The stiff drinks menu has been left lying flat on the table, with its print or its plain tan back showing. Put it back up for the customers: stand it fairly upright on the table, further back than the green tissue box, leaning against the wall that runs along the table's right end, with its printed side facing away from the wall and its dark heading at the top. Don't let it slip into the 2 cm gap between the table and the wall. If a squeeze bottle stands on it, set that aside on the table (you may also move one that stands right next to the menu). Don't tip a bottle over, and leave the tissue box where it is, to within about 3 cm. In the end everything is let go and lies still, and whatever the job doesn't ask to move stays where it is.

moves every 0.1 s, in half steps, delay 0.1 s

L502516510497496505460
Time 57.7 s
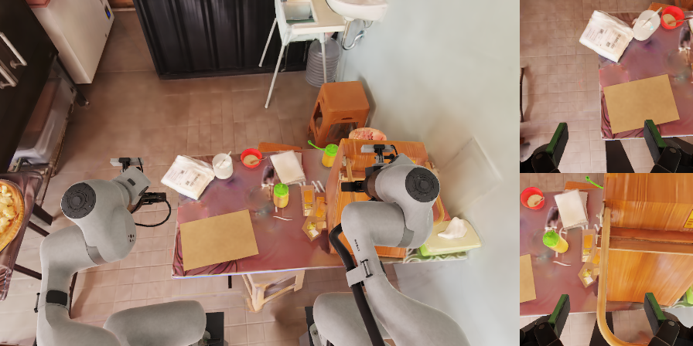C557 R580700367499587550600499503086e571661216 L416702358500587549600497506085e441660210

L505530521492490510460
L509562543486480520460
L511586561482472527460
L514616579477466533460
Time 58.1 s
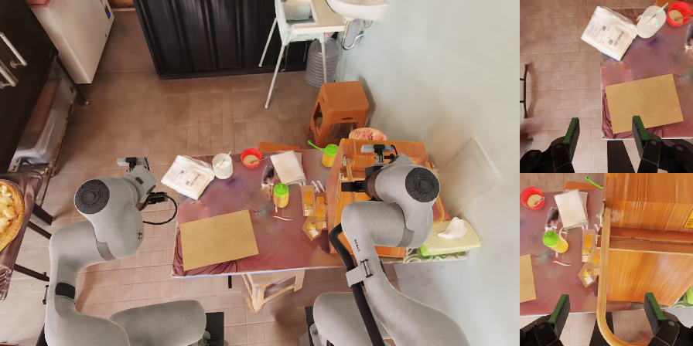C557 R580700367499587550600499503086e571661216 L418707360494589545600502510057e443656214

L517634591476462535460
L520646598478462534460
L525650601479464532468
L534648603484468525478
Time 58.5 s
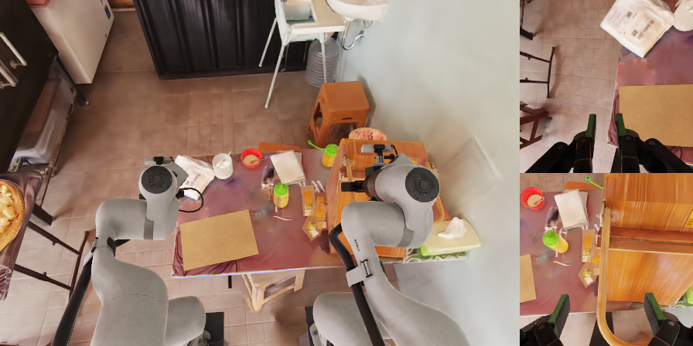C557 R580700367499587550600499503086e571661216 L421726370470590532594522526017e452644234

L540646603490472517488
L548644601496478509500
L553644596501482504500
L557636587507488496500
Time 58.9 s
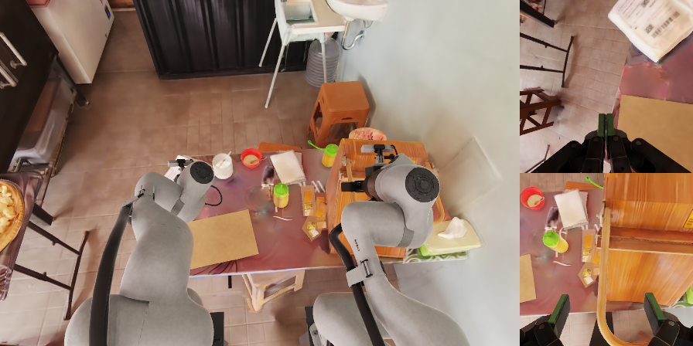C557 R580700367499587550600499503086e571661216 L425748381454586522586537536000e454636263

L561630579512492489500
L563620571516496483500
L563614563519498479500
L563608552523502476500
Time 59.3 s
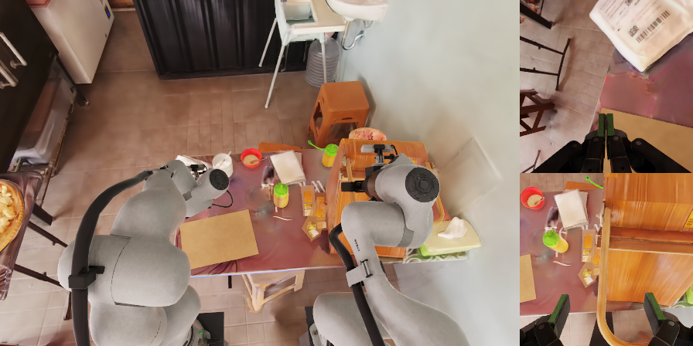C557 R580700367499587550600499503086e571661216 L432767389453585525585536539000e441635287

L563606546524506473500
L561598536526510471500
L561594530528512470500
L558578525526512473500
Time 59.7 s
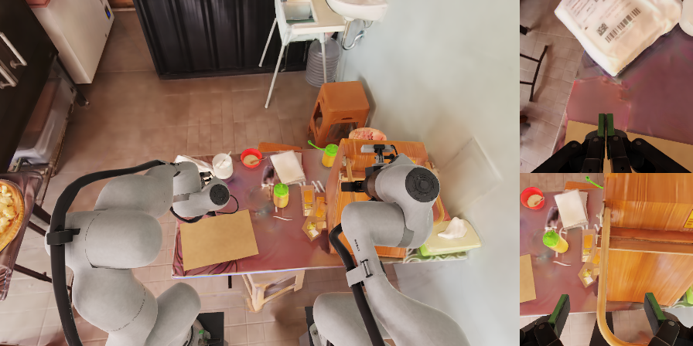C557 R580700367499587550600499503086e571661216 L439784394465585539591520537000e424641304

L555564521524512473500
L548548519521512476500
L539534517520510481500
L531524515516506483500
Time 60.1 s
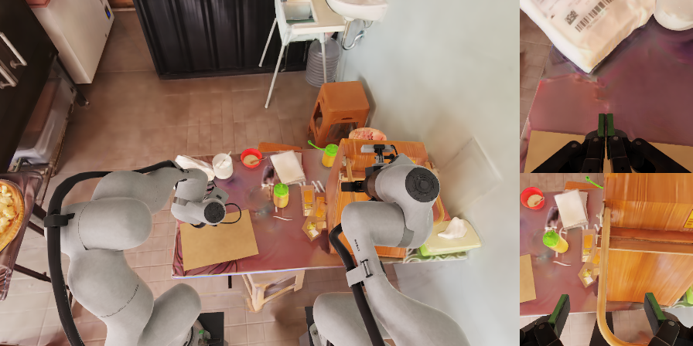C557 R580700367499587550600499503086e571661216 L444792394476584549594508533000e418646311

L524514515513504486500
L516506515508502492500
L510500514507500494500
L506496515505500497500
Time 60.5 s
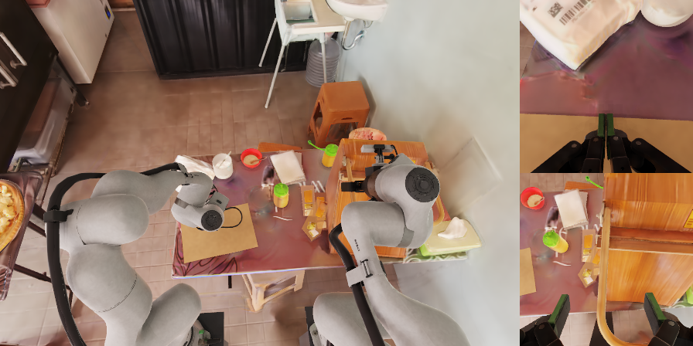C557 R580700367499587550600499503086e571661216 L448795395482583553595502530000e415649314

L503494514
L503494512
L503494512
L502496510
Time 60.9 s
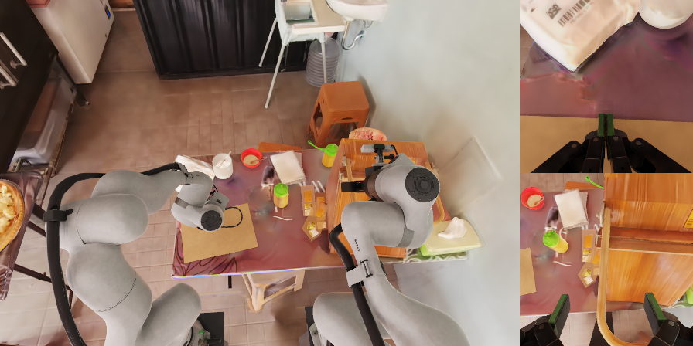C557 R580700367499587550600499503086e571661216 L448795395482582554595501530000e415649315

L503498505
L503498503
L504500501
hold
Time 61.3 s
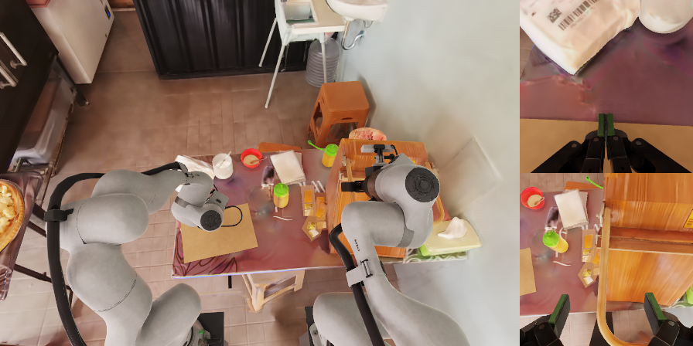C557 R580700367499587550600499503086e571661216 L448795396482582555595500531000e415649315

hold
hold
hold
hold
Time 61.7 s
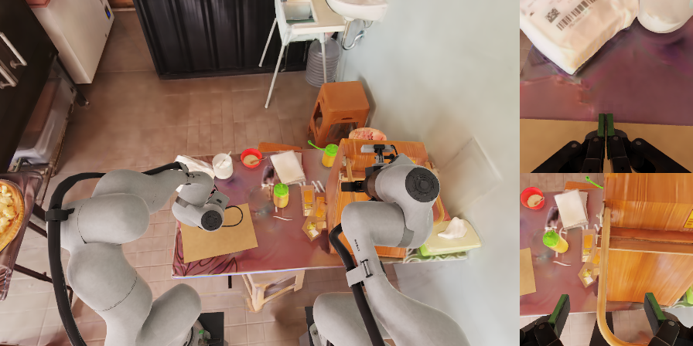C557 R580700367499587550600499503086e571661216 L448795396482582555595500531000e415649315

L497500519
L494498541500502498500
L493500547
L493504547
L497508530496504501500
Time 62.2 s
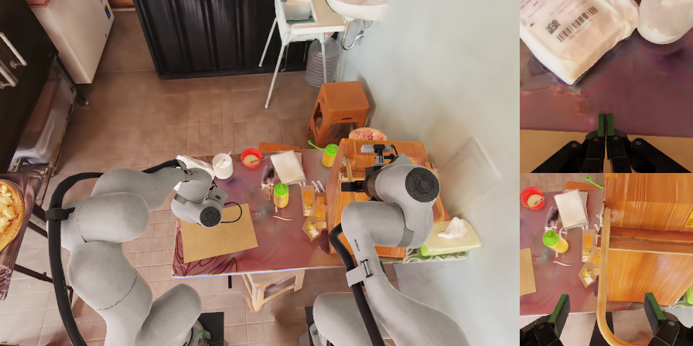C557 R580700367499587550600499503086e571661216 L447794401483581556595499531000e414650316

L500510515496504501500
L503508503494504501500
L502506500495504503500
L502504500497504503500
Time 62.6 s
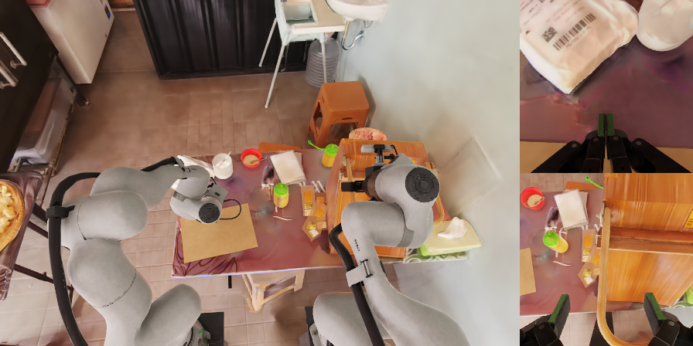C557 R580700367499587550600499503086e571661216 L447794404484581556595498530000e413652318

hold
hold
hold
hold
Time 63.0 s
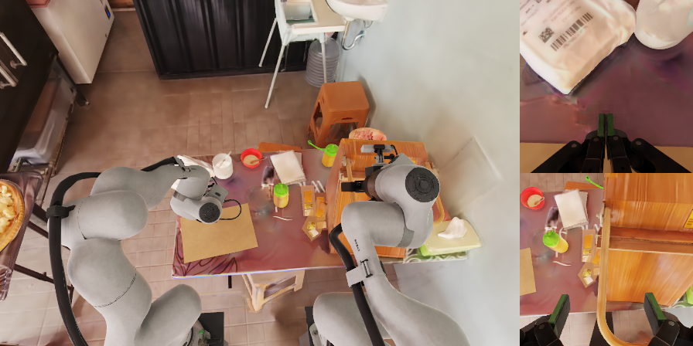C557 R580700367499587550600499503086e571661216 L447795404484582555596500529000e413652318

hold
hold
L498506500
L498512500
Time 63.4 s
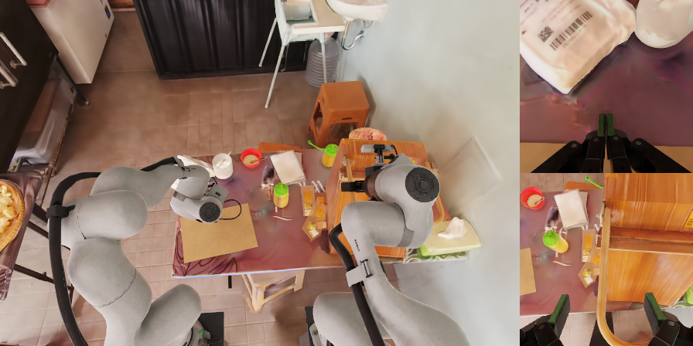C557 R580700367499587550600499503086e571661216 L447795404484582555596500529000e413652318

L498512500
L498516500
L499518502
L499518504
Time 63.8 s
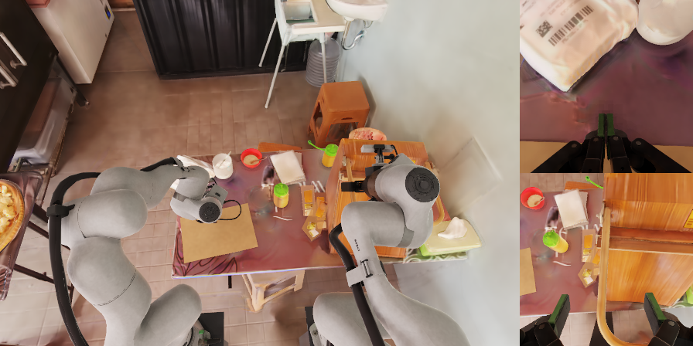C557 R580700367499587550600499503086e571661216 L447797403484583554596499530000e412653319

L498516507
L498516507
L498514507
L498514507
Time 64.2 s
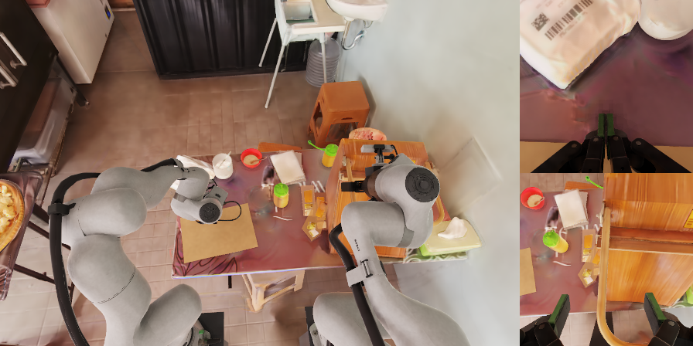C557 R580700367499587550600499503086e571661216 L447799403484583553596499530000e411655321

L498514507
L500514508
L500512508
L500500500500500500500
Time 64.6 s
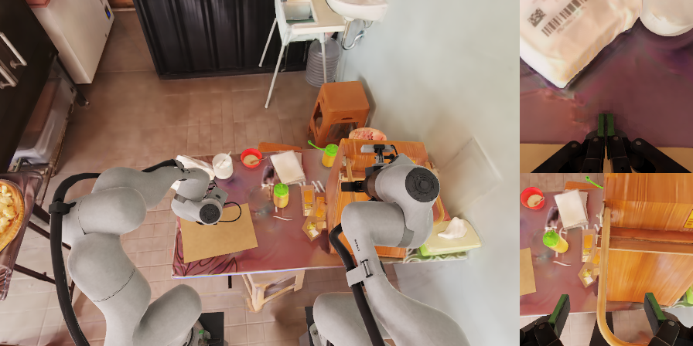C557 R580700367499587550600499503086e571661216 L447801403484583553596500529000e410656322

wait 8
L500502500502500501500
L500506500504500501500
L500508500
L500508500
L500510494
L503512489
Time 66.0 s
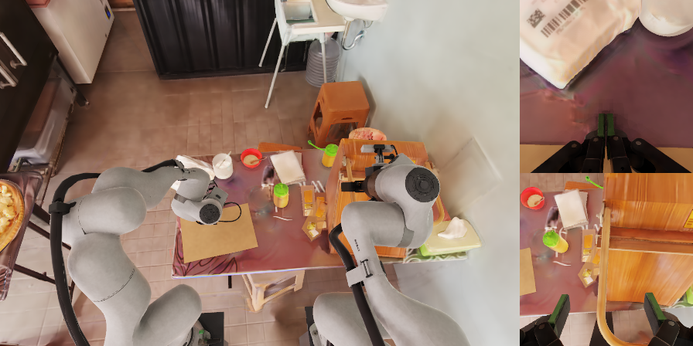C557 R580700367499587550600499503086e571661216 L447801403484583553596500528000e410656322

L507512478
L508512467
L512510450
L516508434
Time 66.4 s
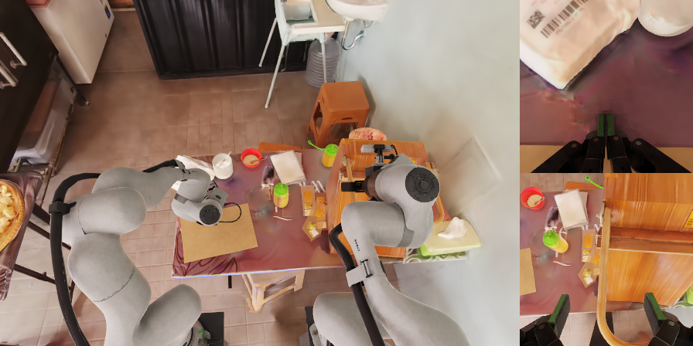C557 R580700367499587550600499503086e571661216 L447801403484582554596500528000e410656321

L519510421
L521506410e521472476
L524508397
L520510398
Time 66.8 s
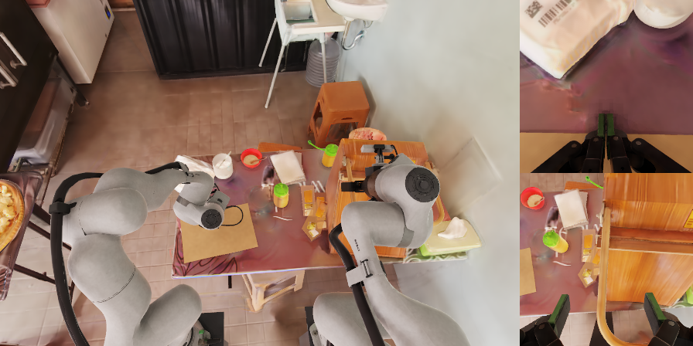C557 R580700367499587550600499503086e571661216 L449801399485582554596500528000e411655321

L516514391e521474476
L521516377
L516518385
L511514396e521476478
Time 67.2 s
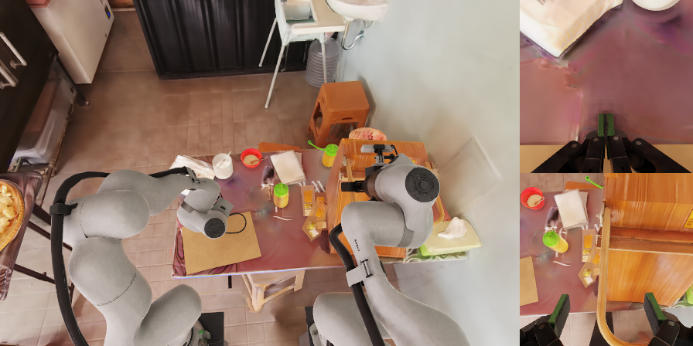C557 R580700367499587550600499503086e571661216 L453801392485582555596500527000e414652319

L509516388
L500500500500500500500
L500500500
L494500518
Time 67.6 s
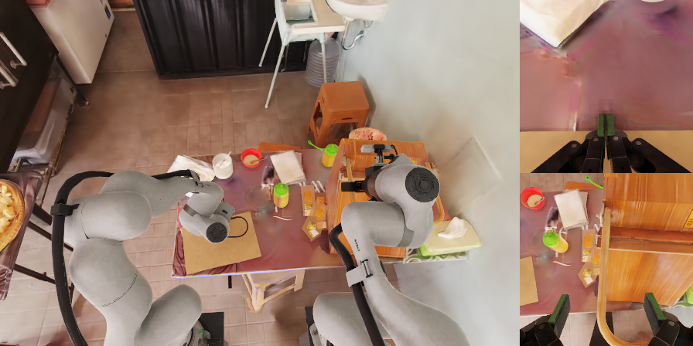C557 R580700367499587550600499503086e571661216 L454801389484582555596500527000e415651318

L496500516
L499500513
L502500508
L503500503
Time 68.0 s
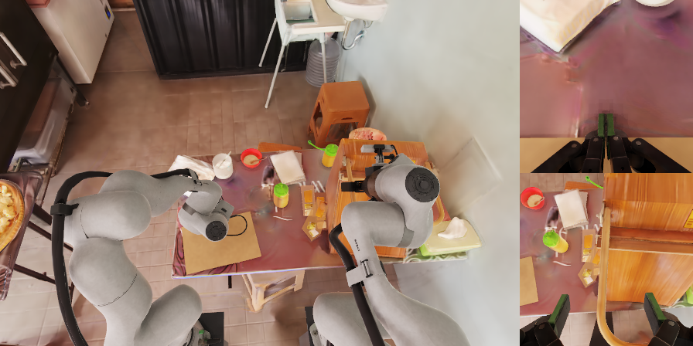C557 R580700367499587550600499503086e571661216 L453801390484582555596500528000e415652318

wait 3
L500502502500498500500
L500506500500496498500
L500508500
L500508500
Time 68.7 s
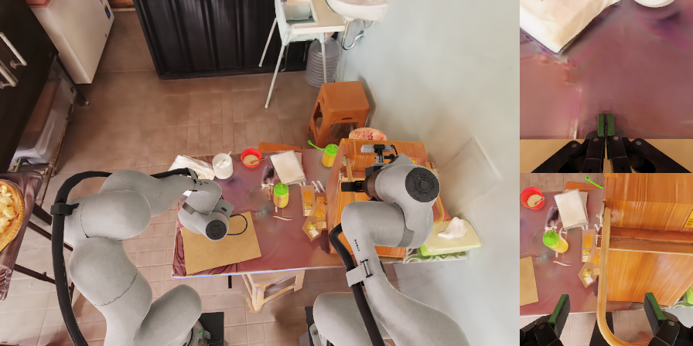C557 R580700367499587550600499503086e571661216 L453801391484582555596500528000e414652319

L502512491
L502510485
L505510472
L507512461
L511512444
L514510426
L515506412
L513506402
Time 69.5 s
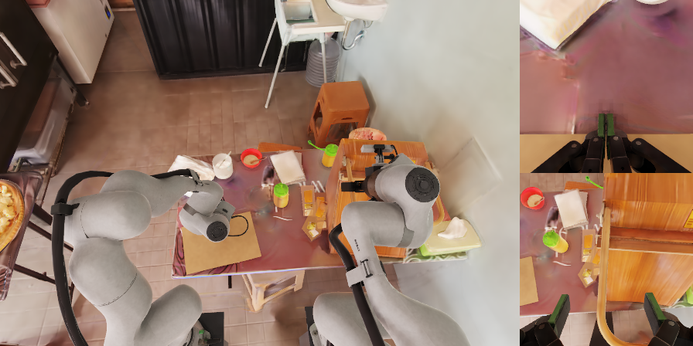C557 R580700367499587550600499503086e571661216 L455801388485582555596499527000e415651318

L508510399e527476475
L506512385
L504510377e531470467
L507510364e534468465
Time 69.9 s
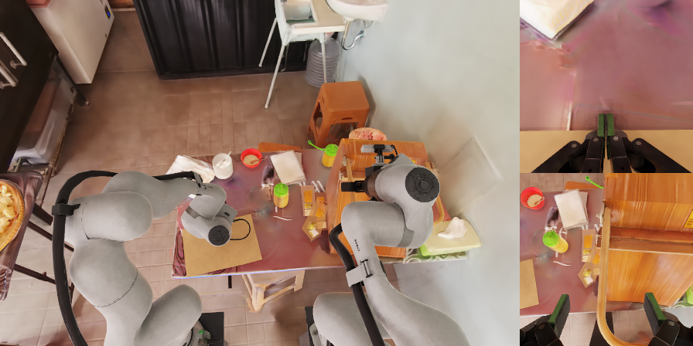C557 R580700367499587550600499503086e571661216 L457801386485582555596499527000e416650317

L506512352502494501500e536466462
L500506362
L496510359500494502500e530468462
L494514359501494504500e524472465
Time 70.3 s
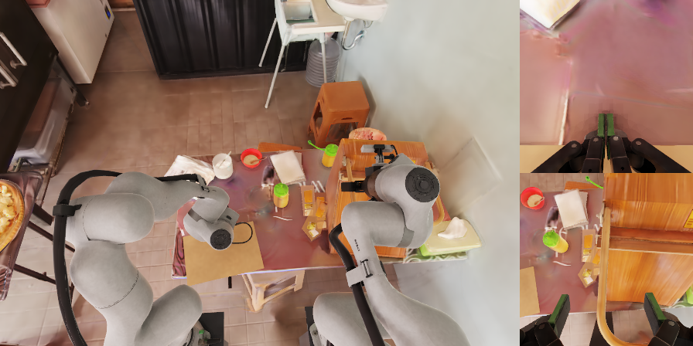C557 R580700367499587550600499503086e571661216 L459801381486583555596499527000e418649316

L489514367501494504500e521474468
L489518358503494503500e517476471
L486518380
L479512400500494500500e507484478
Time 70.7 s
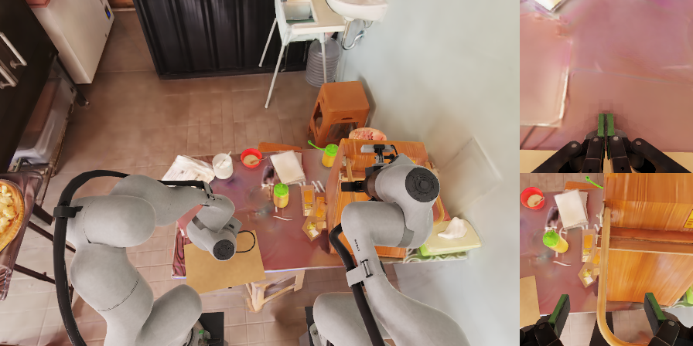C557 R580700367499587550600499503086e571661216 L462801373485582555596499527000e420648315

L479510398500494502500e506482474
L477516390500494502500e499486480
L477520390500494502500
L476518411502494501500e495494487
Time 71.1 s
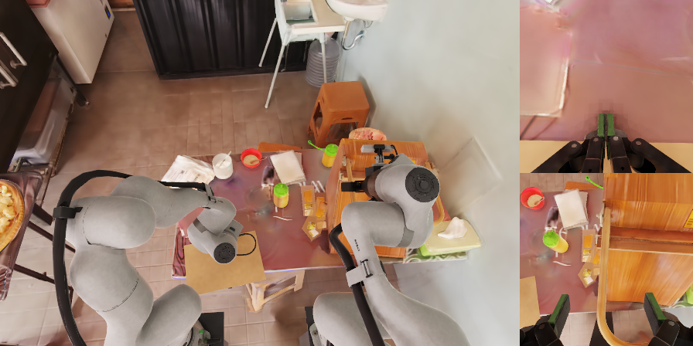C557 R580700367499587550600499503086e571661216 L463801371485583555596499527000e420647314

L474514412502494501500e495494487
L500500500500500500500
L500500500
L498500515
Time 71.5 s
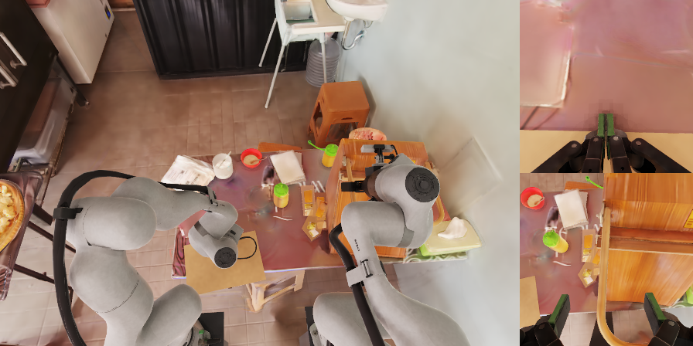C557 R580700367499587550600499503086e571661216 L463801368485582555596499527000e421647313

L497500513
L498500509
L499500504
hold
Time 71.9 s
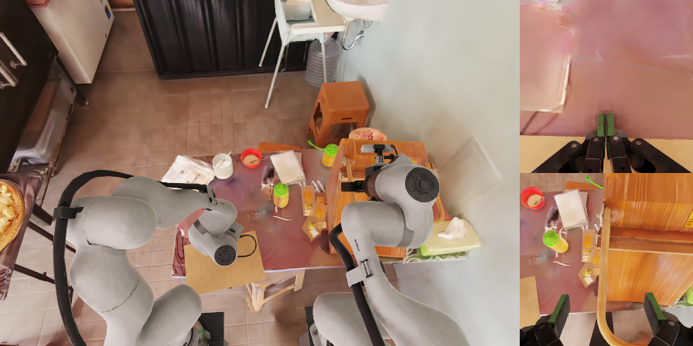C557 R580700367499587550600499503086e571661216 L462801370485582555596499528000e421647314

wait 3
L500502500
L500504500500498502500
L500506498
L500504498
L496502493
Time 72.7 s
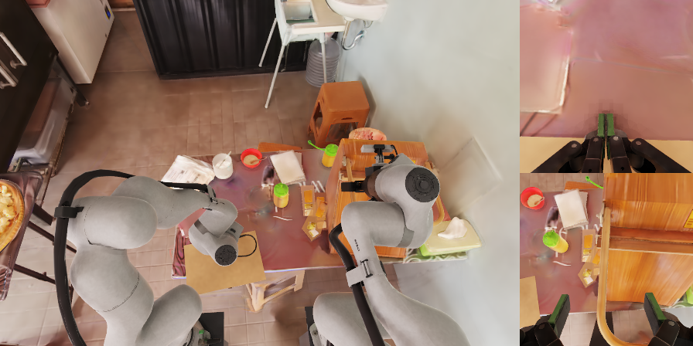C557 R580700367499587550600499503086e571661216 L463801370485582555596499527000e421647314

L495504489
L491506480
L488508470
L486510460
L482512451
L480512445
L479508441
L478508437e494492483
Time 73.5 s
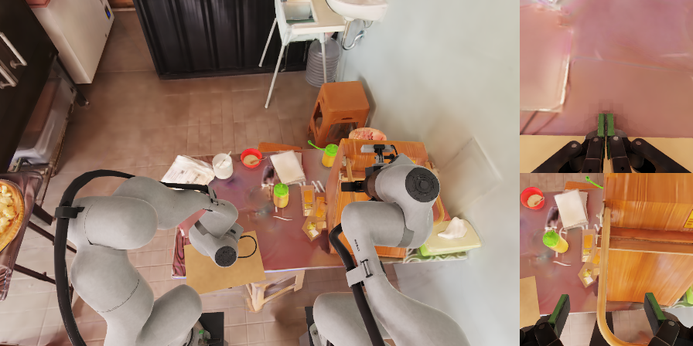C557 R580700367499587550600499503086e571661216 L463801369485582556596500527000e421647314

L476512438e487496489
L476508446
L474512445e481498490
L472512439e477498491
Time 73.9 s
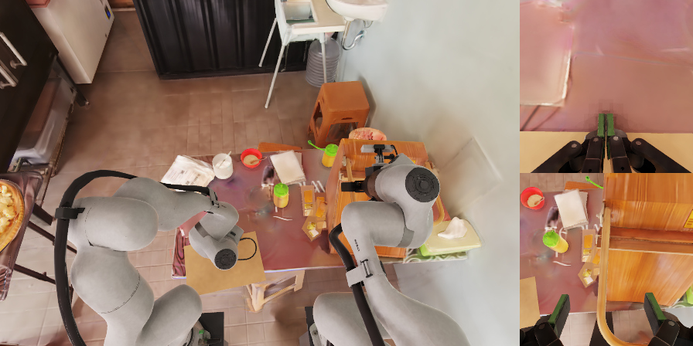C557 R580700367499587550600499503086e571661216 L462801366485581556596500526000e422646313

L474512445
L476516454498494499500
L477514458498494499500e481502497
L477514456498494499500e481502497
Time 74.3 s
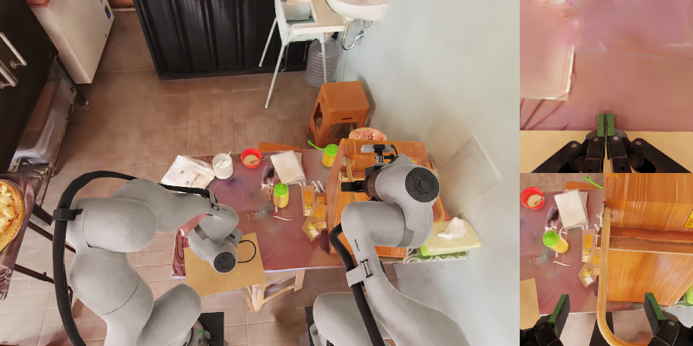C557 R580700367499587550600499503086e571661216 L462801365484581556596500526000e421646312

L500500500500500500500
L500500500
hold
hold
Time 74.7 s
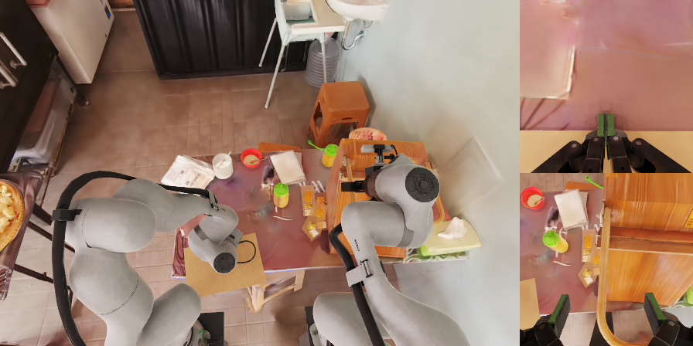C557 R580700367499587550600499503086e571661216 L462801364484581556597501526000e421646312

hold
Le502500500
Le502500500
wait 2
L499480502500500502540
L498462507500500502540
L490436525506502515540
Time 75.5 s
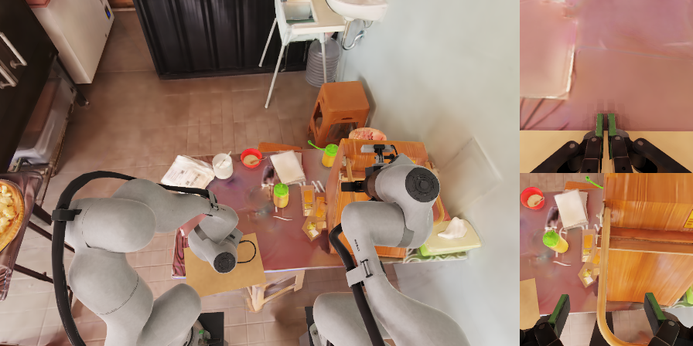C557 R580700367499587550600499503086e571661216 L462801364485582555596500526008e422645311

L479414547511504528534
L469418566519508545524
L466432577524510554515
L469454572525512560506
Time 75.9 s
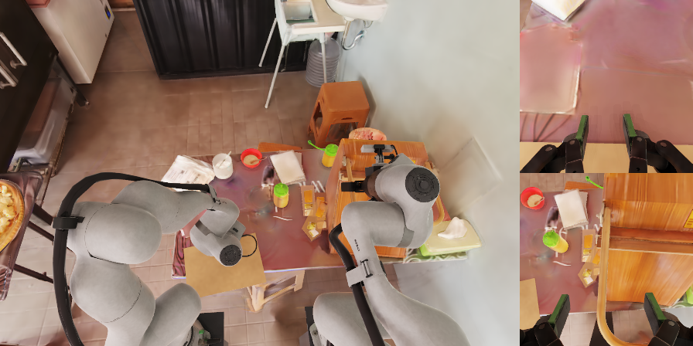C557 R580700367499587550600499503086e571661216 L459792372473576559596514525047e427642308

L476476562523512560500
L489490532519514559500
L498500507515514558500
L512500472510516557500
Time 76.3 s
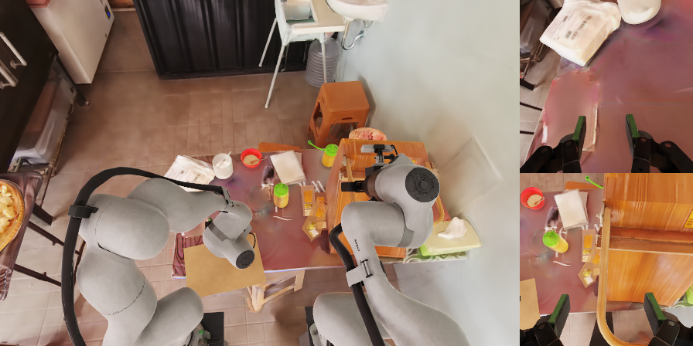C557 R580700367499587550600499503086e571661216 L456788379459559569590537523047e430645312

L520494450510520557500
L531484426512524557500
L534474407513526559500
L542468386513528559500e624538525
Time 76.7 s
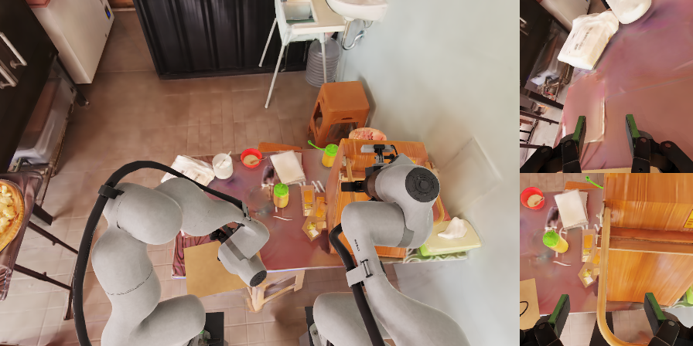C557 R580700367499587550600499503086e571661216 L460788369450542576576563516047e440653323

L547464375512530557500e640542514
L551460366512532555500
L554456361512534555500
L556462360512534555500
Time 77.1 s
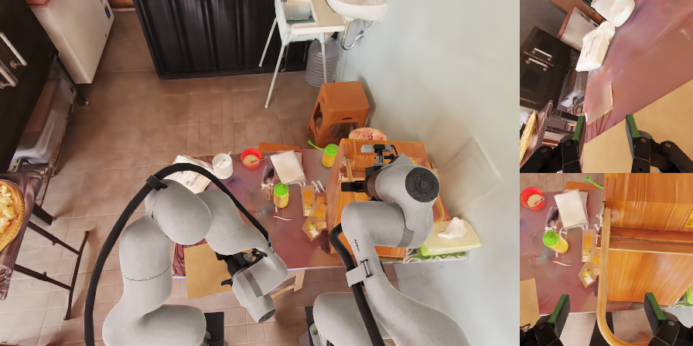C557 R580700367499587550600499503086e571661216 L466785351451528583560579509047e456660327

L557468358510532555500
L561484363507530554500e672594453
L561496367506528556500e667602435
L559514382504526557500
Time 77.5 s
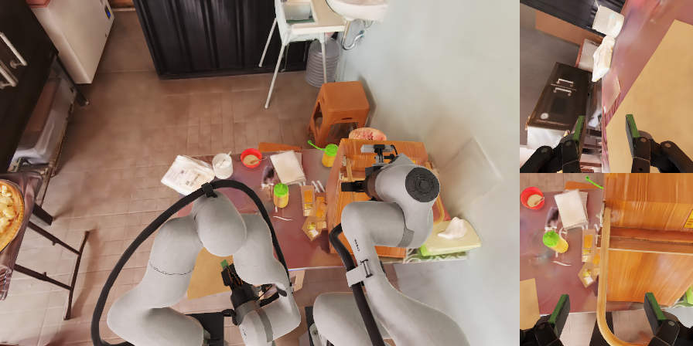C557 R580700367499587550600499503086e571661216 L472782328460514590538593502047e479672323

L553528392504524559500
L546552410502520559500
L536570423501518560500
L528584446500512556500e581626428
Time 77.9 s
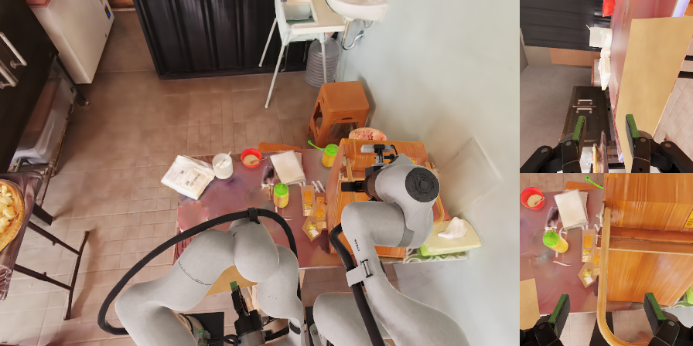C557 R580700367499587550600499503086e571661216 L480789310471506595506600495047e500690312

L522590464501508551500e564616434
L518582483501506543500
L521576495501506535500
L522560505500506525500
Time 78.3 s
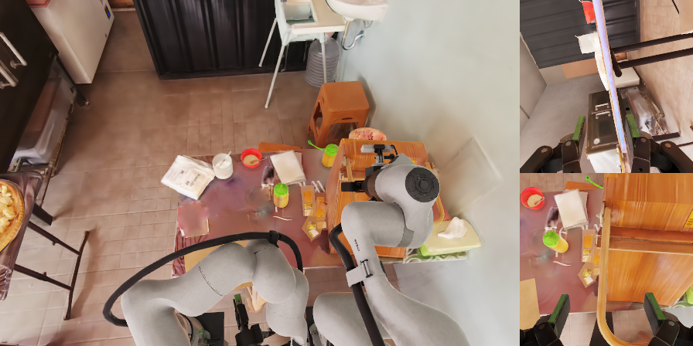C557 R580700367499587550600499503086e571661216 L479802304472503596481598492047e508705305

L521546509502506516500
L521524511502506510500
L523508511505506503500
L527498510504508501500
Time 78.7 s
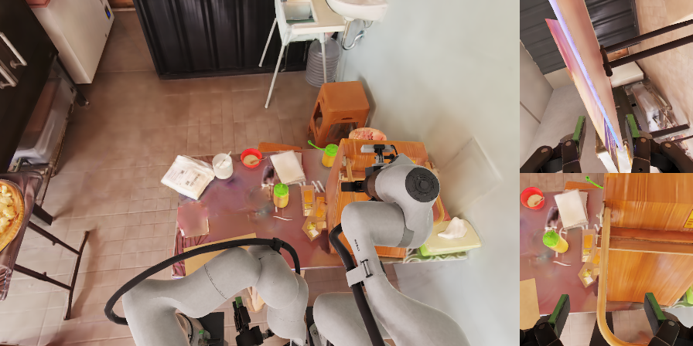C557 R580700367499587550600499503086e571661216 L479809304471502596474596490047e509712304

L528492512506508499500
L528490512506510499500
L525490510505510497500
L523492509503508497500
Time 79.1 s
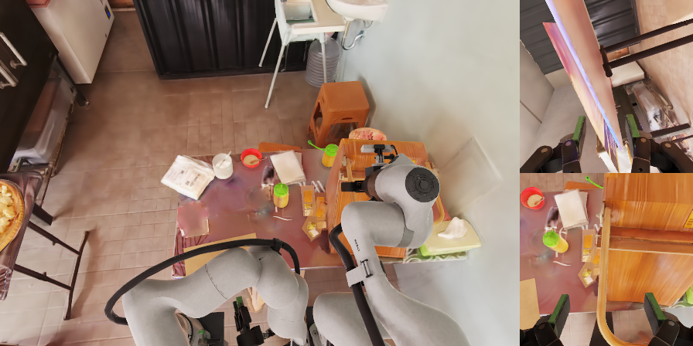C557 R580700367499587550600499503086e571661216 L480809304471501596473596490047e509713304

L516492506504506499500
L512494505
L506494507
L503496505
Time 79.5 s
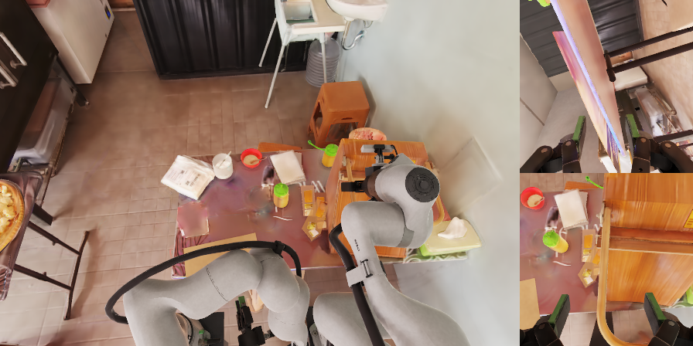C557 R580700367499587550600499503086e571661216 L482809304474500597473596493047e510713302

L501496504
hold
hold
L494502500
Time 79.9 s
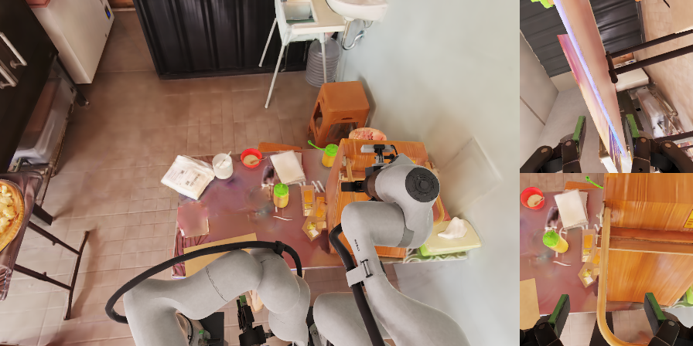C557 R580700367499587550600499503086e571661216 L483808305474499597473596494047e510712302

L493502498
L493502498
L493502498
L494502500
L496502499
L496502499
hold
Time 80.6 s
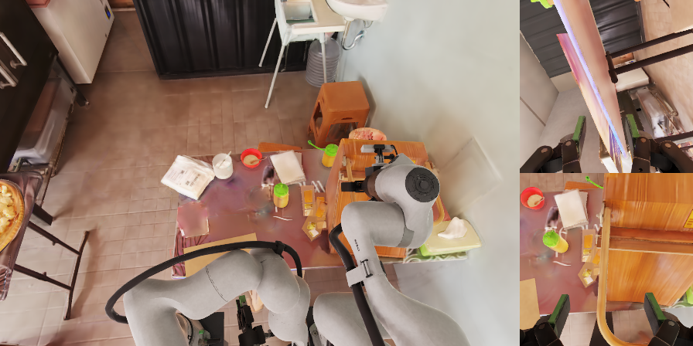C557 R580700367499587550600499503086e571661216 L482808305475499597473596494047e510712302

hold
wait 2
L498492507501498487500
L497484511505500478500
L492474533509500463500
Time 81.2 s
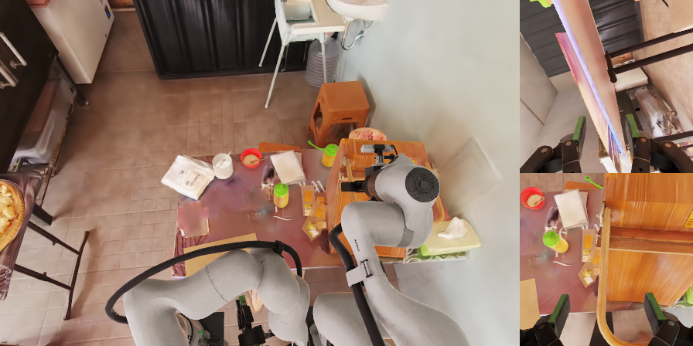C557 R580700367499587550600499503086e571661216 L482808305474500597476597494047e509711303

L486464553513500451500
L484468568510500458500
L482474577506500467500
L484484568503502479500e480446526
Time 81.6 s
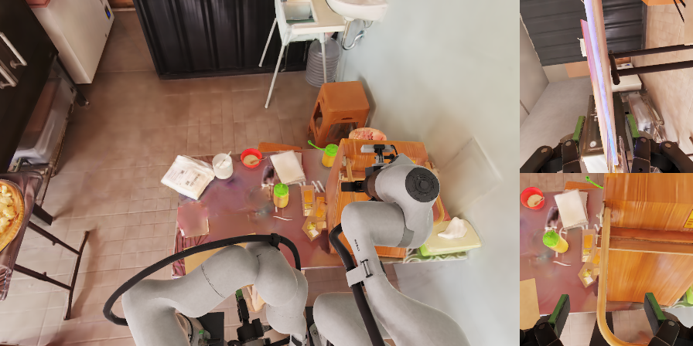C557 R580700367499587550600499503086e571661216 L480804313473499596493600499047e507706306

L487490555502502485500e485458516
L496494532501504489500
L503496514502506491500
L507500504500506492500
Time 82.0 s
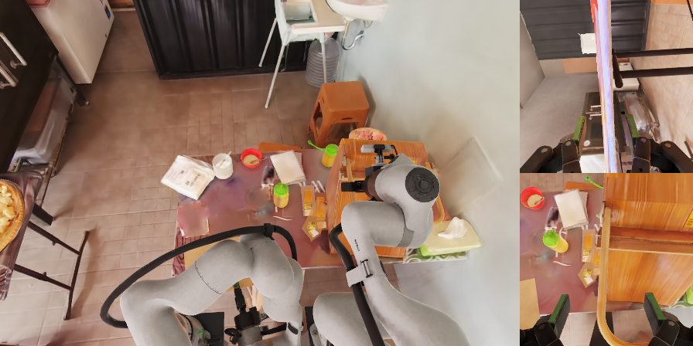C557 R580700367499587550600499503086e571661216 L477803319472499596497600500047e505701310

L508502500500506494500
L508502500500506494500
L509500502500504494500
L506500500501504496500
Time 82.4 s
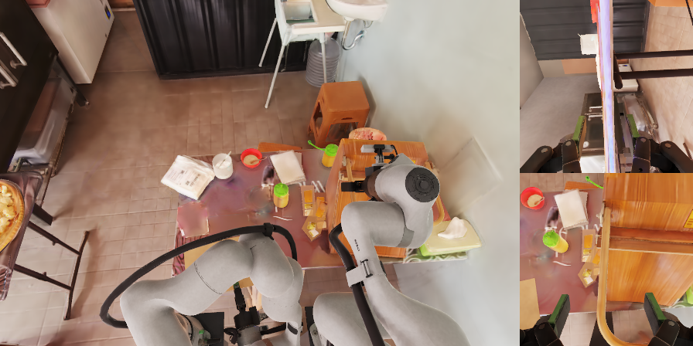C557 R580700367499587550600499503086e571661216 L478803320473500596498600500047e505700310

L506500500
L504500499
hold
hold
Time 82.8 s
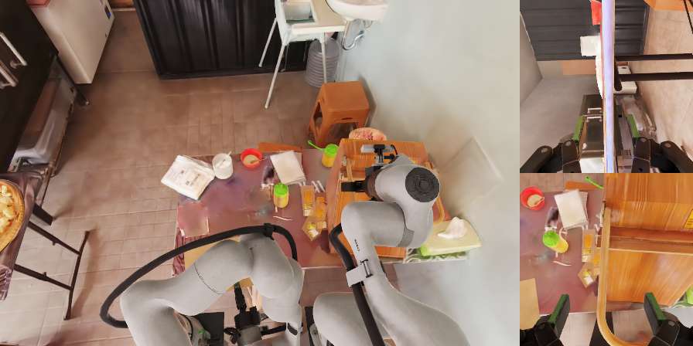C557 R580700367499587550600499503086e571661216 L478803320474500597500600500047e505700309

hold
hold
hold
hold
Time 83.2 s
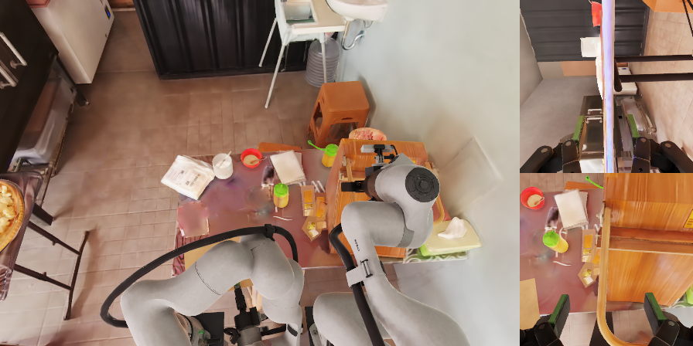C557 R580700367499587550600499503086e571661216 L478803320475500597500600500047e505700309

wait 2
R500500500500500500461 L500500500500500500460
R500500500500500500461 L500500500500500500460
R500500500500500500464 L500500500500500500460
R500500500500500500473 L500500500500500500467
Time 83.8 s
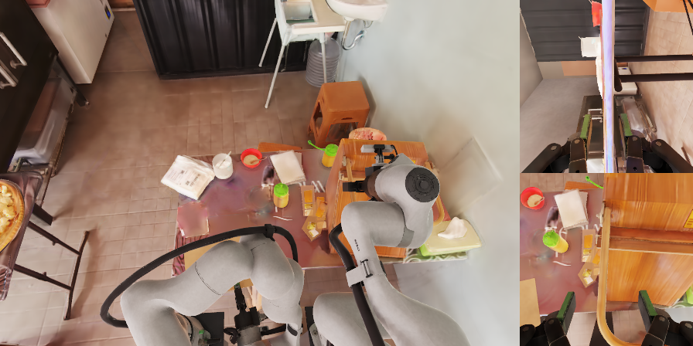C557 R580700367499587550600499503065e571661216 L478803320475500597500600500023e505700309

R500500500500500500482 L500500500500500500477
R500500500500500500490 L500500500500500500487
hold
hold
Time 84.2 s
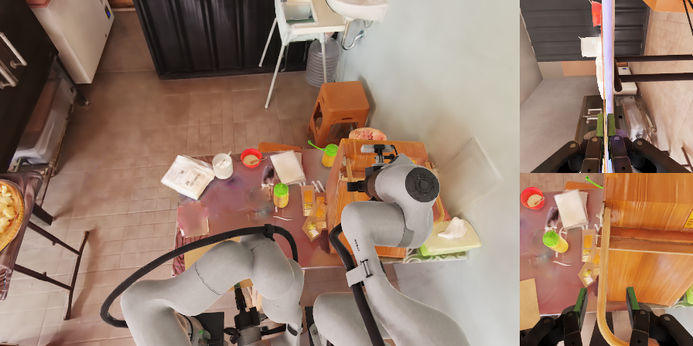C557 R580700367499587550600499503047e571661216 L478803320475500597500600500002e505700309

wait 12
L500478502500498502498
L501458504500498506498
L506418515500496516498
L507384527501494527498
L516354554502492541498
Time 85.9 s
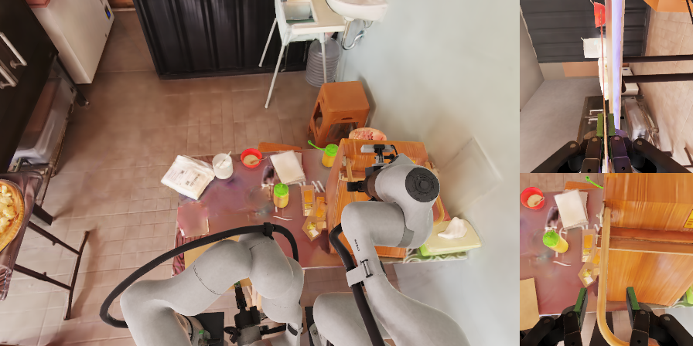C557 R580700367499587550600499503047e571661216 L479799321475499597497600500002e504696309

L521338575504490550498e427344504
L524336597506488558498e419346498
L527340609508488564498
L531352616506490566498
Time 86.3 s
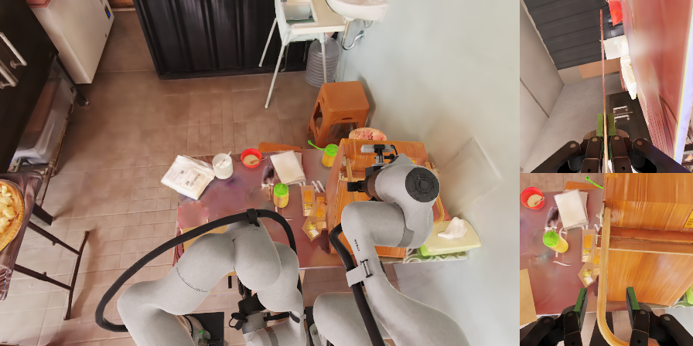C557 R580700367499587550600499503047e571661216 L483779331472491596475597502002e496679310

L535366621507490568498
L536380625507490568498
L536388627507490570498
L541392624507490570498e449442484
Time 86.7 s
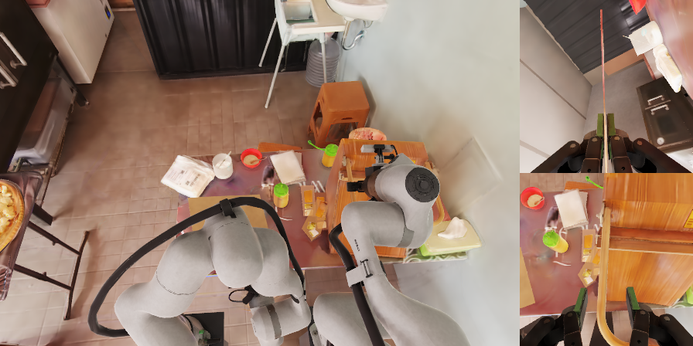C557 R580700367499587550600499503047e571661216 L490759351474478594443582503002e485663309

L545394621505488571498e454446481
L554396616503486571498
L564398616501484570498
R498480500 L572398614501480568498
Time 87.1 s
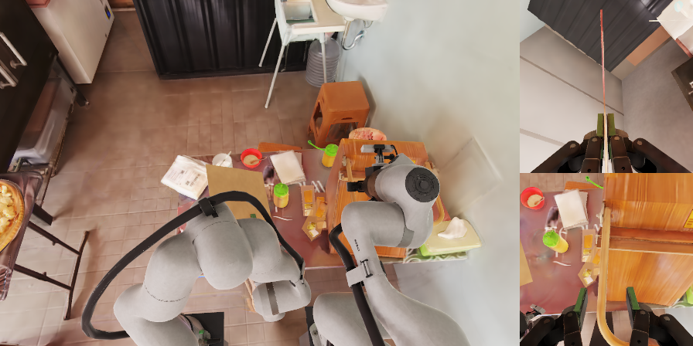C557 R580700367499587550600499503047e571661216 L497745369480466592419558503002e478656307

R494462501502500501500 L576400615500478566498
R487426505505498503500 L580400614498476566498
R477398508508496506500 L584402613496476567498
R451378517516494513500 L590404611496474567498
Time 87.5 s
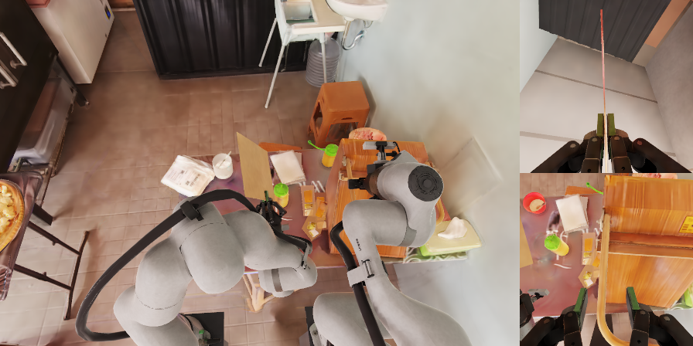C557 R580695368499585552600499504047e571661216 L508731382483460590406533497002e474651304

R430368524521490517500 L594404611494472565498
R405384532529486524500 L591414601495472561498
R388398538536484528500 L587422594495474555498
R390408538536484530500 L575440578495476547498
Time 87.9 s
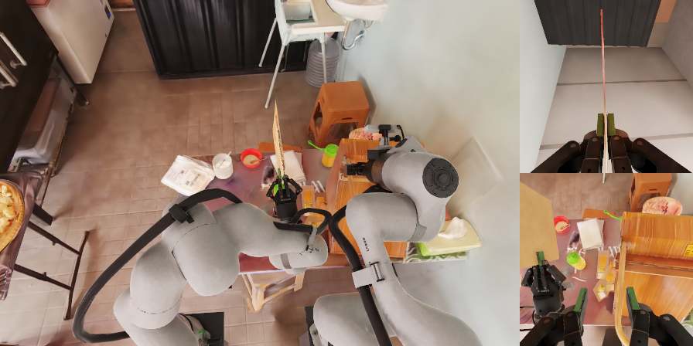C557 R569675373487576564599507511047e576661216 L524714398486457589401500485002e471649303

R394410531534482529500 L564454566496478540498
R414418519529484526500 L548472552496482532498
R429424514524486523500 L537486542498486525498
R448460523514492515500 L524500531498490517498
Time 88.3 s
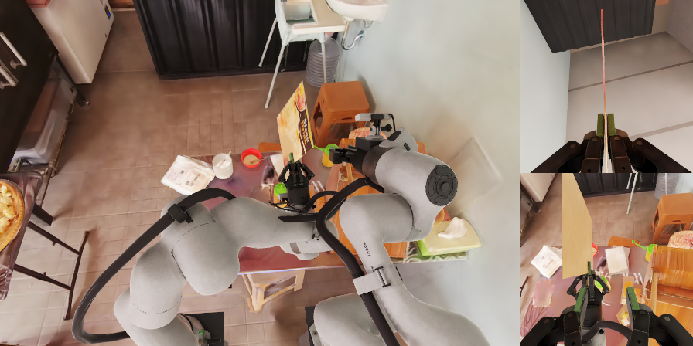C557 R557664377474563573597515521047e583661217 L531706404486456589403486479002e470649303

R462494536509496510500 L514512523499492513498
R467526556503498505500 L507518519498494509498
R465548575 L504520517500494508498
R466556577 L504518517500494506498
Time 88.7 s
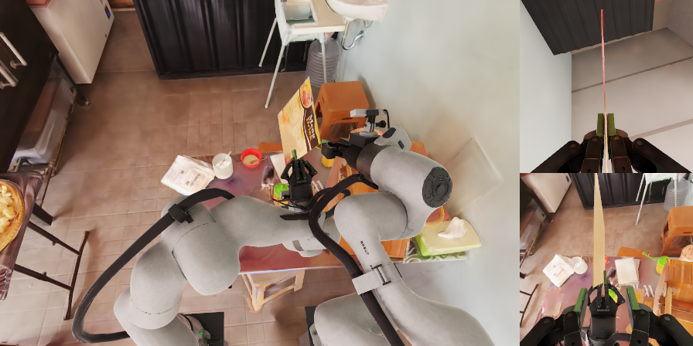C557 R551662381470558576595518524047e586659220 L533705405487457589404483477002e471649303

R468554576 L504518517500496506498
R472542563 L504516516501496504498
R478530551 L503512512
R485516533 L501504506
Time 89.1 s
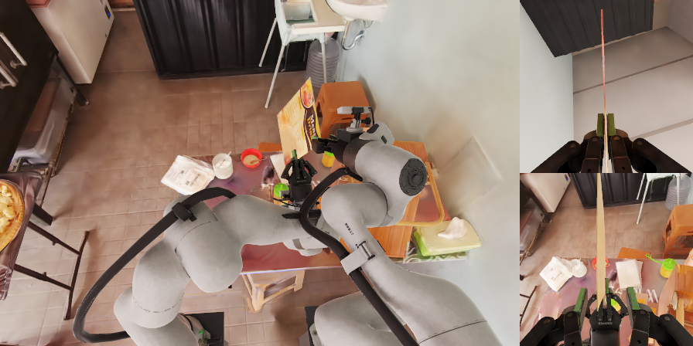C557 R547670390470559575595519523047e586652227 L534707407486457589405481476002e472650304

R490506519
R494498510 L499494496
R495494505 L497492495
R495494505 L497494495
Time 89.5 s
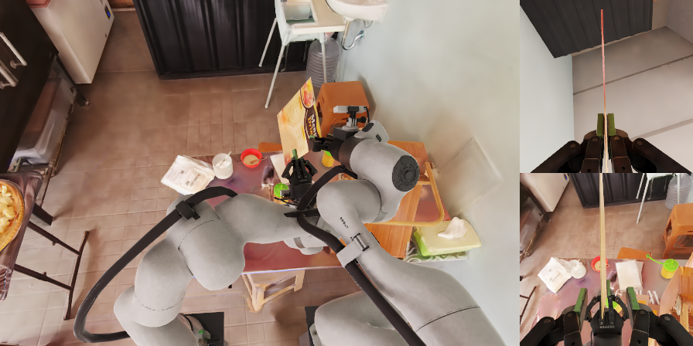C557 R546672393470559575595519523047e585650230 L534707408486456589405480475002e473651306

R495494505 L497496495
R495494503 L497498497
R497496503 L497500497
R497498505 L497500497
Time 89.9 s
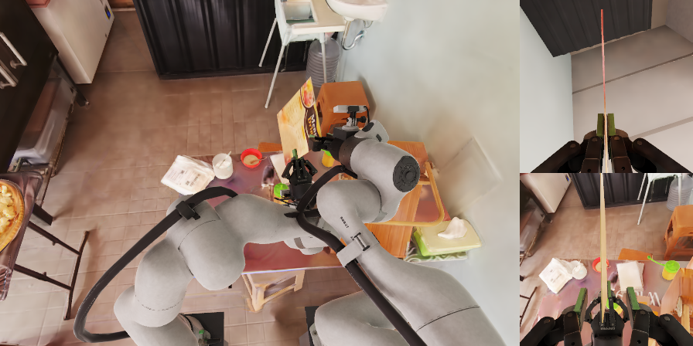C557 R546671393469558575595519524047e585650231 L534707408486456589405481475002e473651306

R499498504 L497500497
L497500497
L497500497
L497500497
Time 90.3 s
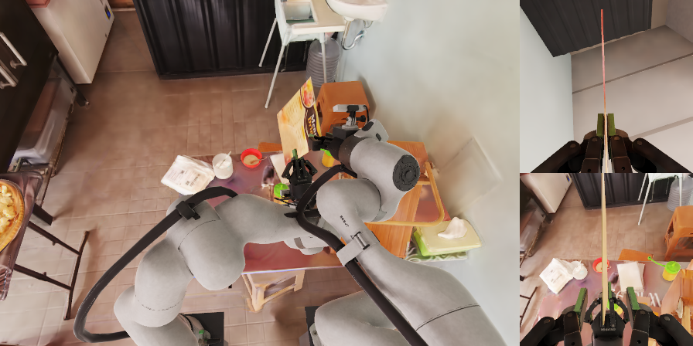C557 R545671393469558575595519524047e585649231 L534707408486456589405481475002e473651305

L497500497
hold
hold
hold
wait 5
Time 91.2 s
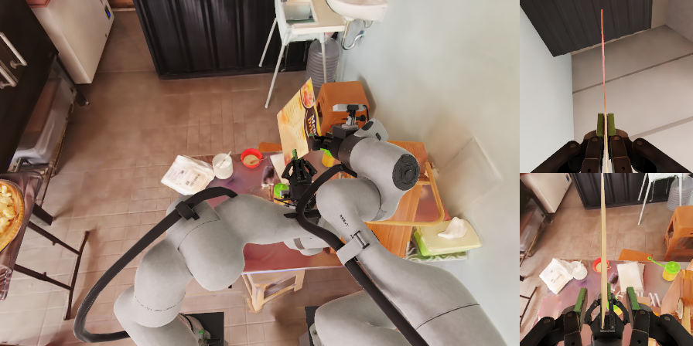C557 R545671393469558575595519524047e585649231 L534707407486456589405480475002e472651305

hold
hold
R500502498500500500460
R500502498500500500460
R500502498500500500460
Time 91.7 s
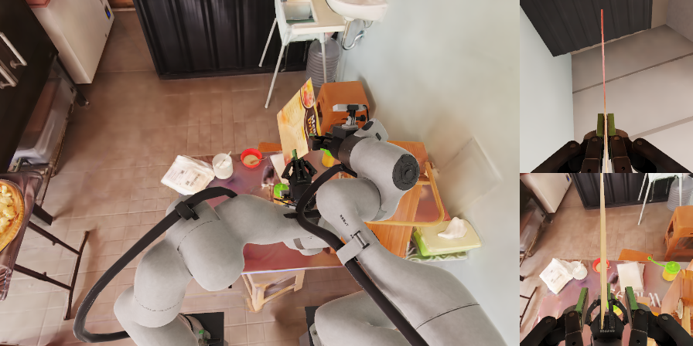C557 R545671393469558575595519524040e585649231 L534707407486456589405480475002e472651305

R501502498500500500465
R501502498500500500474
R500502498500500500482
R501502498500500500491
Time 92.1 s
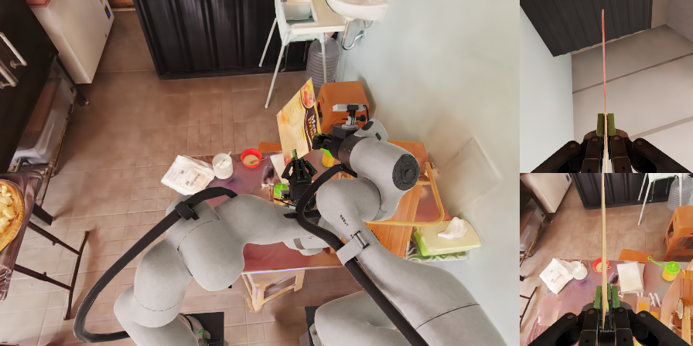C557 R545671393469558575595519524002e585649231 L534707407486456589405480475002e472651305

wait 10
L499502502
L499502502
L499502502
hold
hold
L499500502498500500540
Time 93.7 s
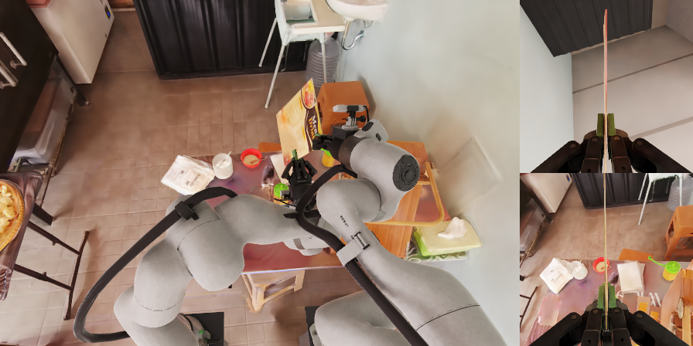C557 R545671393469558575595519524002e586649231 L534707407486456589405481475002e472651305

L499500502498500500540
L500500500500500500540
R499496502 L505498497500500502532
R499494502 L509496494500500502523
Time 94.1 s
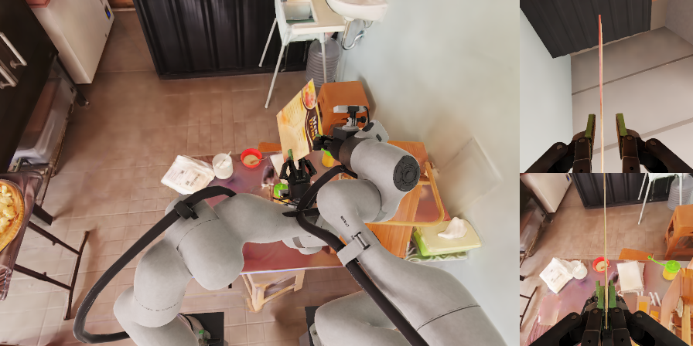C557 R546672393469558575595519524002e586650231 L533707408485456589405481475029e472651306

R499496502 L509496494500500502513
R497496503 L507496494
R497496503 L505496495
R497496503 L503498497
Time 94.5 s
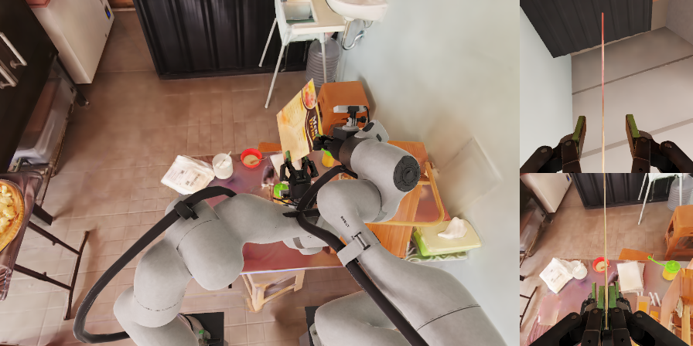C557 R546671393469558575595519524002e586650231 L533707408486457589405481475047e472651305

R497496503
R499496502
R497496503
R497498503
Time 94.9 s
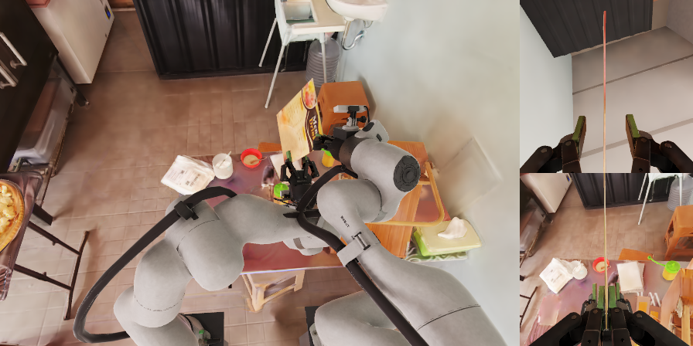C557 R546671393469558575595519524002e586650231 L534707408486457589405480475047e472651305

hold
L502506483
L504514468
L509526444
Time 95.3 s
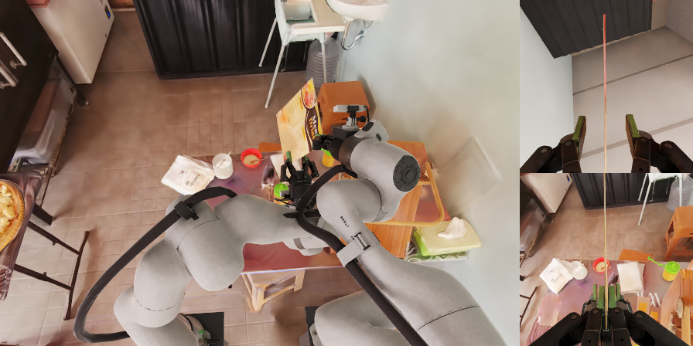C557 R545671393469558575595519525002e586650231 L534707407486457589405480475047e472651305

L509534428
R520492505501502506498 L509536430
R537482507507504511498 L508534440
R574468514513506517498 L501526465
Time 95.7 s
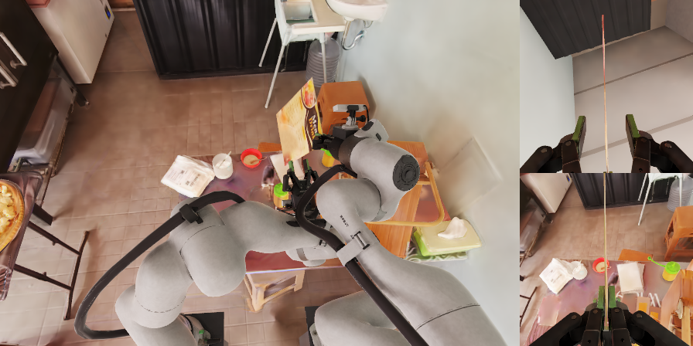C557 R547670394469557576595520524002e586650231 L536711397486457589406478475047e474651303

R601458518517506525498 L498518482
R626450518521506528498 L494512493
R638442517524506529498 L495510497503502495500
R640442516525504527498 L495510497503502495500
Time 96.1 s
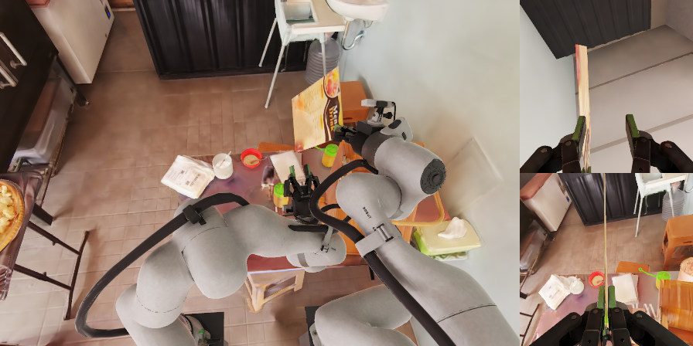C557 R562664398469548582594526520002e590651231 L536712395486457589406478475047e475651302

R640444516526504522498 L497510497
R641448518525504516498 L498508499
R642452522523504511498 L498506500
R644458524521504503498
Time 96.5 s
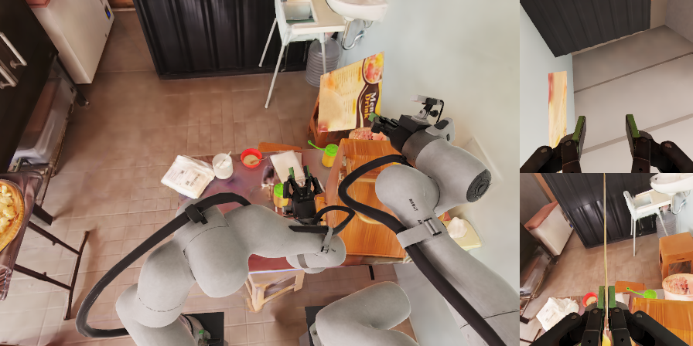C557 R587656401471534589593532518002e599654231 L536713394486456589405480475047e476652303

R645464528521504495498
R647472529518506483498 L500496502
R650478530516506473498 L502496501
R652490532509508463498 L504496501
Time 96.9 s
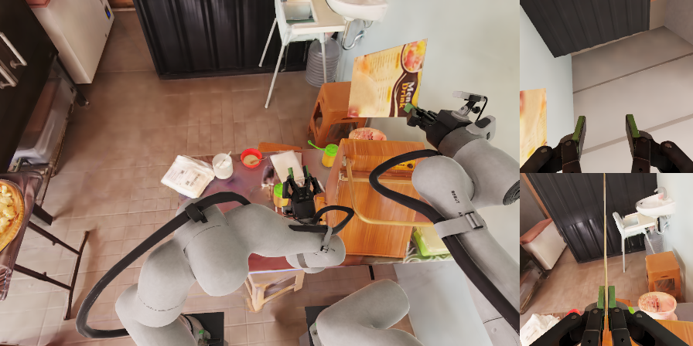C557 R613649404478525594596524516002e606656234 L535714395485456589405480475047e476652303

R657498535505510453498 L504496501
R659514534498510451498 L504496501
R661528534492510451498 L504496501
R657550527481510455498 L502496501
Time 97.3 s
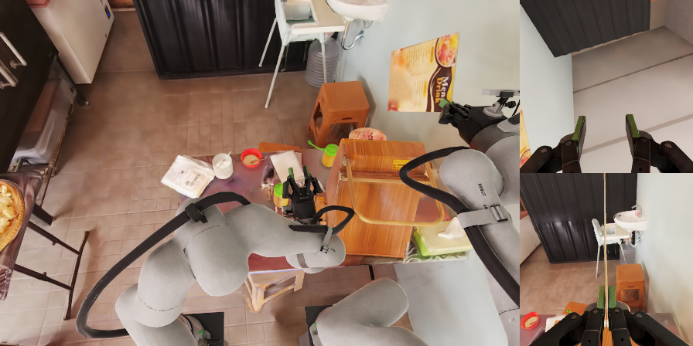C557 R635648406489525596599503510002e609655238 L535714395486456589405480475047e476652303

R653566519471508460498
R644588507457506469498
R640604498449508478498
R625618489441508488498
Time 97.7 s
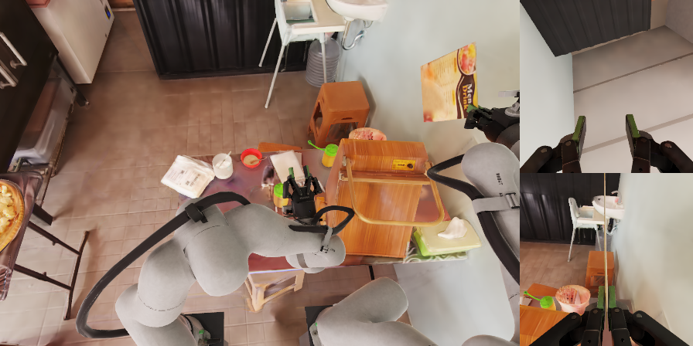C557 R658656406500538593599485506002e609651244 L536714395486456589405480475047e476652304

R613628482437508495498
R600642479434508500498
R593650477435510504498
R585658477439510505498
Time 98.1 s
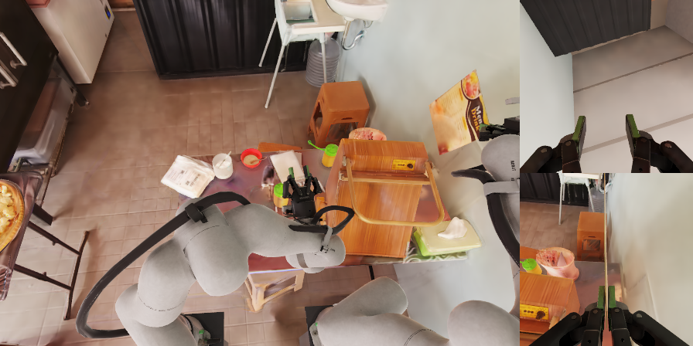C557 R676676402505564576599485506002e606645256 L536713395486456589405480475047e476652304

R579662476443510504498
R567666479451508504498
R557668480458506504498
R541660483468504504498
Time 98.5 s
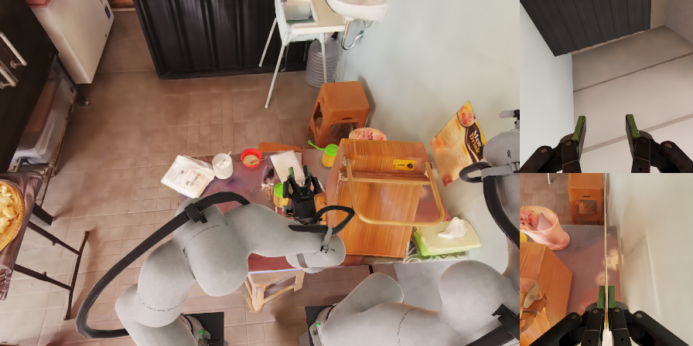C557 R686696399507579561599488505002e606642267 L536713395486456589405480475047e476652303

R529652484476502504498
R518632489485500506498
R511618495491502504498
R500598502496502507498
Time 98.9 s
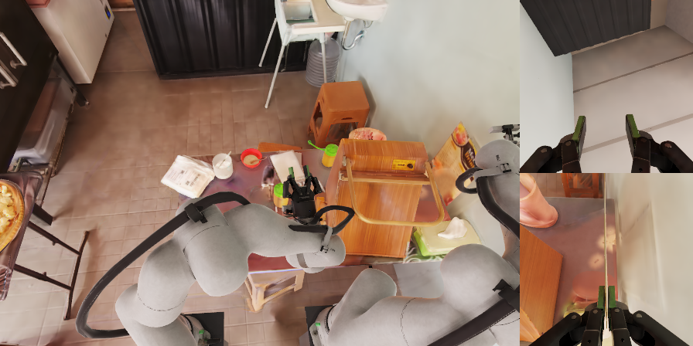C557 R692714396508586551599488505002e610644274 L536713395486456589405480475047e476652303

R493586506498500507498
R489566507500500506498
R487550507500500506498
R487542507500502506498
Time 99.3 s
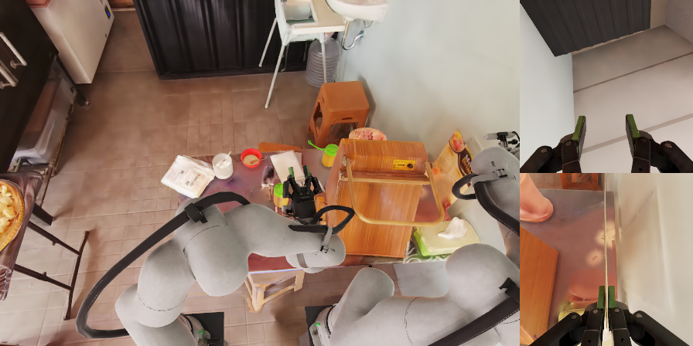C557 R694721396508586550599488505002e613646274 L536713395486456589405480475047e476652303

R487538505498502507498
R485538506498502507498
R487538505498500507498
R487534505
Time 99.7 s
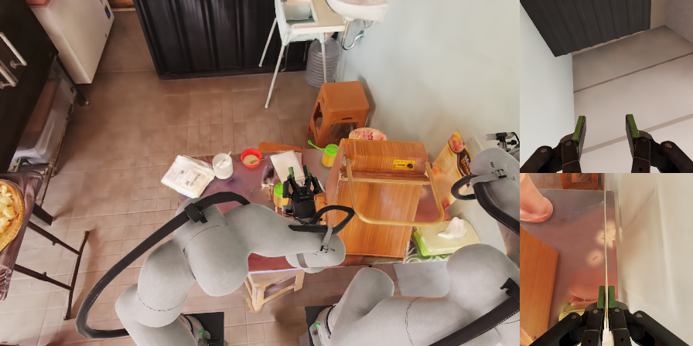C557 R693723396507586550599489505002e614646274 L536713395486456589405480475047e476652303

R493524504
R497512503
hold
hold
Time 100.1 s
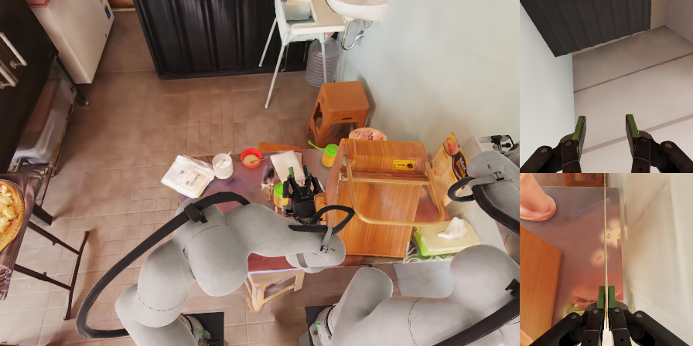C557 R692727397505587550599491505002e616647275 L536713395486456589405480475047e476652303

R502494500
R500494498
R500494498
R500496498
R500496498
R500496498
R500496498
R500496498
R500496498
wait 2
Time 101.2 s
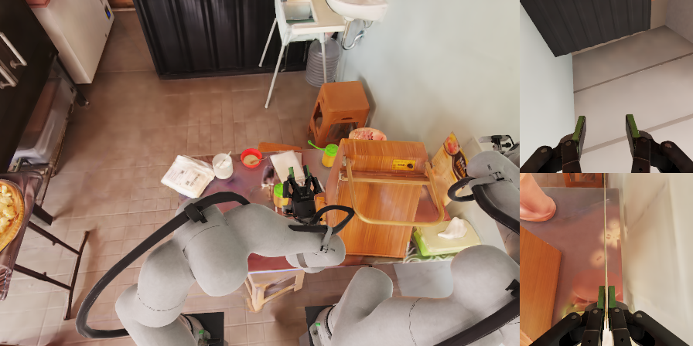C557 R692726397505587550599491505002e616647274 L536713395486456589405480475047e476652303

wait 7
R500508500
R502512500
R502514500
R504520501
R506524500
R508524500
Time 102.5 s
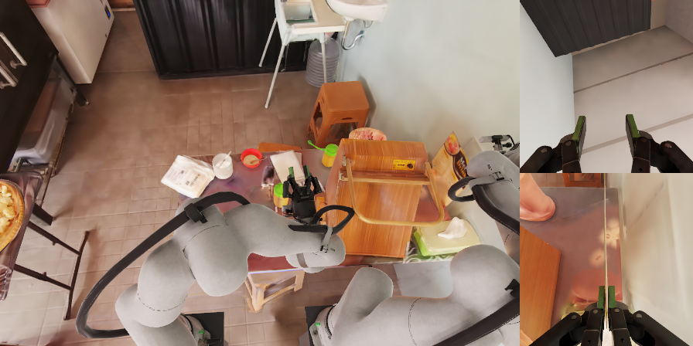C557 R692726397506587549599491505002e616647274 L536713395486456589405480475047e476652303

R509528504
R510530506
R508526508
R509526510
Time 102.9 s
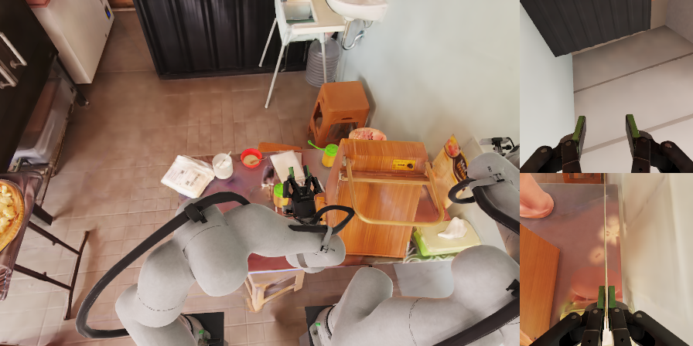C557 R693728396505587549599491505002e616648274 L536713395486456589405480475047e476652303

R509528512
R509524512
R510526514
R509528512
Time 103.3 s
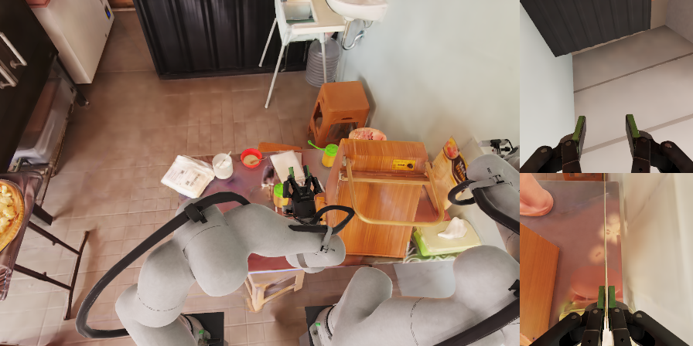C557 R693731395505587548599491506002e618649274 L536713395486456589405480475047e476652303

R507524513
R507526513
R505528513
R505532511
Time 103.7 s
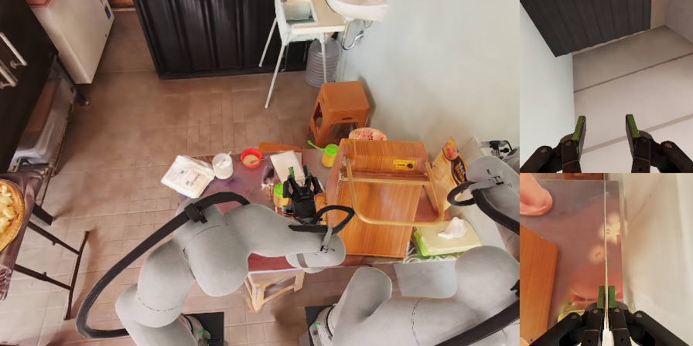C557 R694732396505587548599492506002e618649274 L536713395486456589405480475047e476652303

R505534511
R503532512
R500500500500500500498
R500500500
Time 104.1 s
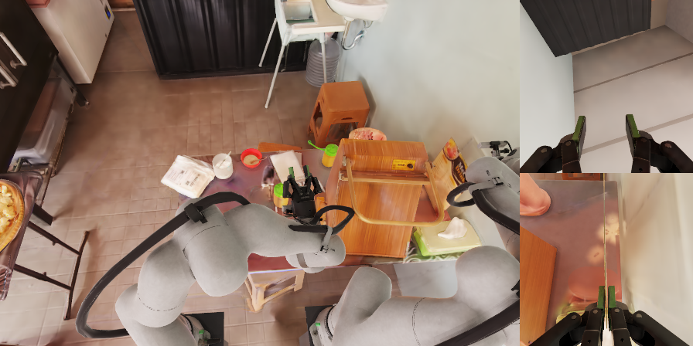C557 R694733396505587549599491505002e619649274 L536713395486456589405480475047e476652303

hold
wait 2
R500502500500500500522
R500502500500500500522
R500502500500500500521
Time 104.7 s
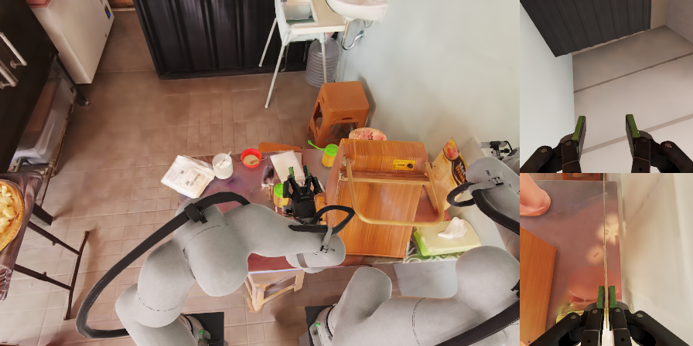C557 R695732396506587549599491505007e619649274 L536713395486456589405480475047e476652303

R500502500500500500512
hold
hold
hold
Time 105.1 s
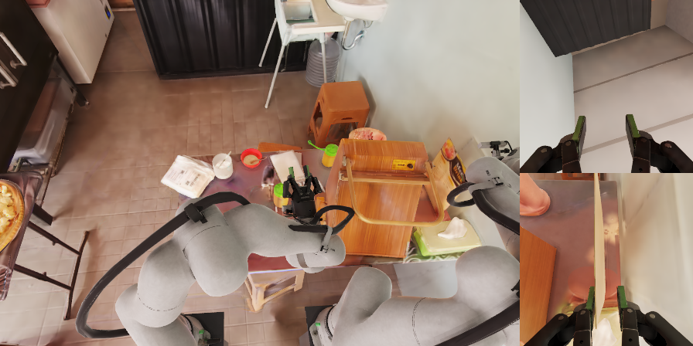C557 R695732396506587549599491505024e619649274 L536713395486456589405480475047e476652303

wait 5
R504500501499502494500
R511500501497506488500
R526498504494512477500
R539498507491516465500
R551496508488518460500
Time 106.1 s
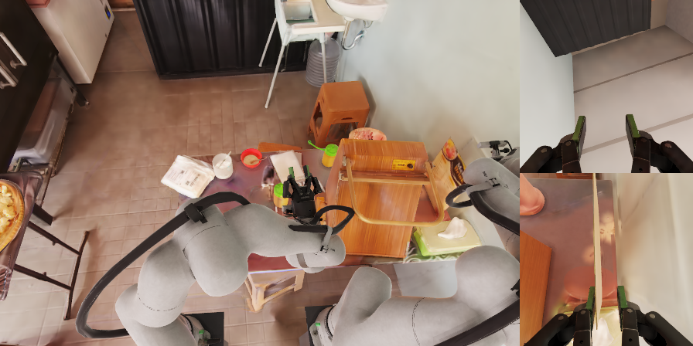C557 R696733396511587548599486503024e618649275 L536713395486456589405480475047e476652303

R557492506485520458500
R556486502487518464500
R554480501490514469500
R540466496495510479500
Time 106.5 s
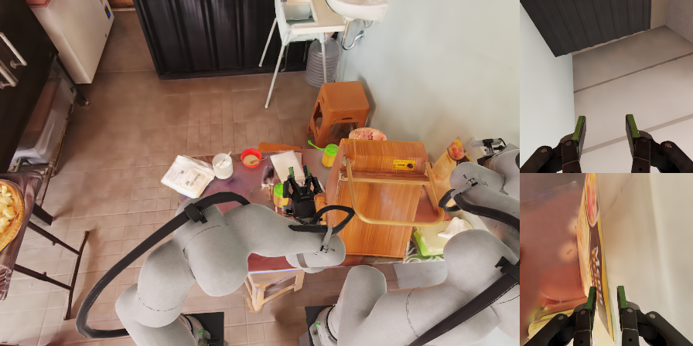C557 R703735398530587540595469496024e615647283 L536713395486456589405480475047e476652303

R525458492499506486500
R508446483500504490500
R499436478500504492500
R482418468500504494500
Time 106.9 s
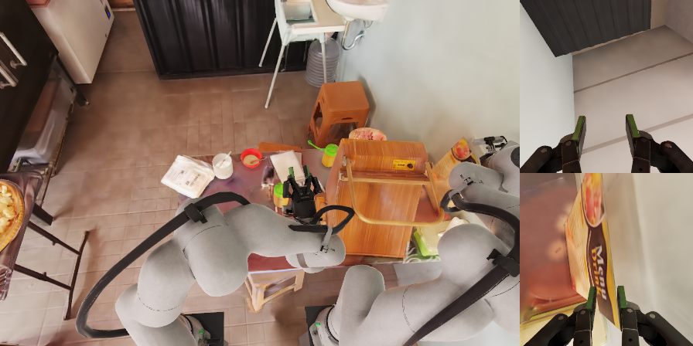C557 R705731397534586539594465495024e613646284 L536713395486456589405480475047e476652303

R465410457
R457412451495500495500
R454422450493500496500
R458442455490500494500
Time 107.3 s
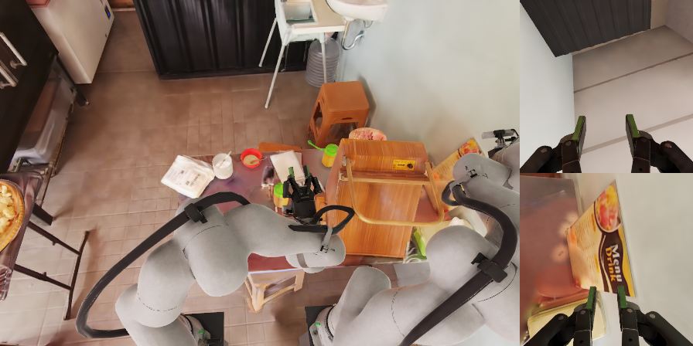C557 R702717394534584542594465492024e603641282 L536713395486456589405480475047e476652303

R467464461488500495500
R481488466488502495500
R489500472489502497500
R491498480493500498500
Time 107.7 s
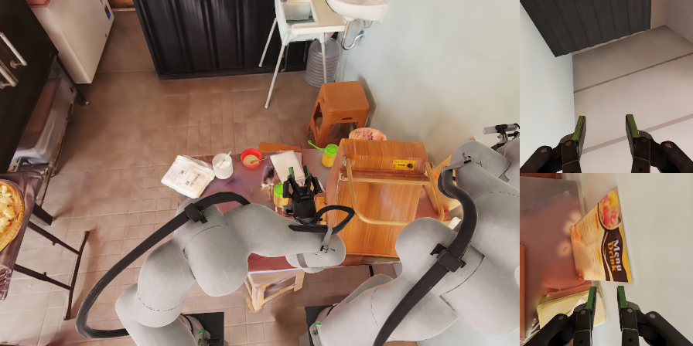C557 R696709390536584540593463493024e590636284 L536713395486456589405480475047e476652303

R489486482
R484478487
R483484492
R486490495
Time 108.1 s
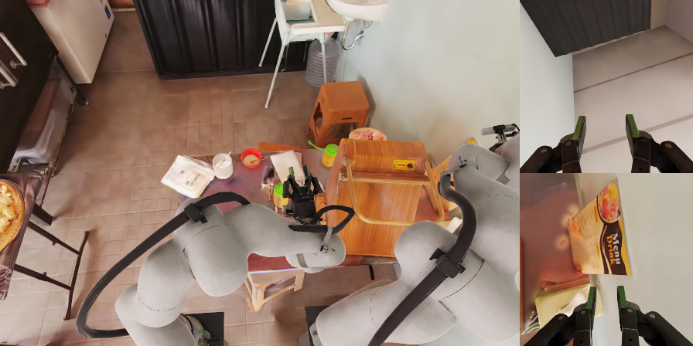C557 R696707388538585537592461494024e589635282 L536713395486456589405480475047e476652303

R491498496
R493502496
R493504498
R493504498
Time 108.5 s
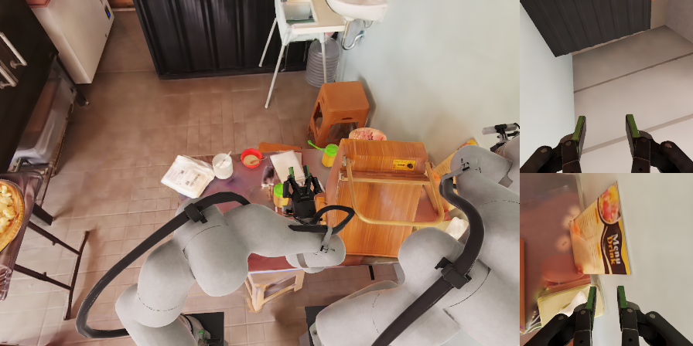C557 R695706388538584538592462494024e590635279 L536713395486456589405480475047e476652303

R496504499
hold
hold
hold
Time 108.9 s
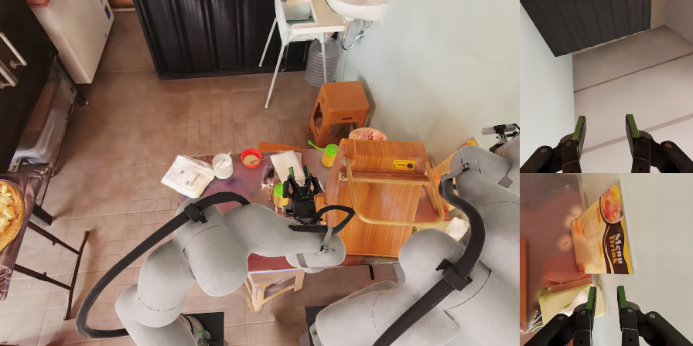C557 R694707387537585538592462494024e590635278 L536713395486456589405480475047e476652303

hold
hold
hold
hold
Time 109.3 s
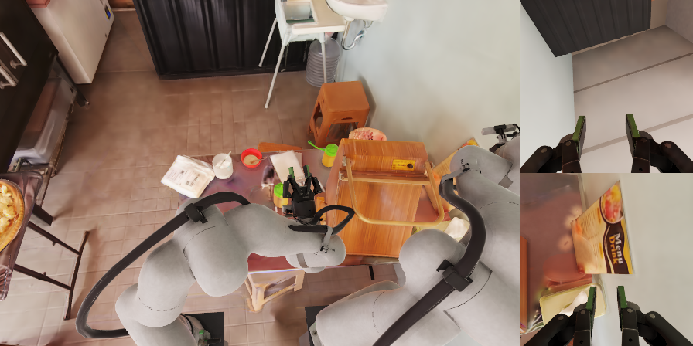C557 R694707387537585538592462494024e590636278 L536713395486456589405480475047e476652303

hold
hold
hold
hold
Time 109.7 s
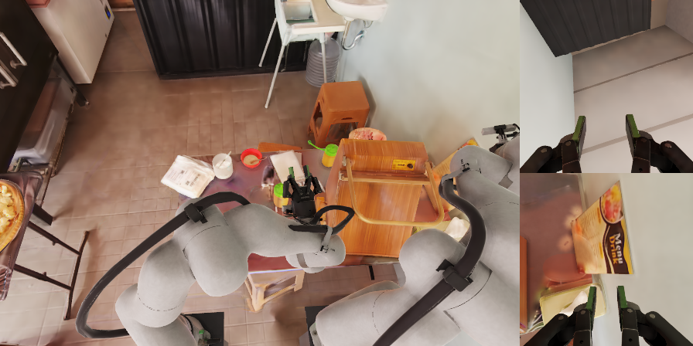C557 R694707387537585538592462494024e590636278 L536713395486456589405480475047e476652303

hold
hold
hold
hold
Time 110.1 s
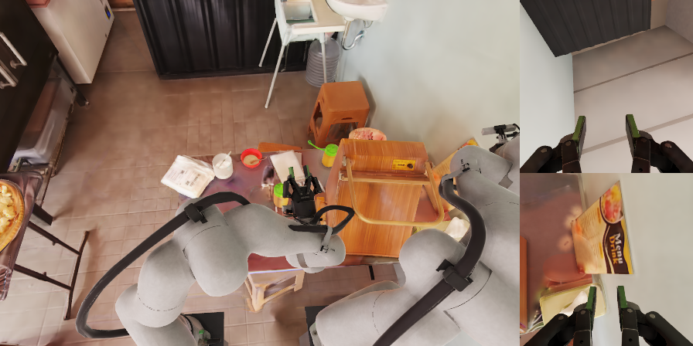C557 R694707387537585538592462494024e590636278 L536713395486456589405480475047e476652303

done
